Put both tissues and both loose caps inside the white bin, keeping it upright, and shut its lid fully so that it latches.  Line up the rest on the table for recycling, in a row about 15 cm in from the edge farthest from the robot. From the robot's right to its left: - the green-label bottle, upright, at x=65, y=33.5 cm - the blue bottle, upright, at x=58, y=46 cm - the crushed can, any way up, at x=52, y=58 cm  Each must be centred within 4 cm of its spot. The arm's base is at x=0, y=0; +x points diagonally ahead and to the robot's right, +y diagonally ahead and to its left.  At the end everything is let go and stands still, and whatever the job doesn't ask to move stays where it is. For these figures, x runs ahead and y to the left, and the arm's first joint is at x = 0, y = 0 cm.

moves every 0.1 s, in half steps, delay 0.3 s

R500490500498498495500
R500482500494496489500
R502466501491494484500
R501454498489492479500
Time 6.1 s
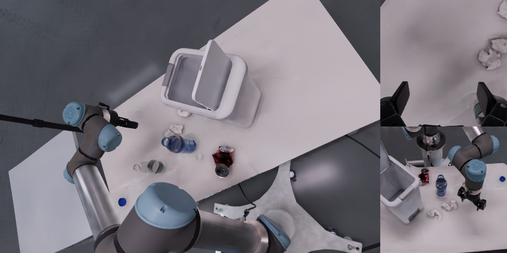C562 R322720291490599505404489526087

R501460498491494484500
R501470498494496487500
R500482500497498492500
R500492500
hold
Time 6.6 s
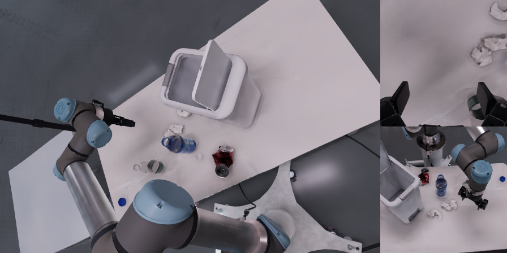C562 R322715291498600501403498524087

hold
hold
hold
R512494496
R551484484
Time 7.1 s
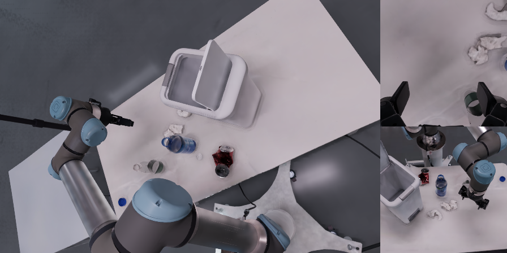C562 R322714291500600500403500524087

R604468465
R664456442
R714454418
R744460397
R694474415
R690486409
R669496413
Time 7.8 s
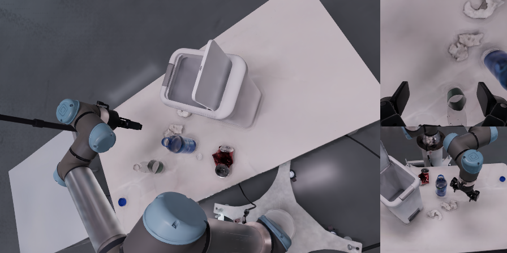C562 R343708283500600500403500523087

R640502426
R600504447
R562504466
R533502483
R516500491
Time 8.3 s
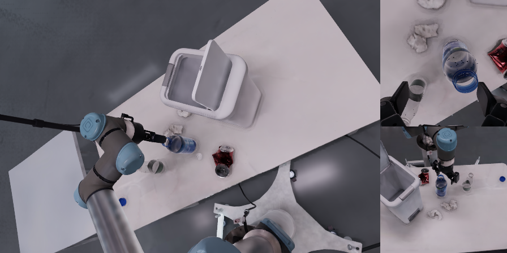C562 R369707271500600500403500523087

R508500497
hold
hold
R497498503
R495498502
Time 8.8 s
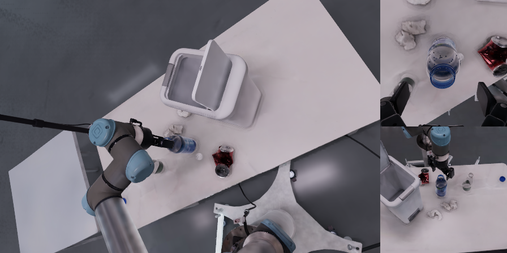C562 R373707268500600500403500523087

R495498502
R495498502
R495498502
R495498502
R495498502
R497500503
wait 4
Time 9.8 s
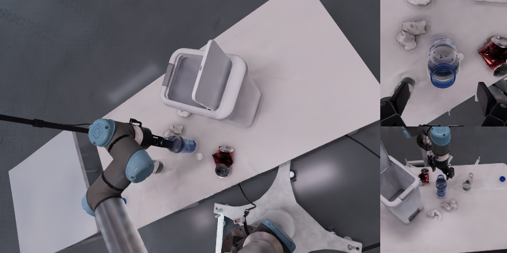C562 R373707269500600500403500523087

R500512500
R501524503
R501536503
R502536501
R502528501500500500460
R502518501500500500460
R502510501500500500460
R503506499
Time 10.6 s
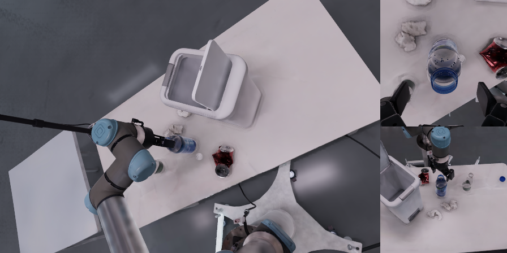C562 R373711269500600500403500524087

R503504499500500500460
R501502498500500500460
R501502498500500500460
R501500498500500500460
R501500498500500500465
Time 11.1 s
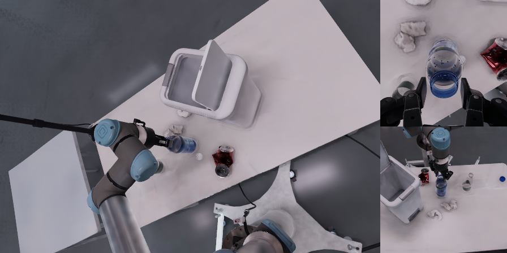C562 R373712269500600500403500524047

R501500498500500500465
R501500498500500500465
hold
hold
hold
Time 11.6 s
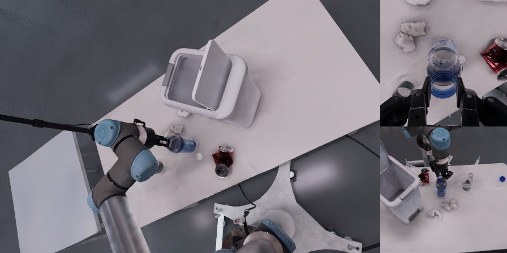C562 R373712269500600500403500524035

hold
R500482500
R500466500
R489434511
R478408524
R452394552
R429388578
R419400587
R418410590
R439436569
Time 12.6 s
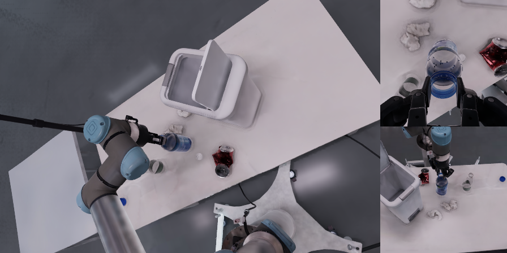C562 R370702271500600500403500524035

R458460546
R476478527
R488490515
R495494509
R498498506
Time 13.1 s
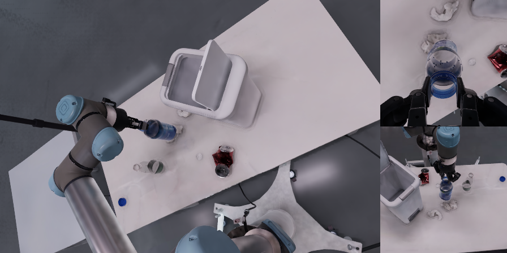C562 R360690282500600500403500524035

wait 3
R487504516
R452518552
R408542597
R366572641
R342602668
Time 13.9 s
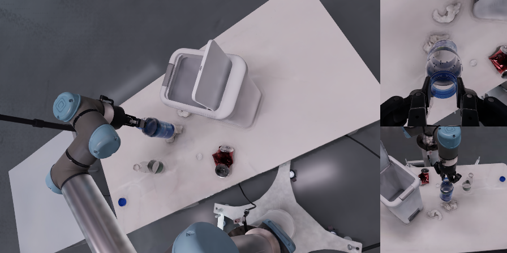C562 R358690284500600500403500524035

R372588637
R382596628
R410582598
R436562570
R461540545
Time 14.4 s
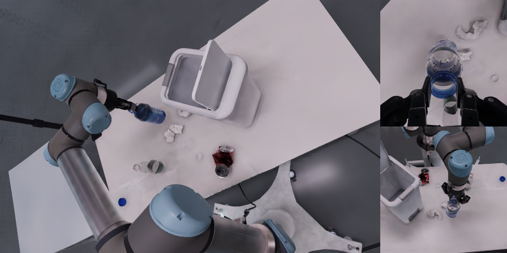C562 R339701305500600500403500524035

R478522524
R489512511
R495506507
R497502503
hold
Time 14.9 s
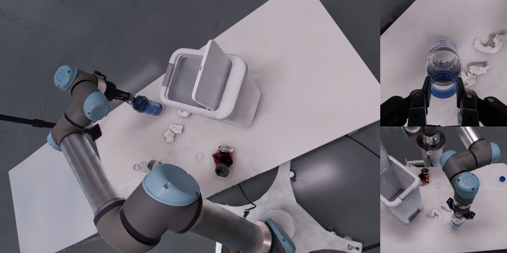C562 R332708313500600500403500524035

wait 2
R500512500
R500524500
R500526500
R500526500
R500520500
R500512500498500499539
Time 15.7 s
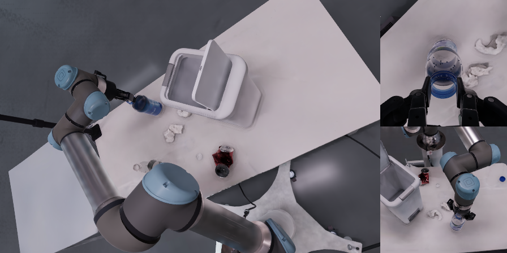C562 R331710313500600500403500524035

R500508500498500499539
R501504498498500499539
R501500498500500500539
R501488498500500500531
R500476500500500500516
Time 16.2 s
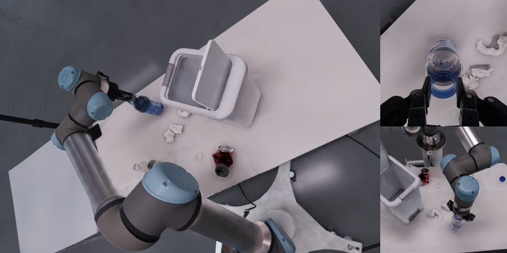C562 R331712313500600500403500524043

R507450498503514499507
R513424499507530498506
R538404496510546495506
R559392493513556494506
R583392490514560492500
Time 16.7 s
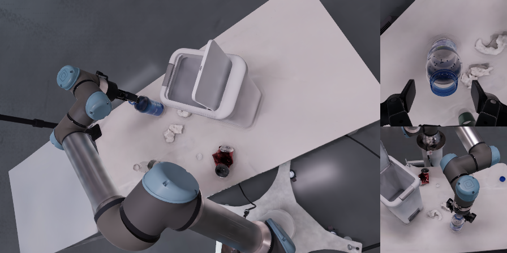C562 R331710313500600500403500525074

R602394486514562492500
R605410485512564492500
R600424485512564492500
R573448488509550493500
R548466493507534494500
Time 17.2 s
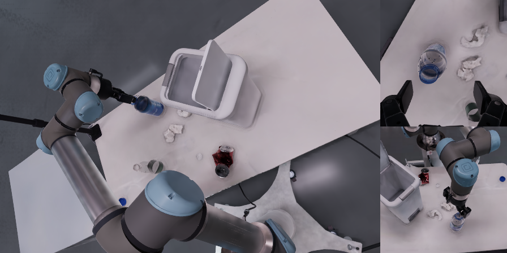C562 R342694312505600506415501553080

R527480496503520497500
R514490497501510498500
R509494499
R504496500
R503496499
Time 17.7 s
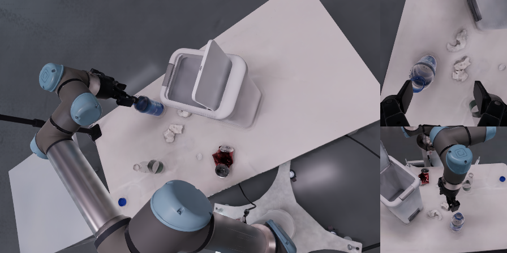C562 R351688311510599508428501570080

R503496499
hold
hold
hold
hold
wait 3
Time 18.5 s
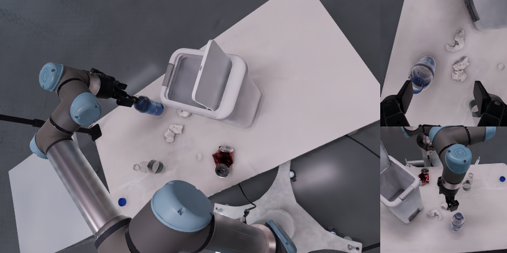C562 R351687311510599508429502570080

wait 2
R500508500500502500500
R505526504501510498500
R510554506500524496500
R520586510498538493500
R531620510498552489500
R541650510499564487500
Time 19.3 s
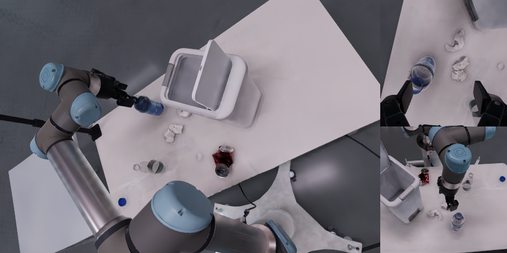C562 R352688311510599507431502572080

R552672505500574483500
R562688501501582481500
R569696493502586479500
R576696487504586478500
R578688481505584476500
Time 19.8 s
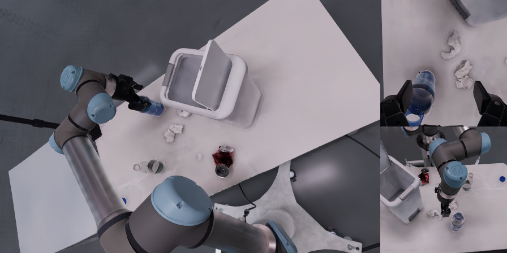C562 R357708312518598502456506590080

R576674476507578477500
R572652474506570479500
R561626476507556481500
R547594479506542485500
R531562486504526491500
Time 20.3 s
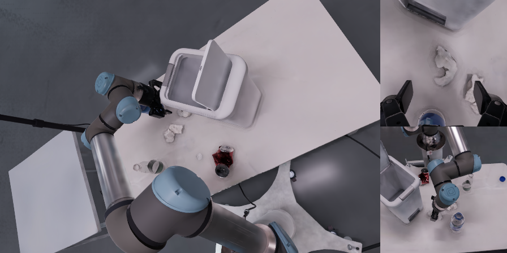C562 R368736309528596494499506600080

R518536492502516494500
R510520497501508496500
R504512500
R502508501
R502506501
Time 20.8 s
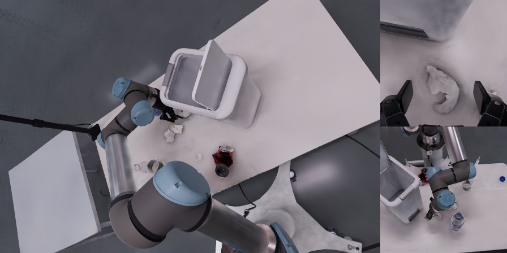C562 R374746307532594491516503599080

R500504500
hold
hold
hold
hold
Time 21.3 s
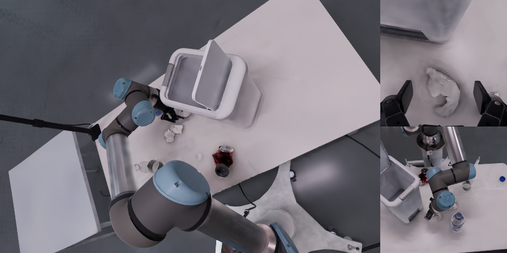C562 R374747307533594491517503598080

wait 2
R500512500
R502524501
R502536501
R502542501
R502546501
R503548499
R503548499
R503548499
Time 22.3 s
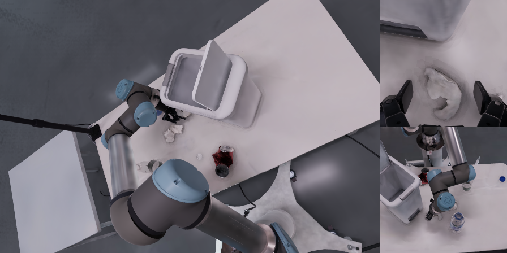C562 R374752307533594491517503598080

R503536499499500502460
R502524501499500502460
R502514501499500502460
R502508501
R502504501498500499460
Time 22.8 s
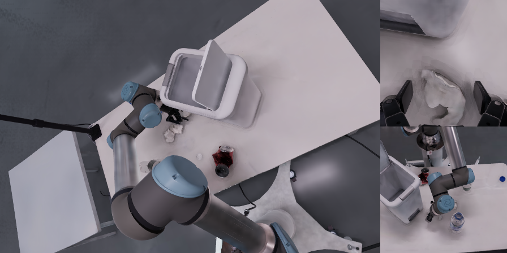C562 R374758307533594491517503598080

R502502501498500499460
R503502499498500499460
R503500499500500500460
R503500499500500500460
R503500499500500500460
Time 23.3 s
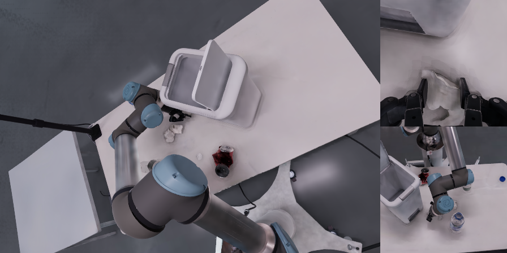C562 R374759307533594491517503598044

R503500499
R503500499
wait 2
R502476501
R500450500
R501404492
R496364488
R497334480
R495318474
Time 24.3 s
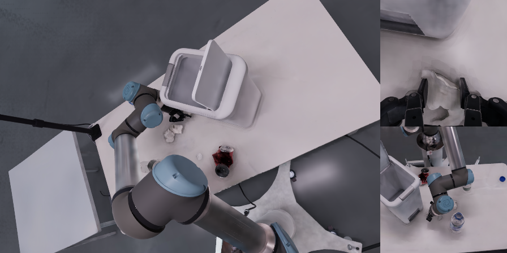C562 R375756307533594491517504598042

R497354480
R498350478
R499346476
R498332473
R496318471
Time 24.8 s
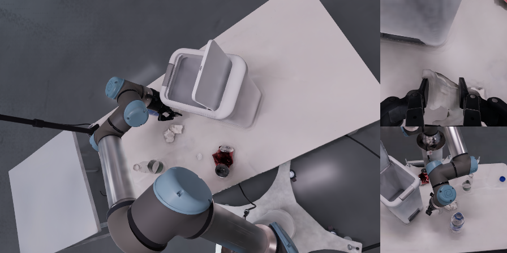C562 R374734304533594491517504598041

R496356477
R497350475
R499346476
R498330473
R498316471
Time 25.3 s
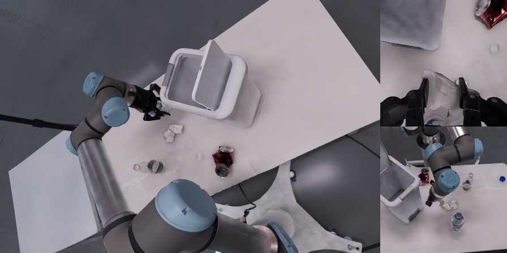C562 R374713301533594491517504598041

R499356476
R499352474
R499346474
R498332471
R499316470
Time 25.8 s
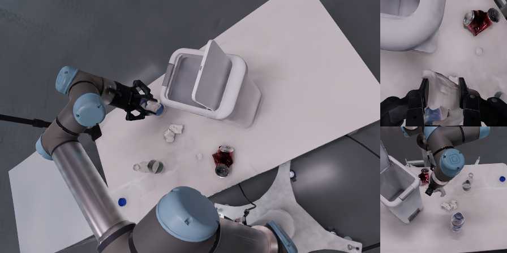C562 R373688297533594491517504598041

R499356476
R500400483
R501444487
R500470494
R501486496
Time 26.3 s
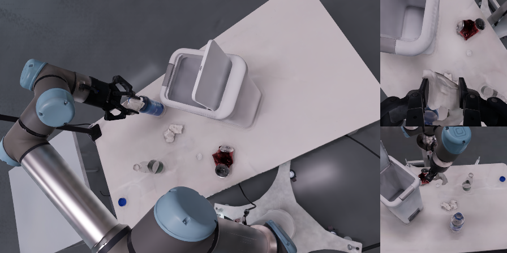C562 R373664293533594491517504598041

R501492498
R501496498
R501496498
hold
hold
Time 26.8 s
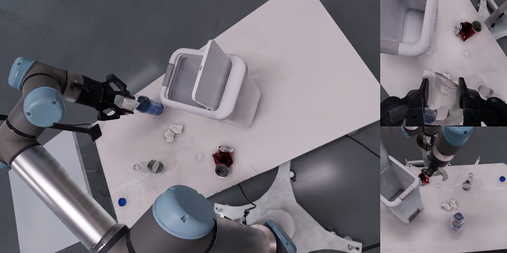C562 R373661292533594491517504598040

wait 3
R502498501
R510500506499494502490
R525504514498488506490
R542508525495480509490
R560510534493472512490
R577514540492466514490
R592516544493460517490
R604518547493454519490
R614520549495450519490
R621520547495446519490
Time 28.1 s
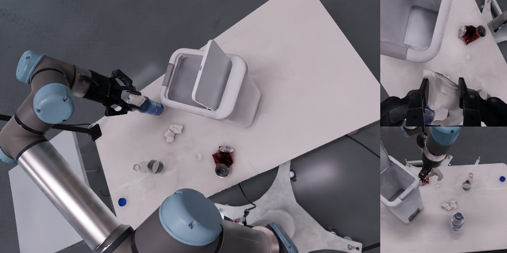C562 R381662297529595492504507600040

R626522545497444518490
R629522539500444517490
R626520534501446515490
R620520529501448513490
R609518523502452511490
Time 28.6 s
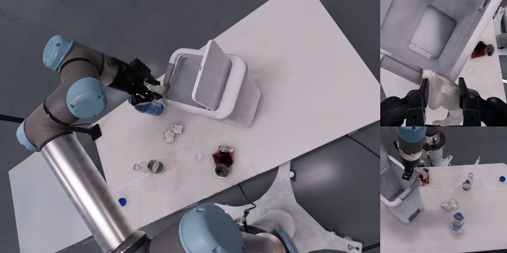C562 R396665303521598495479509597040

R596516518503458510490
R579512511502466507490
R559510508502476505490
R539506504501484503490
R523504502502490501490
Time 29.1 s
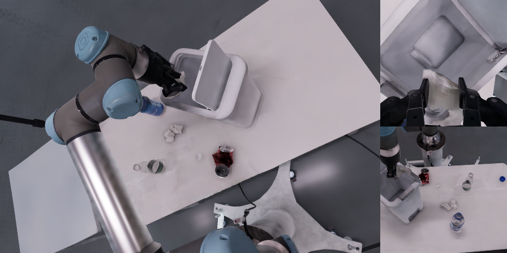C562 R414668308515599501453506588040

R513502501
R506500500
R504500500
hold
hold
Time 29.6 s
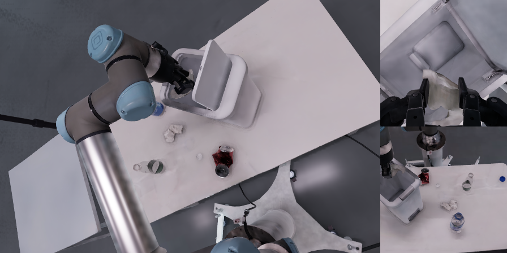C562 R419669308513599503447505585040

hold
R500514504
R495552513
R488606525
R483668534
R480726535
R482762525
R488712515
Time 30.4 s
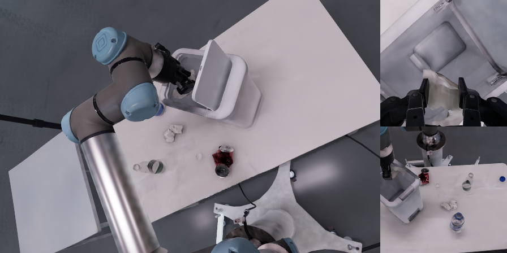C562 R418674310513599503446504584040

R494716500
R499708487
R504696478
R505662476
R505612481
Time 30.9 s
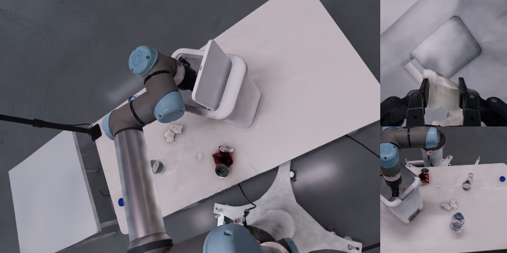C562 R416709313513599503446504584040

R503568486
R501536492
R500520496
R501510498
hold
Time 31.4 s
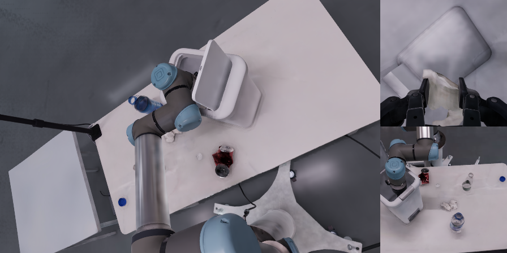C562 R417728311513599503446505584040

hold
R499494502
R499494502
R499492502
R499492502
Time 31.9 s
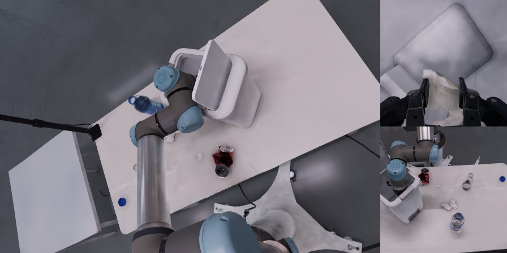C562 R417730310514599503446505584040

R499492502
R499492504
R499492504
R499494502
R499494502
R499496502
R499496502
R499496502
R499496502
R499496502
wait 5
R500500500500500500526
R500498500500500500526
R500498500500500500526
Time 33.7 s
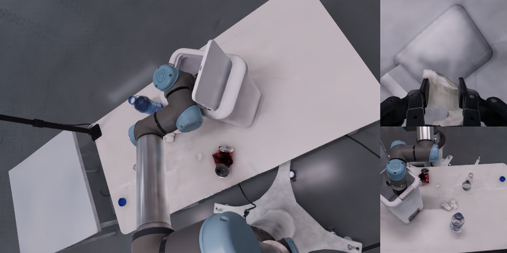C562 R417730311514599503446505584040

R500498500500500500526
R500480500500500500521
R502460501500500500506
R502420501
R503384503
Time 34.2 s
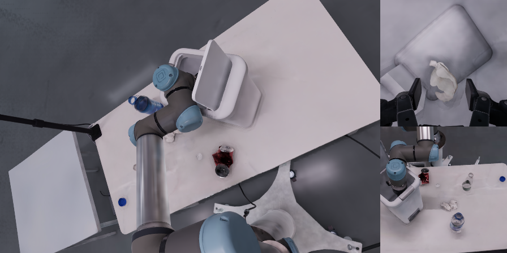C562 R417730311514599503446505584063

R503356503
R503338503
R505328504
R505324504
R505322504
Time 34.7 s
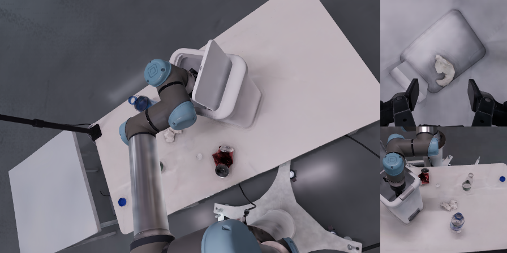C562 R417717311514599503446505584066

R505320504
R505320504
R506320502
R489328489499496508508
R471338476496492516508
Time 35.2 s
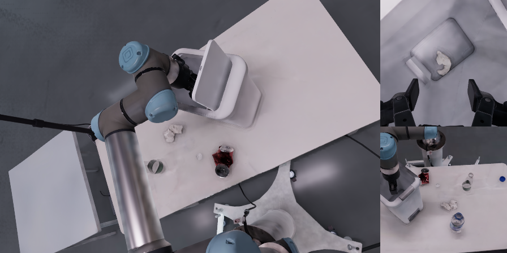C562 R417691312514599503446505584066

R454368463493488523508
R443392454492486527508
R452428462493488523500
R466454472496492516500
R481474484498496510500
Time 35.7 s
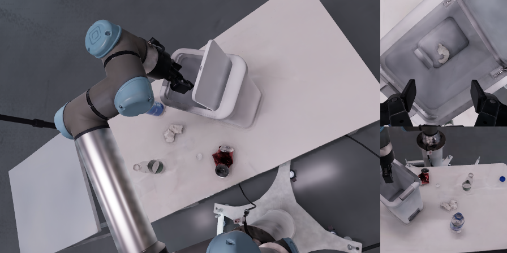C562 R414665309507600501444503582074

R490486492
R495492496
R497496497
hold
hold
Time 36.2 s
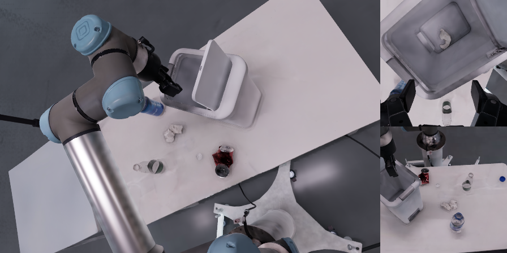C562 R410659306500600500441500581074

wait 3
R484508496
R439532487
R375566469
R303608438
R327594442
R286624406
R339594422
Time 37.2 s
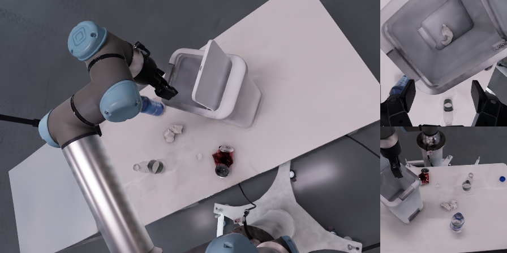C562 R403662304500600500441500581074

R301624382
R351596403
R320628357
R364600385
R343626340
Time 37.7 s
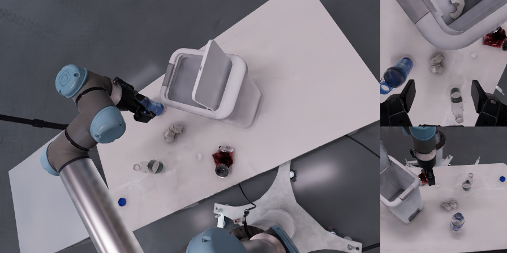C562 R374679292500600500441500581074

R343642308
R375616340
R386620325
R409608336
R431590362
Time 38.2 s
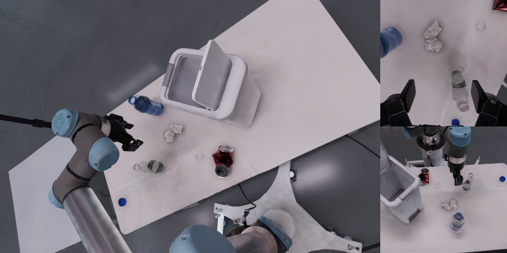C562 R347699268500600500441500581074

R455564401
R475538439
R487520467
R493510484
R496504494
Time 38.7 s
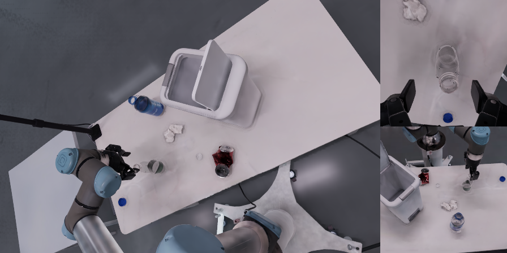C562 R337712249500600500441500581074

hold
hold
hold
R500512500
R500524500
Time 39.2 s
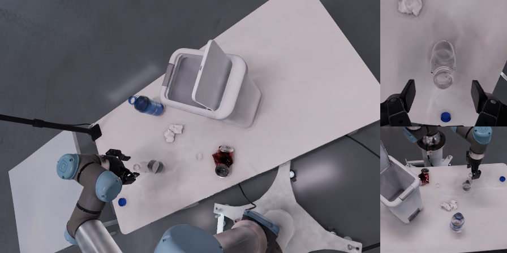C562 R335713246500600500441500581074

R501536498
R501546498
R501540498
R500530500500500500460
R500518500500500500460
R500510500500500500460
R502506501
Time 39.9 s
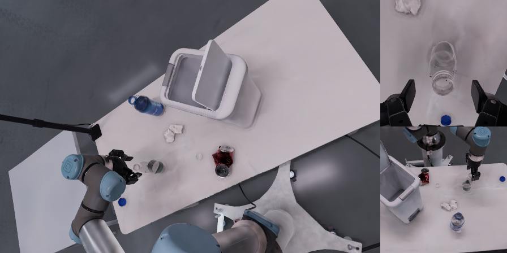C562 R335718246500600500441500581074

R502504501500500500460
R502504501500500500460
R502502501500500500466
R500502500500500500466
R500502500500500500473
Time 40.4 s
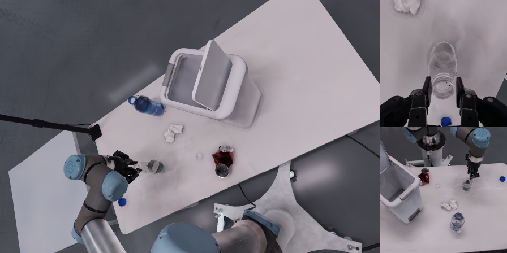C562 R335719246499600500441500581034

R500502500500500500474
R502502501500500500474
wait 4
R502486501
R502472501
R506444507
R511418515
R532404540
R552398565
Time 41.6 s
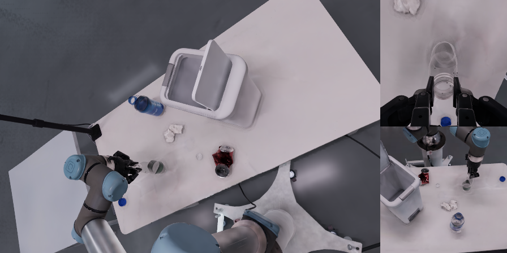C562 R336718246499600500441500581026

R569398587
R581400600
R580412598
R574422591
R554444566
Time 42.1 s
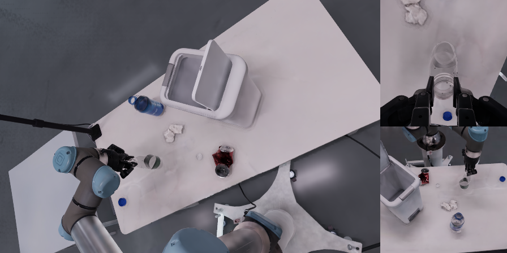C562 R342704254499600500441500581026

R537464542
R521482523
R510492513
R506496507
R503498503
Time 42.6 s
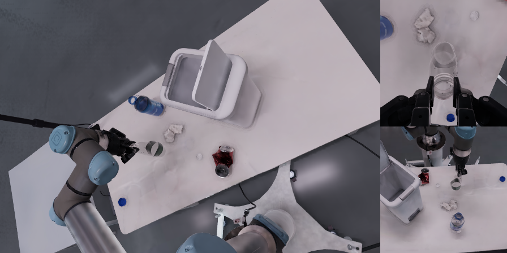C562 R350694264499600500441499581026

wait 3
R499502519
R496512565
R497526630
R505548703
R522572764
R523564722
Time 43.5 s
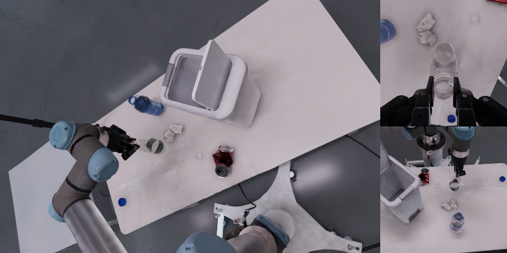C562 R351694268499600500441500581026

R547584744
R568598745
R560582693
R568586683
R561570642
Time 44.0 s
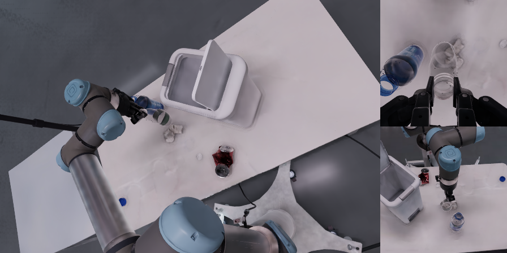C562 R354704304499600500441500581026

R545552599
R529534563
R517520534
R509510516
R503506508
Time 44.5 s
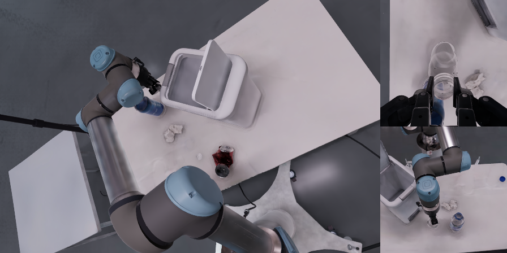C562 R362714325499600500441500581026

R501502503
hold
hold
R499514502
R499526502
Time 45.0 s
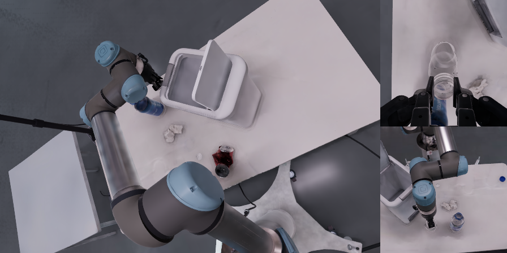C562 R364716328499600500441500581026

R499528502
R500526500
R501520498
R501514498499500497540
R501508498499500497540
R500506500499500497540
R498502499498500499540
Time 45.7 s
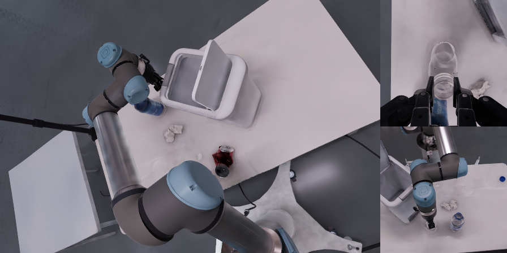C562 R364719329499600500441499581026

R498486499500500500540
R498472499500500500524
R497448480500516500515
R494426459500532500514
R491410424500546500507
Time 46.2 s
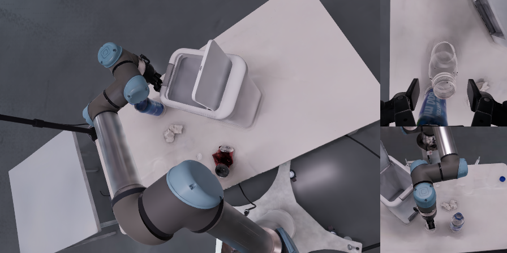C562 R364719329500600500441500581066

R487402394500556500506
R487410384500562500500
R487420385500564500500
R490442415500550500500
R495464442500534500500
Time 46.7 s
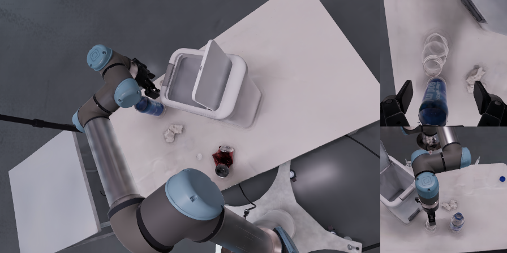C562 R363707319500600500458500591080

R496480466500520500500
R498490482500510500500
R499496491
R500498494
R500498496
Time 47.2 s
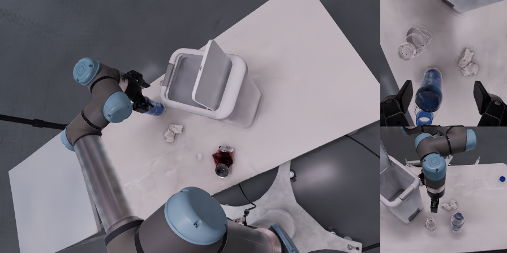C562 R362700309500600500477500597080

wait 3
R495514496500502500500
R488558487500510500500
R478616474500518500500
R471680452500528500500
R474730430500536500500
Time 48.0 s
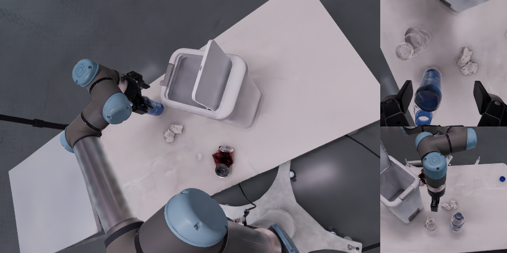C562 R361701309500600500479500598080

R481694439500530500500
R490706421500534500500
R502700411500534500500
R511690406500534500500
R514656415500528500500
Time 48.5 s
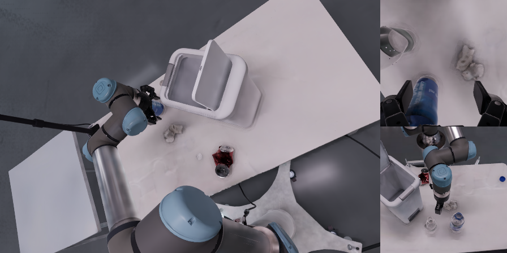C562 R358727301500600500494500600080

R513608439500520500500
R509566461500512500500
R506536479
R502518488
R502510494
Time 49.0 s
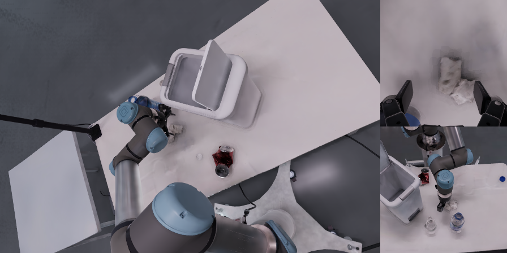C562 R359750289500600500508500600080

R501506498
R500504500
hold
hold
hold
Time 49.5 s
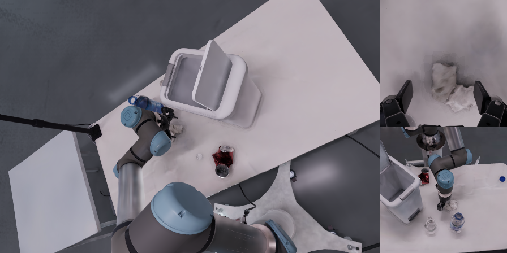C562 R359752288500600500509500600080

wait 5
R500512500
R501524498
R501534498
R503544497
R503548497
R503538497
R501528498500500500460
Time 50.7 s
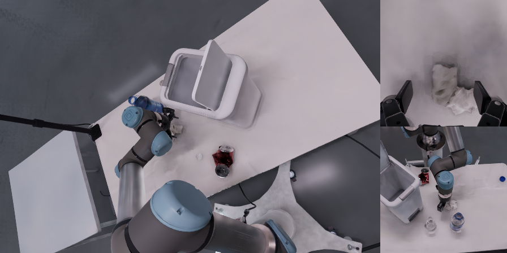C562 R359755288500600500509500600080

R501516498500500500460
R501510498500500500460
R503506499
R503504499498500499460
R503502499498500499460
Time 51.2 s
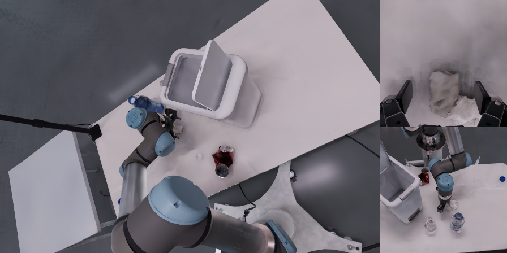C562 R359760288500600500509500600073

R503502497498500499460
R501500498500500500460
R501500498500500500470
R501500498500500500472
R501500498500498500472
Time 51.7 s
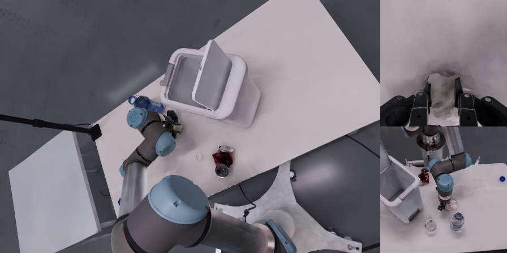C562 R359760288500600500509500600028

R501500498500500500472
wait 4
R503484499
R501466498
R503432499499492497490
R500402500500486496490
R499366502500480496490
R499340502500476494490
R499320502500474494490
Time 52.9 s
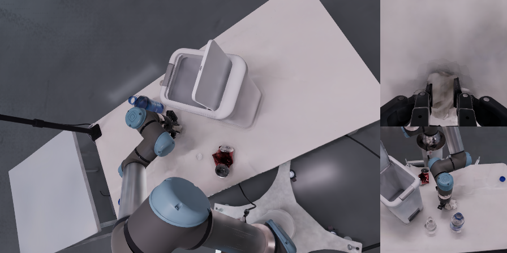C562 R360756288501600500508500600027

R499356502500480494490
R500352500500480494490
R502346501500478494490
R502330501500476494490
R509316504500474494490
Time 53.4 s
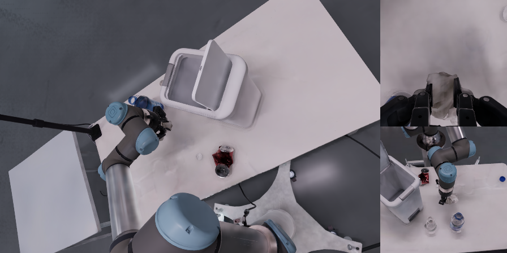C562 R359733288504600500497500600027

R510356502500480494490
R518352505500480494490
R534352507500478494490
R547338512501476492490
R569332516501474492490
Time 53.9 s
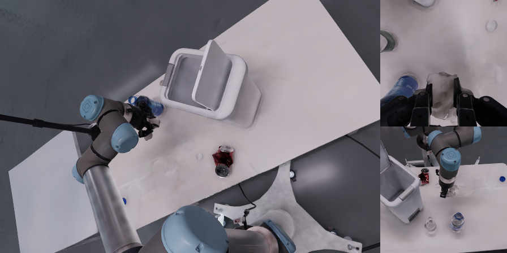C562 R360710288507600500486501599027

R559370514502480494490
R571370517502480494490
R587376519502480494490
R605370523502478494490
R624368529503476493490
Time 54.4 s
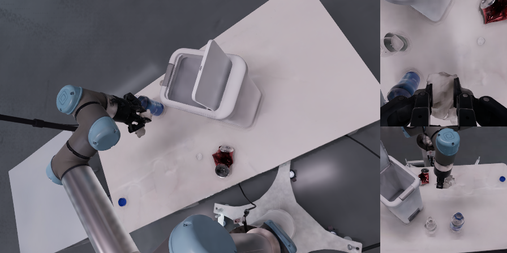C562 R367690290511599502475501597027

R601398522502480494490
R609402523502480494490
R618406527502478494490
R634402531503476493490
R648396534503474493490
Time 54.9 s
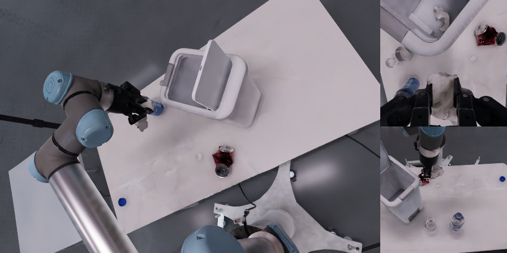C562 R383671294514599504464501593027

R618418527502480494490
R623418526502480494490
R627416528502480494490
R640408531503478493490
R637410529505476493490
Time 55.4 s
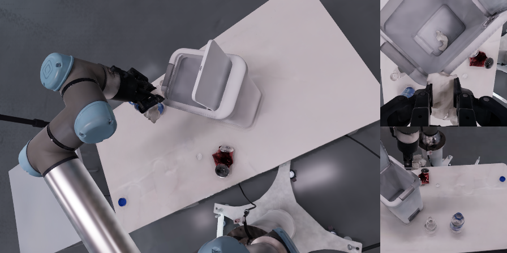C562 R400658298516598507454501589027

R627418528505474493490
R593442521502480494490
R561462513501486496490
R534480507501492498490
R518490505
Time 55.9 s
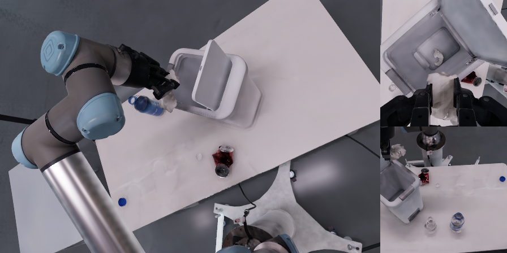C562 R421645303518598511443501582027

R507496503
R504496501
hold
hold
hold
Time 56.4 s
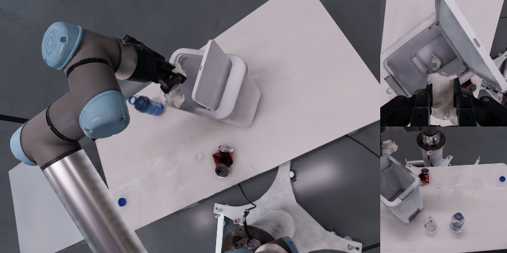C562 R425642303518598512441502580027

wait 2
R500510506
R492540521
R483584538
R473638558
R469690569
R467736573
R475694554
R478716545
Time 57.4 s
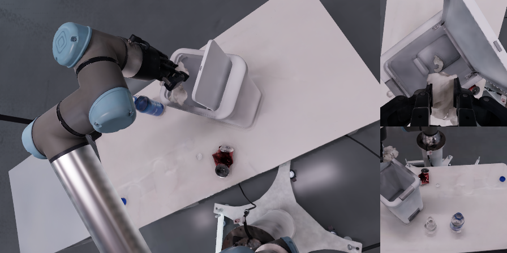C562 R422653309518598512440501580027

R486732531
R490756520
R496704509
R501702496
R508686486
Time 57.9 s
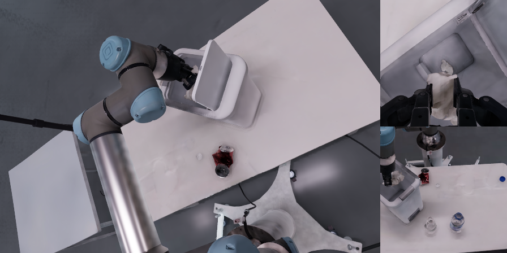C562 R419686317518598512440501580027

R510672480
R510638480
R507594483
R504556489
R503530493
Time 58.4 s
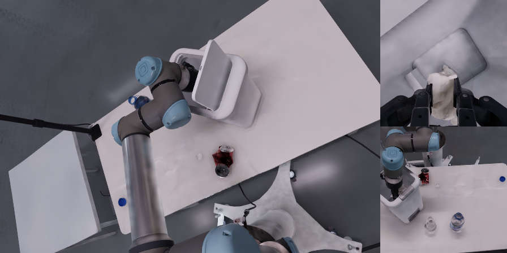C562 R419715316518598512440501580027

R502516494
R501508496
R501506498
R501504498
hold
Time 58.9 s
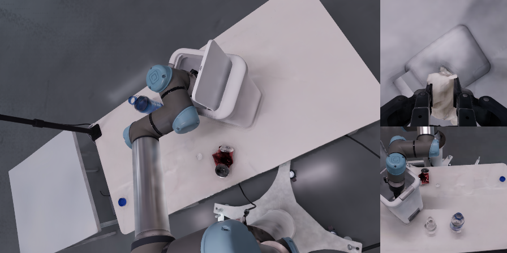C562 R420721315518598512440501580027

hold
R501502498500500500534
R501500498500500500534
R500500500500500500534
R500498500500500500534
R499478502500500500526
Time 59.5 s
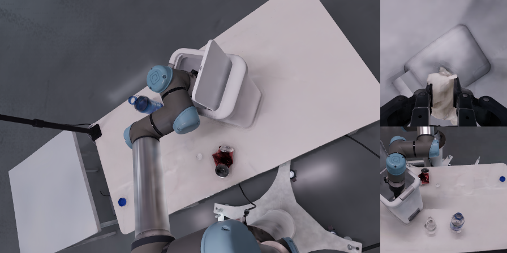C562 R420722315519598512440502580027

R499460502500500500511
R496414505
R495374507
R495342509
R495324509
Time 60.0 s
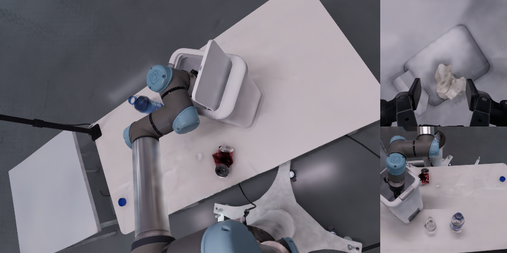C562 R420721315519598511440502580061

R496358505
R496354505
R496350505
R495334507
R495320507
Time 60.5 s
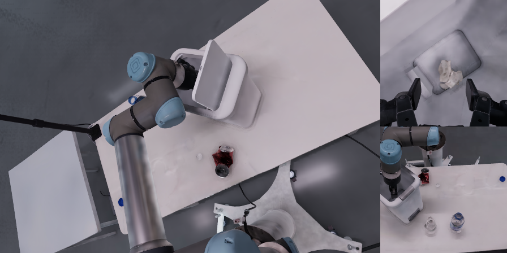C562 R419698316519598511440502580061

R496358505500500500516
R484378470499484502516
R471400437496468505516
R457406406495454507516
R447404387494444510500
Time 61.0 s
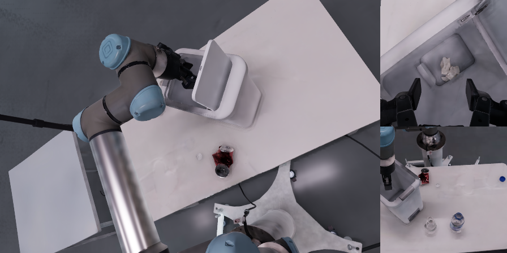C562 R419677317519598512440502580061

R443406375492440510500
R441408370490436509500
R440408367490436509500
R439408365488434508500
R445416376488434508500
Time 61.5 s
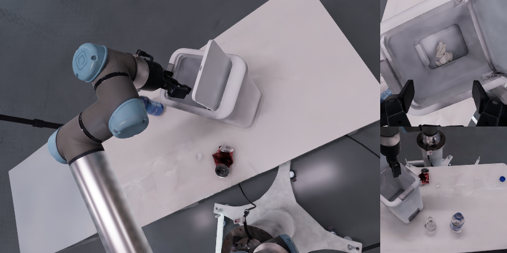C562 R412661302512599512422501562077

R451424389486434508500
R467444420492450505500
R479462449494466504500
R487478472497482503500
R493486484499490502500
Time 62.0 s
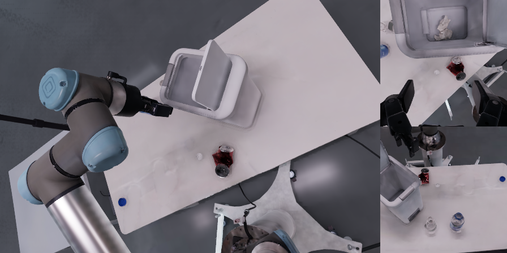C562 R404649284504600509405501532077

R497492492
R498494495
R499494497
R499496497
R499496497
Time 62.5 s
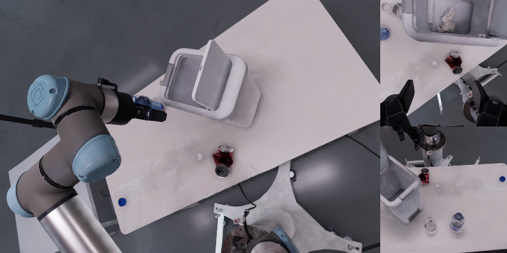C562 R402647281503600508403501524077

R499496497
R499496497
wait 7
R499508502
R496526500498498499500
R491554501498496499500
R486592499498492499500
R481628493496486499500
R480664486496482500500
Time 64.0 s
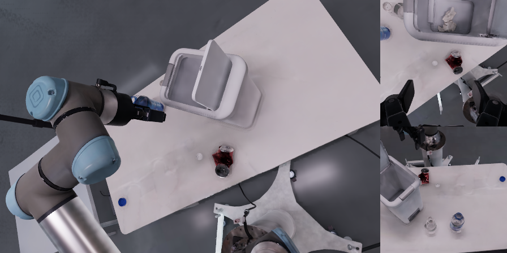C562 R402647280502600508403500524077

R480698473496478500500
R486724458496476500500
R495746442494474500500
R501694449496480500500
R510704435496480500500
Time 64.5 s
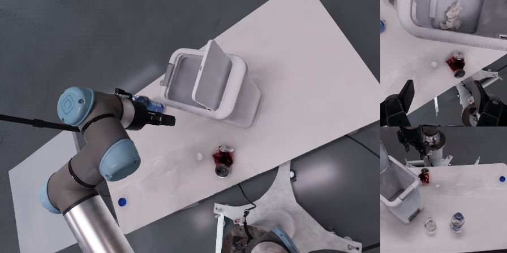C562 R399667279502600506401501517077

R522710421496478500500
R533728403496476500500
R530682417496480500500
R539684406496480500500
R546680398496480500500
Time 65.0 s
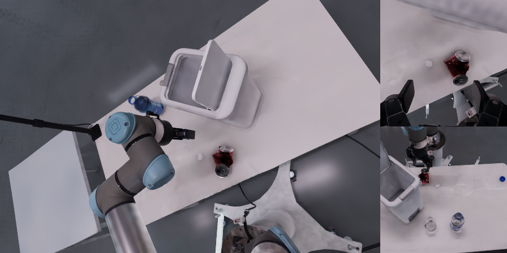C562 R400702269501600504400501504077

R557682387496480500500
R563676383496480500500
R562656389496482500500
R555628403496484500500
R544594425497488501500
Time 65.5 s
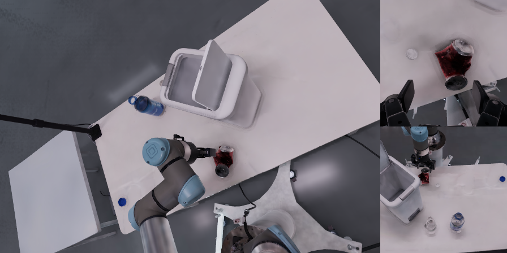C562 R405727256500600502400501495077

R530560450497492501500
R518536470
R510520485
R505510491
R504506495
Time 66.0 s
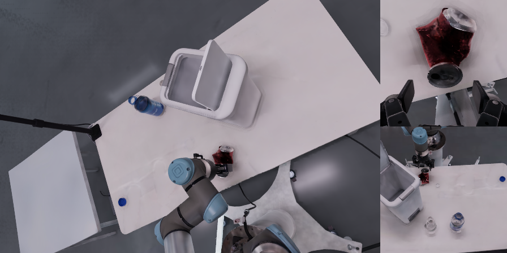C562 R413746242500600500401500487077

R503504497
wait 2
R501514498
R500526500
R500536500
R500544500
R500538500
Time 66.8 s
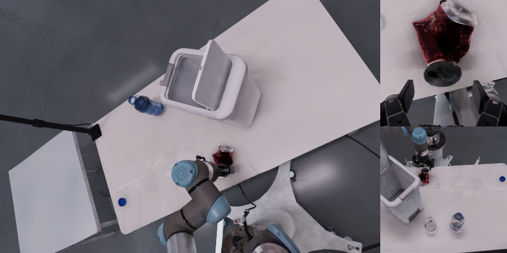C562 R413747241500600500401500487077

R500540500
R500540500
R500544500
R498548499
R498540499
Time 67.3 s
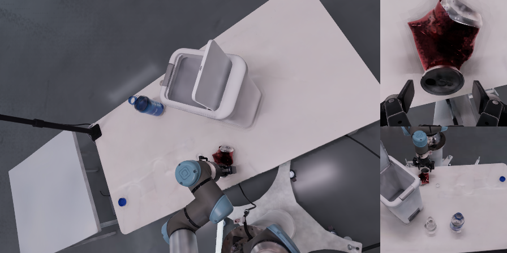C562 R413753242500600500401500487077

R500528500501500498460
R500518500501500498460
R500510500501500498460
R500504500
R500502500500500500460
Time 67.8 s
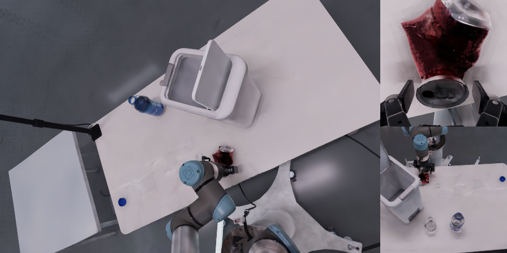C562 R413759242500600500401500486077

R501502498500500500460
R501502498500500500460
R501502498500500500460
hold
hold
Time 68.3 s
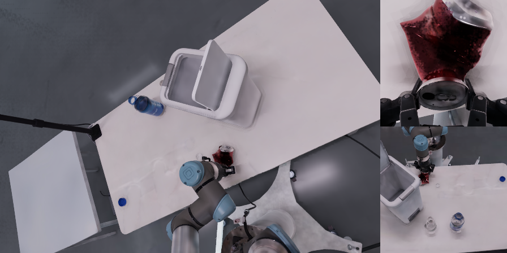C562 R413759242500600500401500486054

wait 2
R500482500
R500466500
R486436497
R470410495
R434396483
R399388472
R373386462
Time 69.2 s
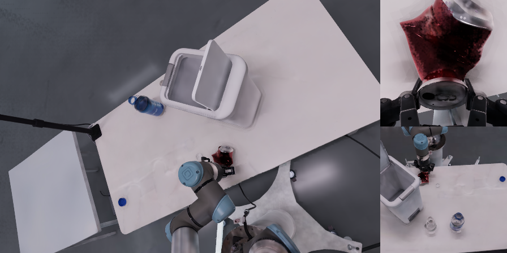C562 R413755241500600500401500486054

R395414468
R385414464
R378414461
R362406457
R366408459
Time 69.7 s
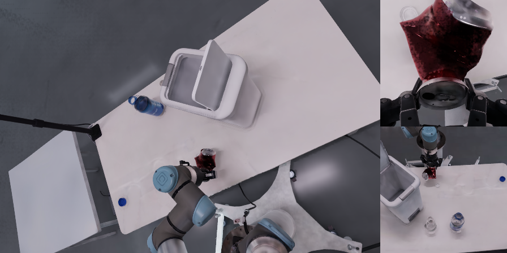C562 R398740237500600500401500486054

R373414462
R408436471
R441458481
R466476489
R482488495
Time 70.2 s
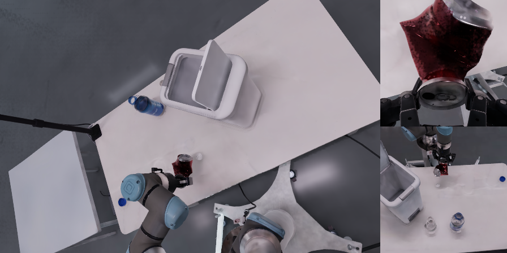C562 R379728231500600500401500486054

R492494499
R496496500
R497496501
R497496501
R497496501
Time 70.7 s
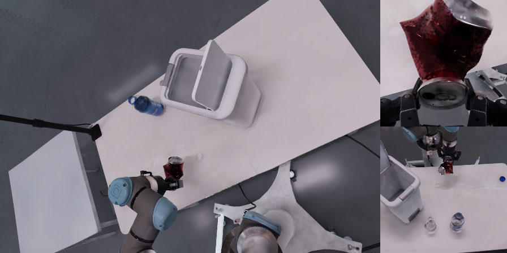C562 R375725229500600500401500486054

R497498501
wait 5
R492496505
R469490518
R437484540
R399482568
R358484595
R322494622
R293512645
R334516618
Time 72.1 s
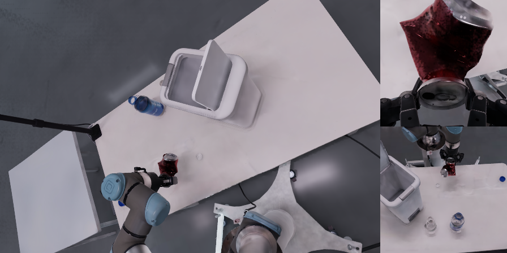C562 R366723235500600500401500486054

R323538631
R316562643
R300590661
R342580630
R345600633
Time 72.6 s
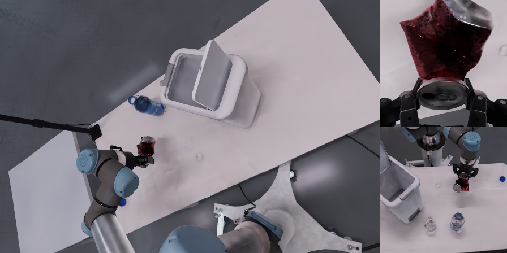C562 R339725254500600500401500486054

R355618630
R359634632
R372640624
R394630607
R424602580
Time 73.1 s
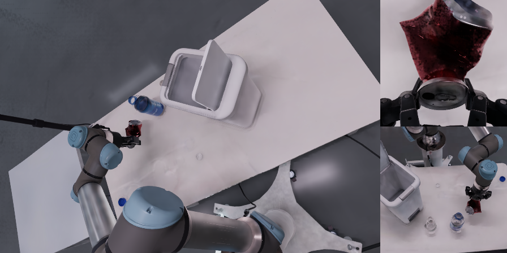C562 R316737273500600500401500486054

R454570553
R475542531
R489522517
R496512509
R500506504
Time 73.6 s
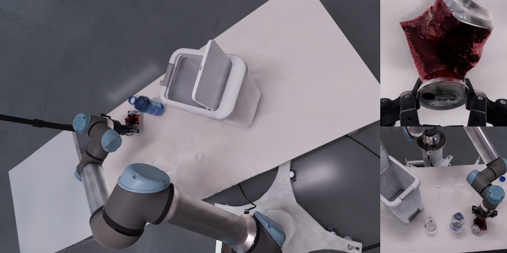C562 R301754287500600500401500486054

hold
hold
hold
hold
hold
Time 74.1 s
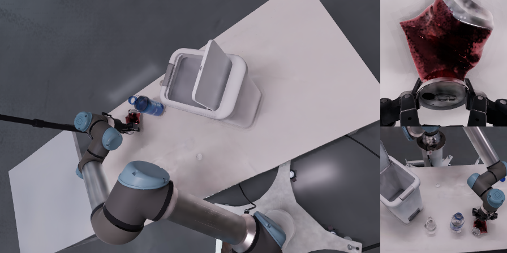C562 R299756289500600500401500486054

R501510498
R501522498
R501524498
R501524498
R501520498
R500514500500500500523
R500508500500500500523
R500504500500500500523
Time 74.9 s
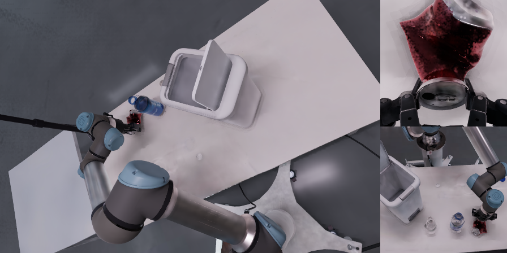C562 R300759289500600500401500486054

R500502500500500500523
R501486498498500499519
R501470498
R501436498
R497400501
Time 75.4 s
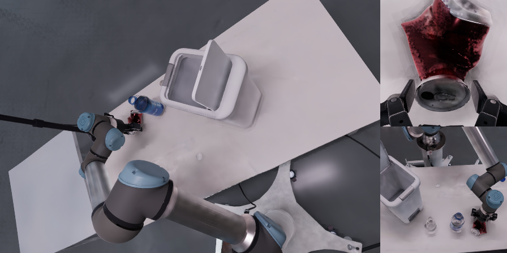C562 R300759289500600500401500486077

R497382501500502500491
R497376501502506501491
R498402499502506501491
R498432499
R498460499
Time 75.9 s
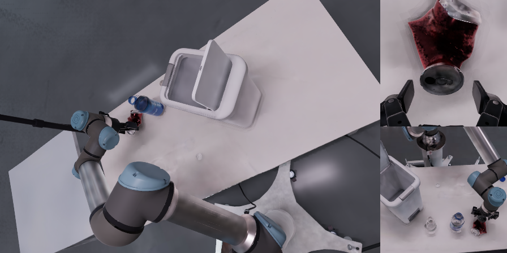C562 R300750289501600499401500487077

R498478499
R498486499
R498492499
R498496499
hold
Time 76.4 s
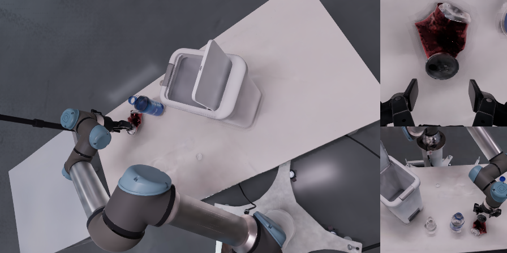C562 R300740289500600500401500489068

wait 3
R487508478
R457520417
R421538328
R395554230
R413546260
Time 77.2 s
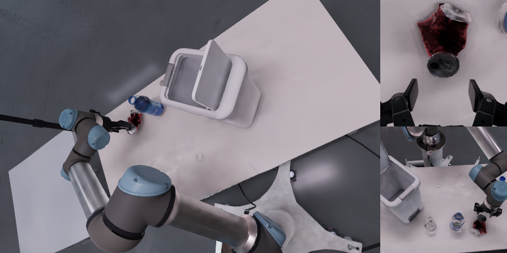C562 R299740288500600500401500489068

R416558201
R446544275
R457552230
R475538295
R486544261
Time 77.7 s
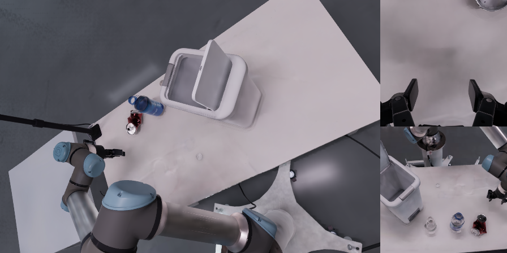C562 R286746255500600500401500489068

R498544261
R507540288
R509530345
R510518403
R507510449
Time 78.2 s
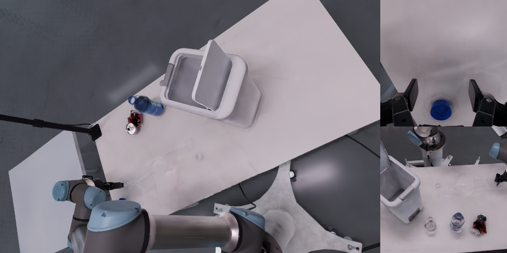C562 R281754216500600500401500489068

R505506476
R504502489
R502502494
hold
hold
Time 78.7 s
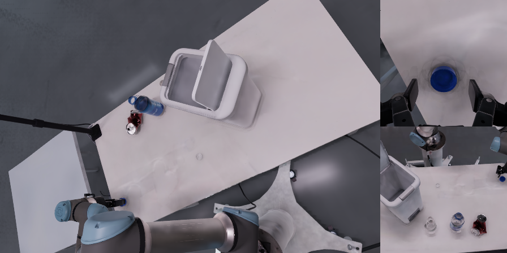C562 R282756205500600500401500489068

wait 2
R502512501
R502524501
R502532501
R502530501498500499460
R502524501498500499460
R502514501500500500460
R501510503
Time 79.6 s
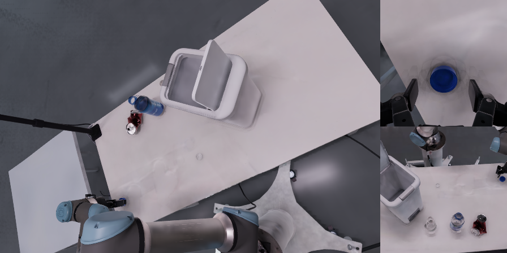C562 R282758204500600500401500489068

R501506503500500500460
R501506503500500500462
R502506501501500498462
R502504501501500498462
R502504501
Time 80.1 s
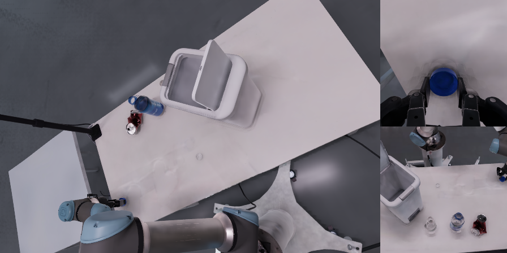C562 R282759204499600500401499489038

R504504501
R502504501
R502506501
R502488501
R502472501
R513442510
R523412518499500497490
R552392537
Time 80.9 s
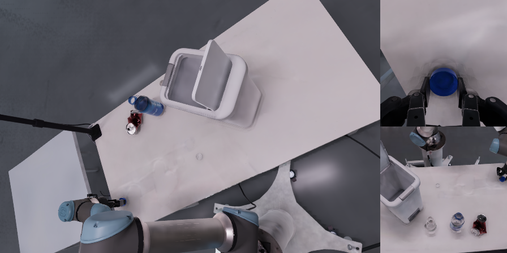C562 R283759204500600500401500489038

R578382554500498496490
R602382568500498496490
R620388579498498493490
R598418564
R603420566
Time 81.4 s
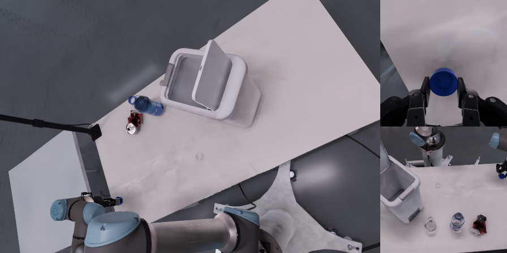C562 R289745209501600500401501489038

R608420570500500496490
R618412576500500496490
R629406582500500494490
R601426565
R605424567
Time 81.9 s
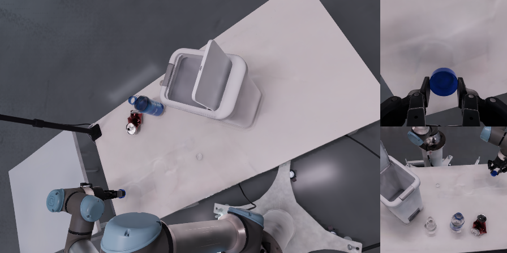C562 R305731219504600499401504488038

R608422570500500496490
R620414577500500496490
R631406583498500493490
R603426566
R605424567
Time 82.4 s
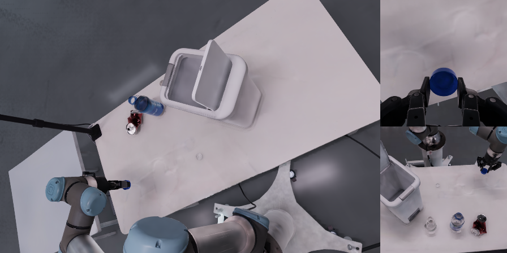C562 R321719230506600499401506488038

R606420569500500496490
R618412576
R626404583500500494490
R601424565
R602422568
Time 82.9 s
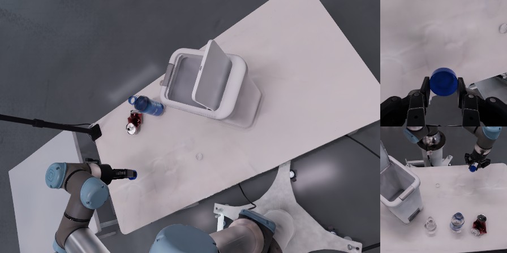C562 R338707241509600498401509489038

R608420570500500496490
R618412576
R629404582500500496490
R601424565
R605422567500500496490
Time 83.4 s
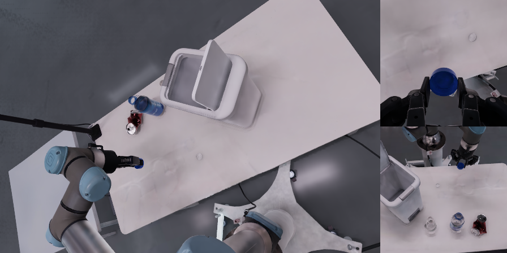C562 R355695251512599498401511489038

R608420570500500494490
R618410576500500494490
R629404582500500494490
R601424565
R605424567
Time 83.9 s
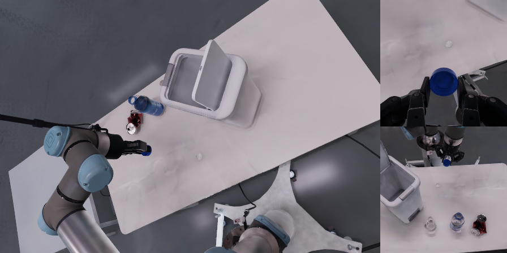C562 R371682262514599498402514489038

R609422568498500495490
R618414576498500495490
R629406582498500493490
R601426565
R605424567
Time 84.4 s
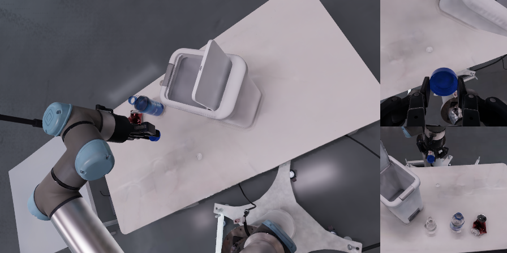C562 R388670273516599498402516489038

R608422570500500496490
R618414576500500496490
R629406582498500493490
R601426565
R592434557
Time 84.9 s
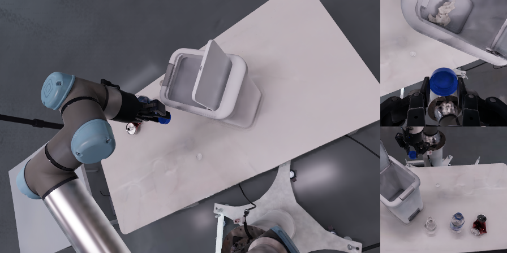C562 R404657284519598498402518489038

R583442552498500495490
R560458538
R543472527
R524484516
R514494508
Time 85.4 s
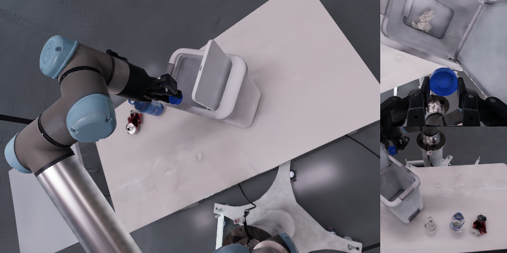C562 R419646293521598497403521489038

R505498504
hold
hold
R496502499
R496504499
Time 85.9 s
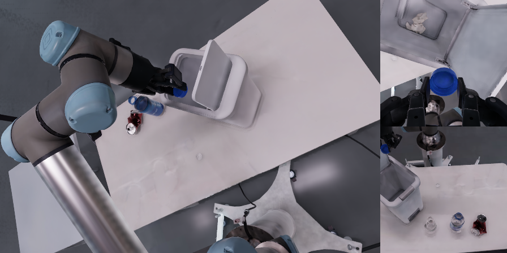C562 R422644295522597496403522489038

R496504499
R496504499
R496504499
R496504499
R496502499
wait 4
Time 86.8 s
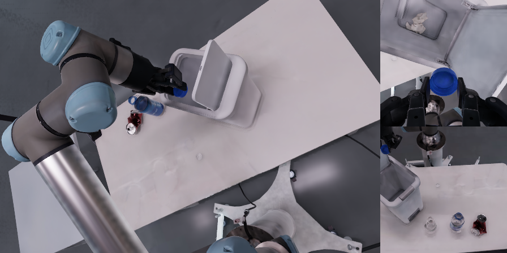C562 R422645295522597496403522489038

hold
R499510504
R494540521
R486588542
R479644565
R475704580
R478754584
R484710563
R492734553
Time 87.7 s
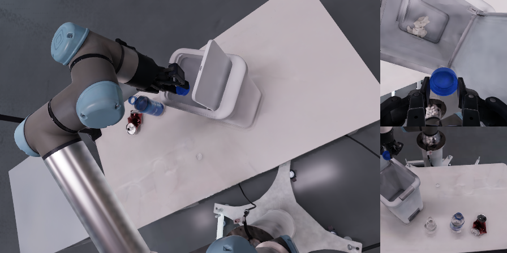C562 R420653299522597497403522489038

R501752537
R503702525
R512722513
R518722498
R524724488
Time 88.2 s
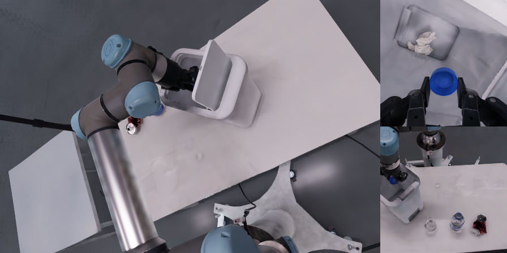C562 R418691309522598497403521489038

R526704478
R524660477
R518608481
R513564488
R507536494
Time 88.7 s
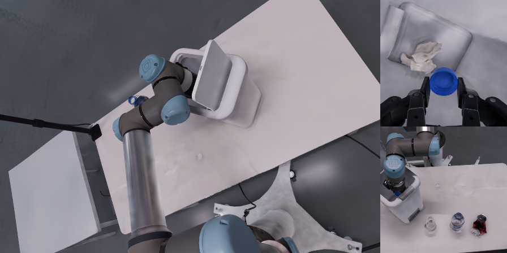C562 R420722309522598497403521489038

R505518498
R503510499
hold
hold
hold
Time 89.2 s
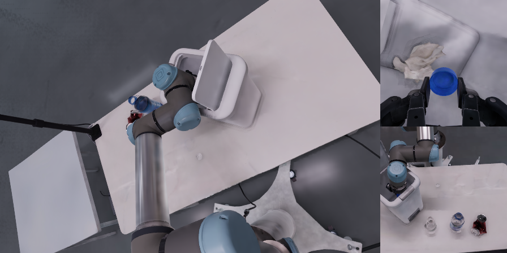C562 R422730307522597497403522489038

hold
hold
hold
R499496502
hold
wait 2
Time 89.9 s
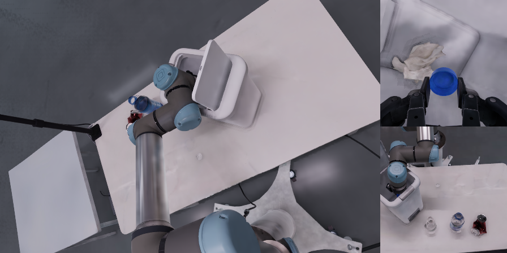C562 R422730307522597496403522489038

hold
hold
R500500500500500500514
R500500500500500500515
R500500500500500500515
R500498500500500500515
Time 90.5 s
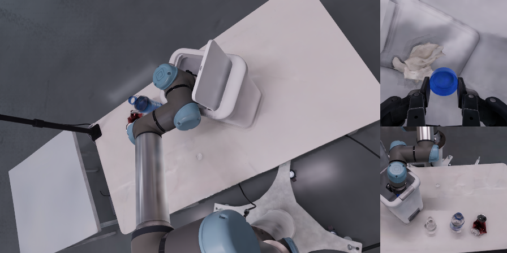C562 R422730307522597496403522489038

R498480499500500500512
R497462501
R493420502
R490382503
R488352504
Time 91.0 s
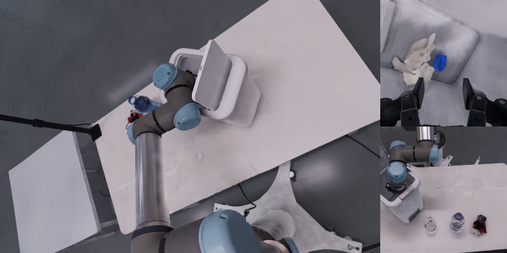C562 R422729307522597496403522489053

R486334503
R486326503
R484322502
R484320502
R484320502
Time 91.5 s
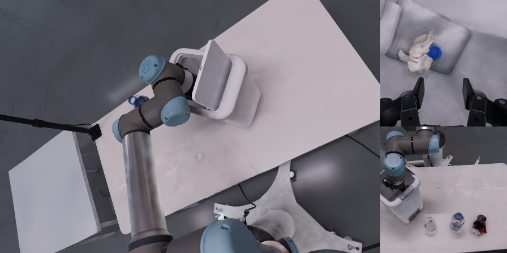C562 R420710308522597496403522488053

R484320502
R484318502
R470340471502500505507
R454364441503500510507
R440384412502500516507
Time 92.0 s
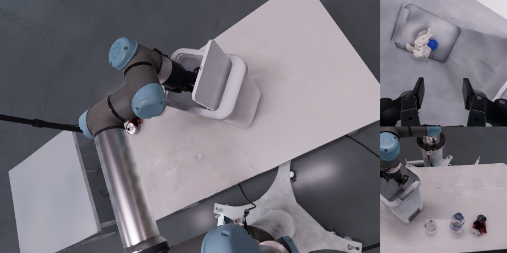C562 R418683309522597496403522489053

R430394393504500519507
R425402385503500520500
R422406380503500520500
R421408377502500522500
R420410375502500522500
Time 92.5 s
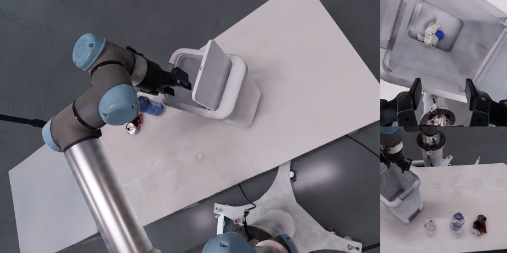C562 R410664299516599498402516489060

R428418386502500522500
R437428398502500522500
R455448427502500516500
R471466452502500511500
R485482473502500507500
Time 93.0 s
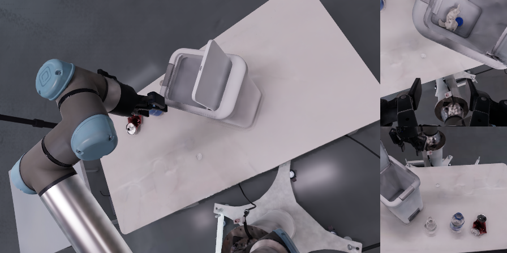C562 R399651281505600499401505489060

R492492486
R497496492
R497498497
hold
hold
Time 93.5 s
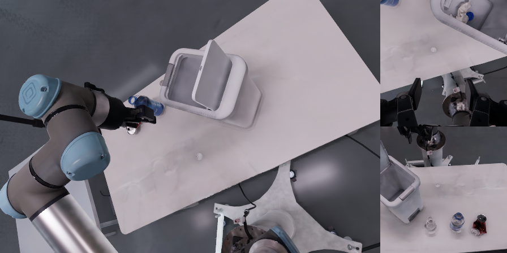C562 R395647276500600500401500489060

hold
R496506500
R486526508
R473560515
R456600526
R441644531
R429686533
R423722526
R425754516
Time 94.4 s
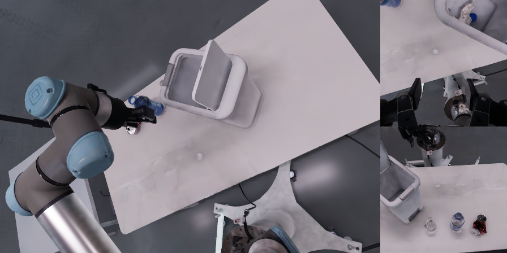C562 R392653277500600500401500489060

R444704506
R452718492
R460732476
R469756458
R480706462
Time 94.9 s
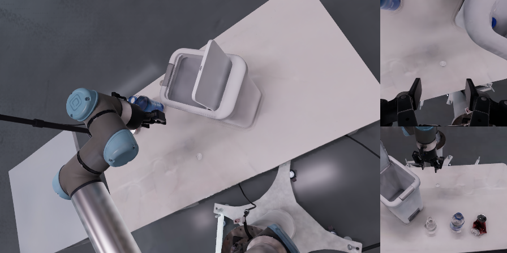C562 R381687281500600500401500489060

R492710448
R505708433
R517714418
R527710408
R537692405
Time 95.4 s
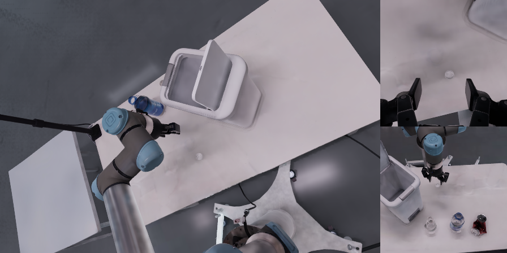C562 R377720276500600500401500489060

R542664409
R539630421
R532594440
R522560459
R514534475
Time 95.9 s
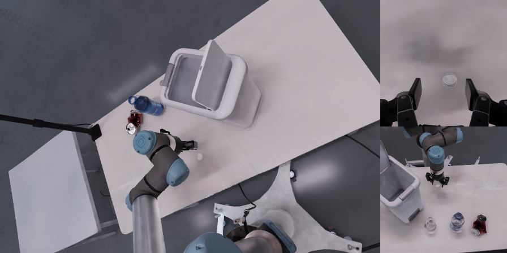C562 R380746264500600500401500489060

R508518486
R505510493
R501506496
R501504498
hold
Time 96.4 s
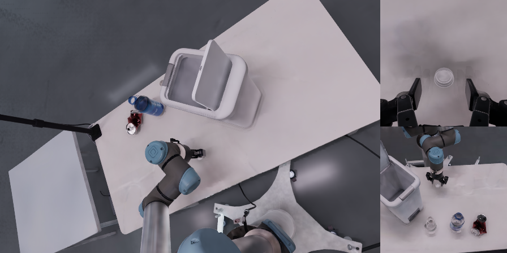C562 R384755258500600500401500489060

hold
R501514498
R501526498
R501534498
R500530500498500499460
R500520500500500500460
R502512501500500500460
R502506501
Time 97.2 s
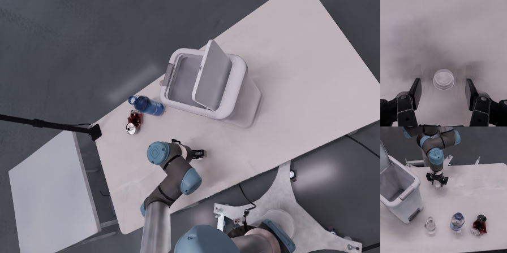C562 R384759257500600500401500489060

R502504501500500500460
R502502501500500500470
R503502499500500500471
R503502499498500499471
R503502499498500499471
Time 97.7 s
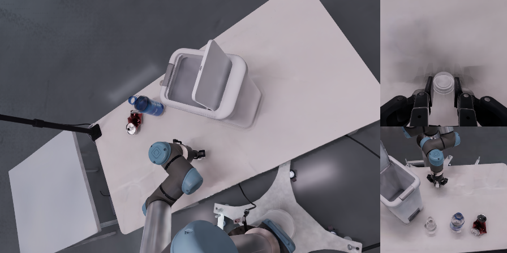C562 R384760258499600500401499489029

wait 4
R503486499
R503470499
R503436499501498498490
R499406502501494496490
R499372502501492496490
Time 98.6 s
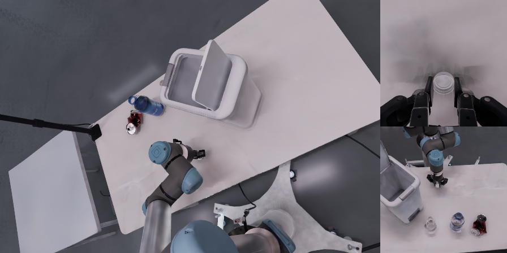C562 R384760257500600499401500489029

R499348502502490494490
R499330502502490494490
R502320501500490494490
R502358501501492496490
R504356501500492496490
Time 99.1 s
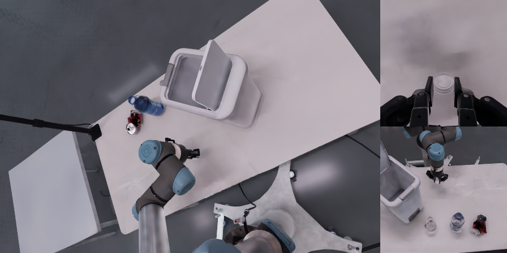C562 R384746257502600500401501486029

R505352504501492496490
R510340513500492496490
R518328520500492496490
R530324533500490496490
R527364530501492496490
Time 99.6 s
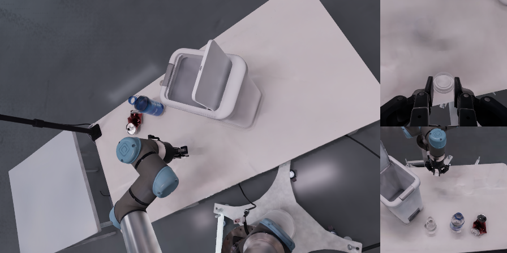C562 R384723258504600500402504482029

R535366537501492496490
R545370550501492496490
R555362562501492496490
R568360578501492496490
R577364588500490494490
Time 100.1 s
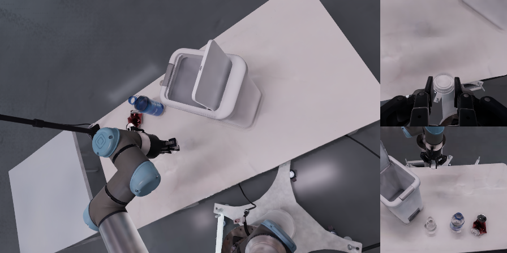C562 R387700262506600500403506478029

R586370598500490494490
R568404578500492496490
R573408582501492496490
R577414588501492496490
R586410600502492494490
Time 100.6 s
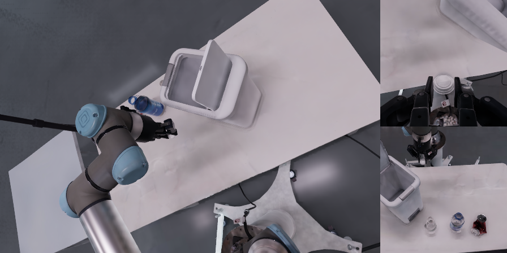C562 R397680273509600501404509473029

R595404610502492494490
R601402616500492494490
R579424589500494496490
R570434579500492496490
R563442570500492496490
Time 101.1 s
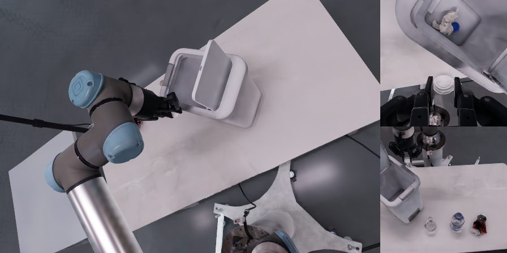C562 R410665289511599502406511469029

R547458550501494496490
R533470536
R520484521
R511492511
R507496505
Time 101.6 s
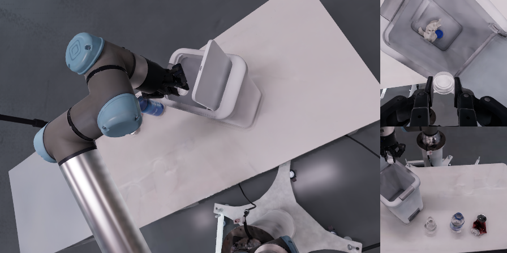C562 R419656299513599502407513466029

R504498501
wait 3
R498510506
R493542519
R483590538
R476650555
R471706564
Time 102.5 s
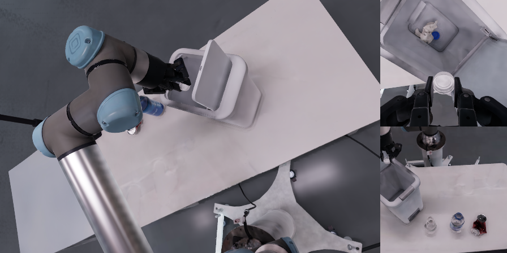C562 R420655302514599503407514465029

R471752564
R479708548
R484726535
R492734521
R497748507
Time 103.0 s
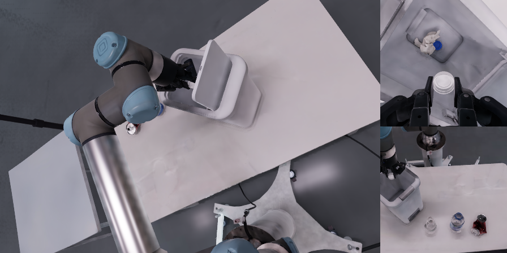C562 R416682310514599503407514465029

R504746495
R508716484
R510666480
R508610484
R505566487
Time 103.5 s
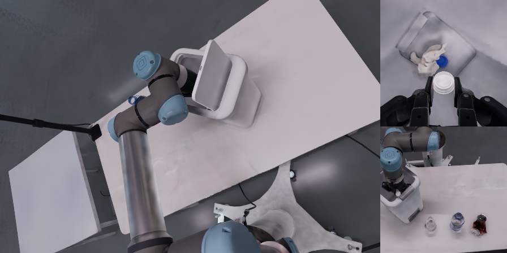C562 R415713313514599503407514465029

R503534493
R501518496
R501508498
R501506498
hold
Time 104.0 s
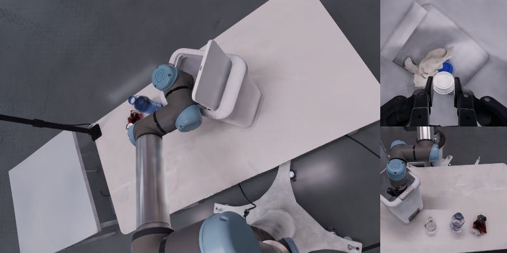C562 R416730311514599503407514465029

hold
R501502498500500500515
R500500500500500500515
R500500500500500500515
R500498500500500500515
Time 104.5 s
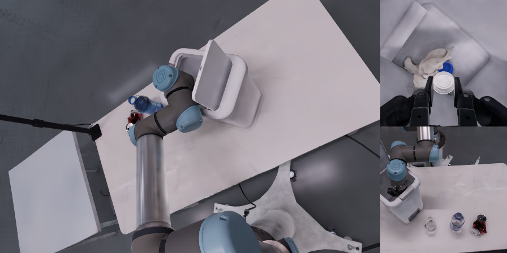C562 R416730311514599503407514465029

R500480500500500500510
R500460500
R500418500
R500380500
R500352500
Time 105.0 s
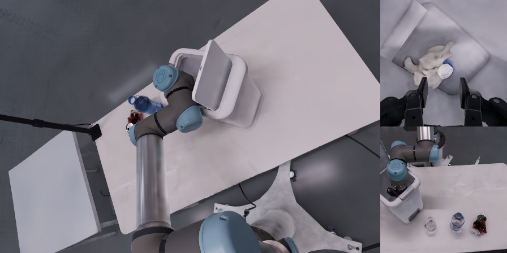C562 R416729311514599503407514465044

R500334500
R500326500
R498322499
R498320499
R499318497
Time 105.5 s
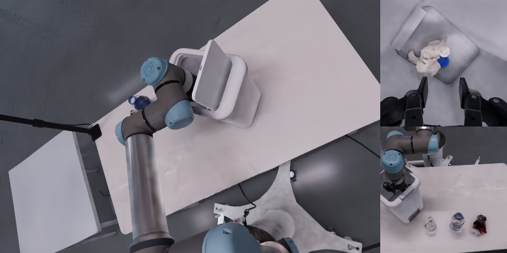C562 R417710311514599503407514465044

R499318497
R499318497
R499328502509508505460
R500340506519514512460
R502350507526522516460
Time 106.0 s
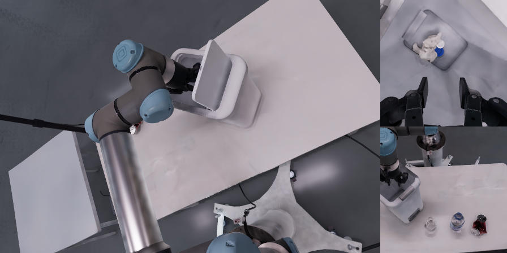C562 R416684311514599503407514465044

R503356508533526519490
R513362505537530521471
R521364502539530522486
R536370495541532520500
R550376487542532519500
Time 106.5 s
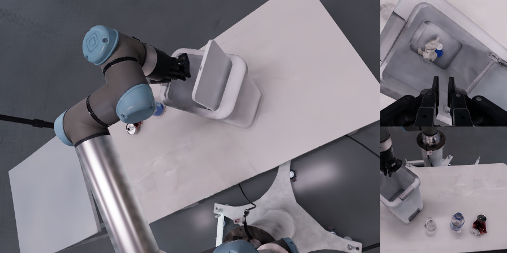C562 R417661312508599513404511475003

R567388483543532517500
R579396479542532514500
R591406475542532512500
R598412474543532510500
R577436478533524509500
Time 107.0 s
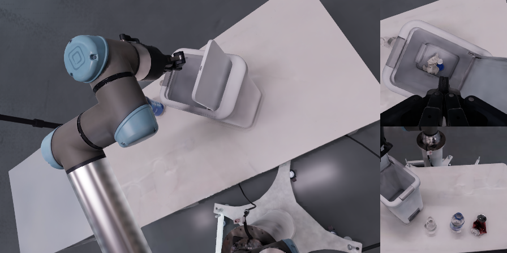C562 R422644311503595531401506491000

R553456484523516507500
R530474488514510503500
R516486493506504502500
R508494497
R503496497
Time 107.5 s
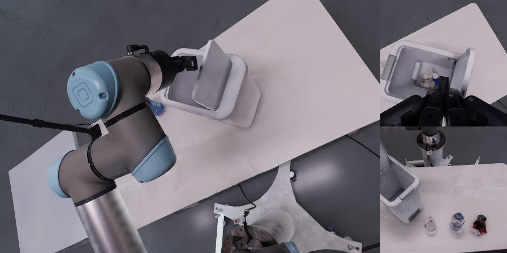C562 R435633308503587549400500506000

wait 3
R513498494
R523498492
R535500488
R542502486
R544504485
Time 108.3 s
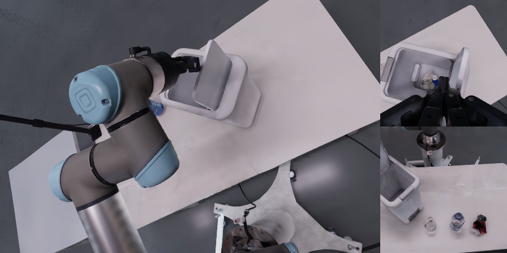C562 R436632308504587549400500507000

R537504488
R534510490
R532518489
R534524490
R534528490
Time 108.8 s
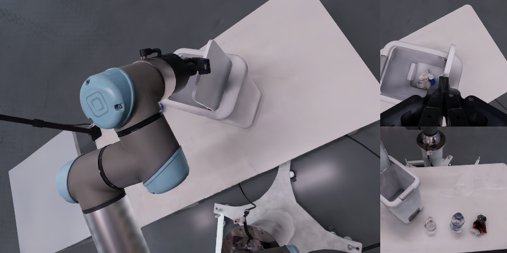C562 R442632306504587549400500507000

R530526490
R519532495
R508536497
R500542500
R496542500
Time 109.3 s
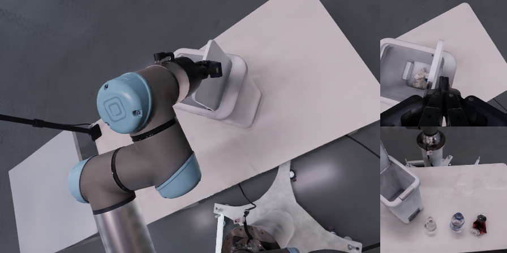C562 R446635304504587549400500507000

R483534504
R473526509
R463518512
R458512514
R456512515
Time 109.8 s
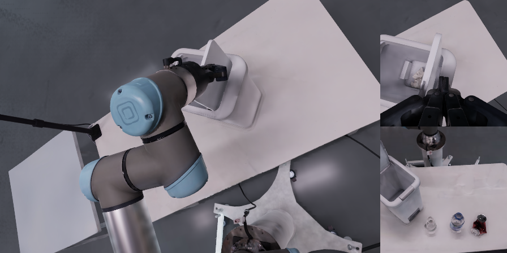C562 R446641304503587549400500507000

R453512516
R463508513
R463508513
R463506513
R458506514
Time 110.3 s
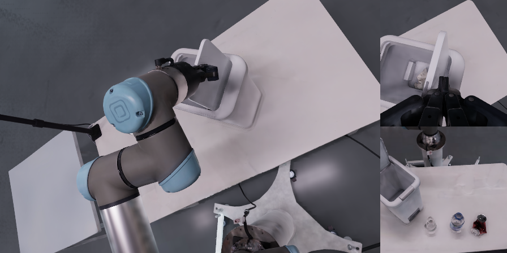C562 R441643306503587549400500507000

R456508515
R453508516
R452508518
R457508516
R458510514
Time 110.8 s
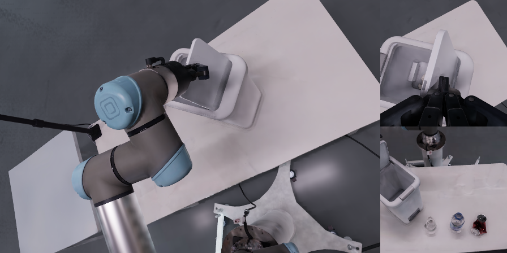C562 R435644308503587549400500507000

R460514515
R458516514
R457518516
R456520515
R456522515
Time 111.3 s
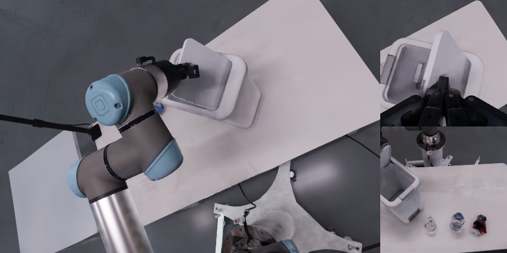C562 R428645310503587549400500507000

R460522515
R461524513
R463528513
R463530512
R463532513
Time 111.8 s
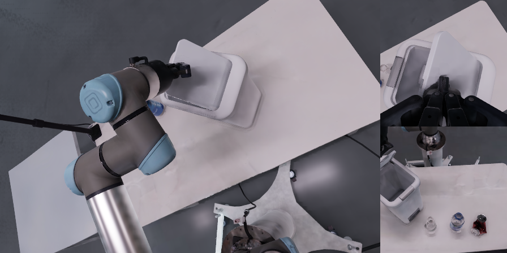C562 R422648312503587549400500507000

R461534513
R461534513
R463532512
R468534511
R469536509
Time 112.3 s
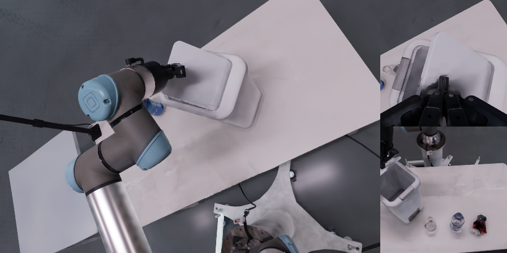C562 R416652314503587549400500507000

R470540510
R470542510
R470542510
R470542510
R476538508
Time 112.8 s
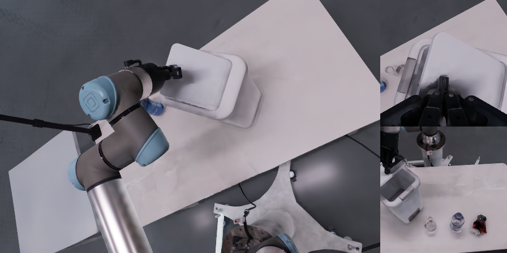C562 R412657315503587549400500507000

R478538507
R481540505
R483540506
R485540505
R487538506
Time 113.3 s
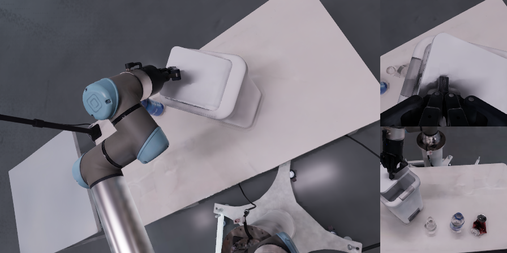C562 R408663316503587549400500507000

R488536504
R488532504
R490524503
R493522502
R496522500
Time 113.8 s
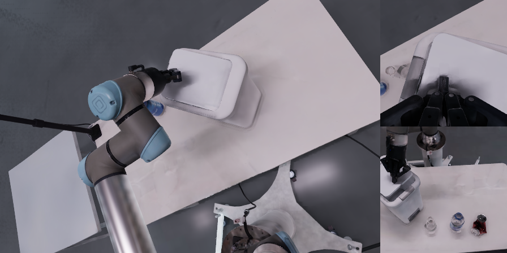C562 R406668317503587549400500507000

R497522501
R498524499
R498524499
R500522500
R500522500
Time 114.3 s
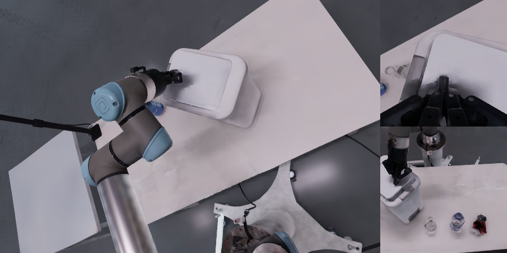C562 R405670317503587550400500507000

R500520500
R500520500
R500518500
R500518500
R500516500
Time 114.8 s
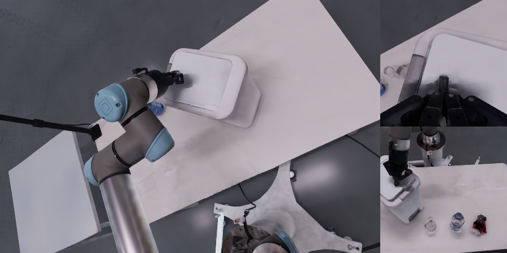C562 R405672317503587550400500507000

R500516500
R500516500
R500516500
R500516500
R500514500
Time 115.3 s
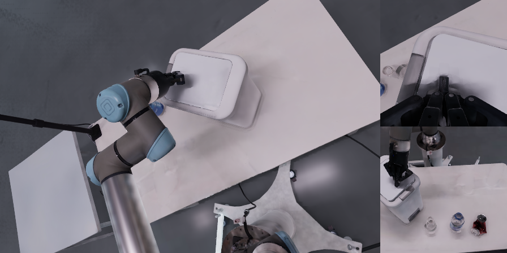C562 R405674318503587550400500507000

R500514500
R500514500
R500512500
R500512500
R501510498
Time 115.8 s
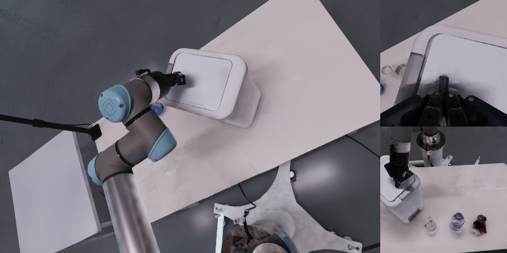C562 R405675318503587550400500507000

R501510498
R501510498
R501510498
R501510498
R501510498
R501510498
R500486496
R499462491
R499418480498500499540
R497378469500500500540
R495356453502500501540
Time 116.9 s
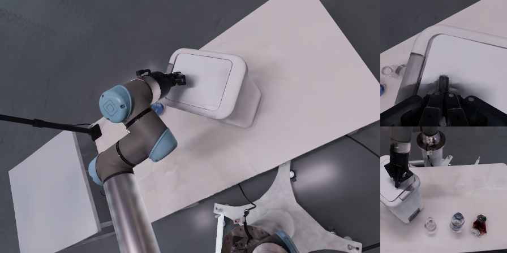C562 R405675318503587550400500507000

R494352438502502501540
R495386447502502501540
R498422461500502500540
R499456476500500500540
R500478489500500500540
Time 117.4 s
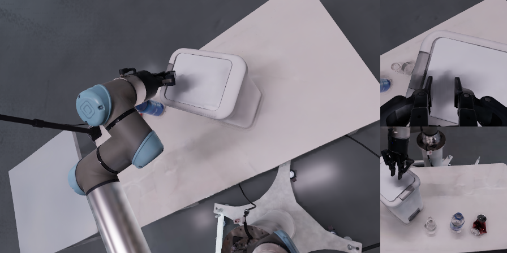C562 R405659312503587549400500507035

R500490496500500500535
R499494497500500500520
R498496499500500500508
R498498499500500500506
hold
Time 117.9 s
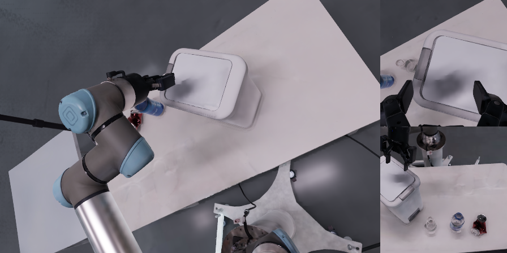C562 R404652309504587549400500507080

hold
hold
hold
hold
hold
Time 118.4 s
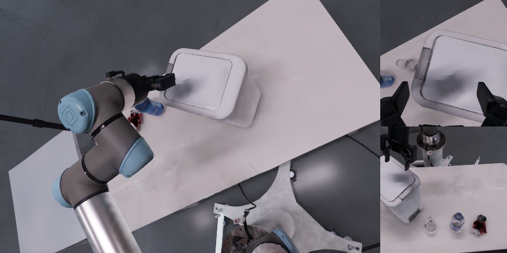C562 R404652308504587549400500507087

hold
hold
hold
hold
hold
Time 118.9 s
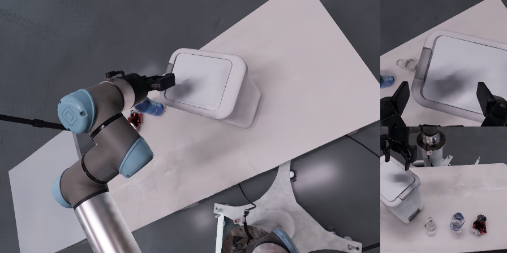C562 R404652308504587549400500507087

hold
hold
hold
hold
hold
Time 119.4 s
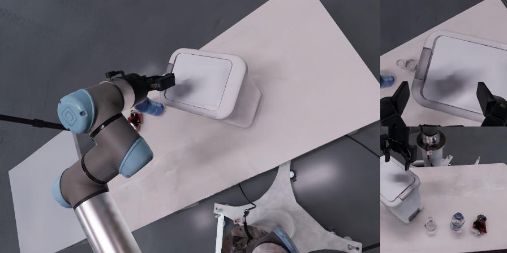C562 R404652308504587549400500507087

done
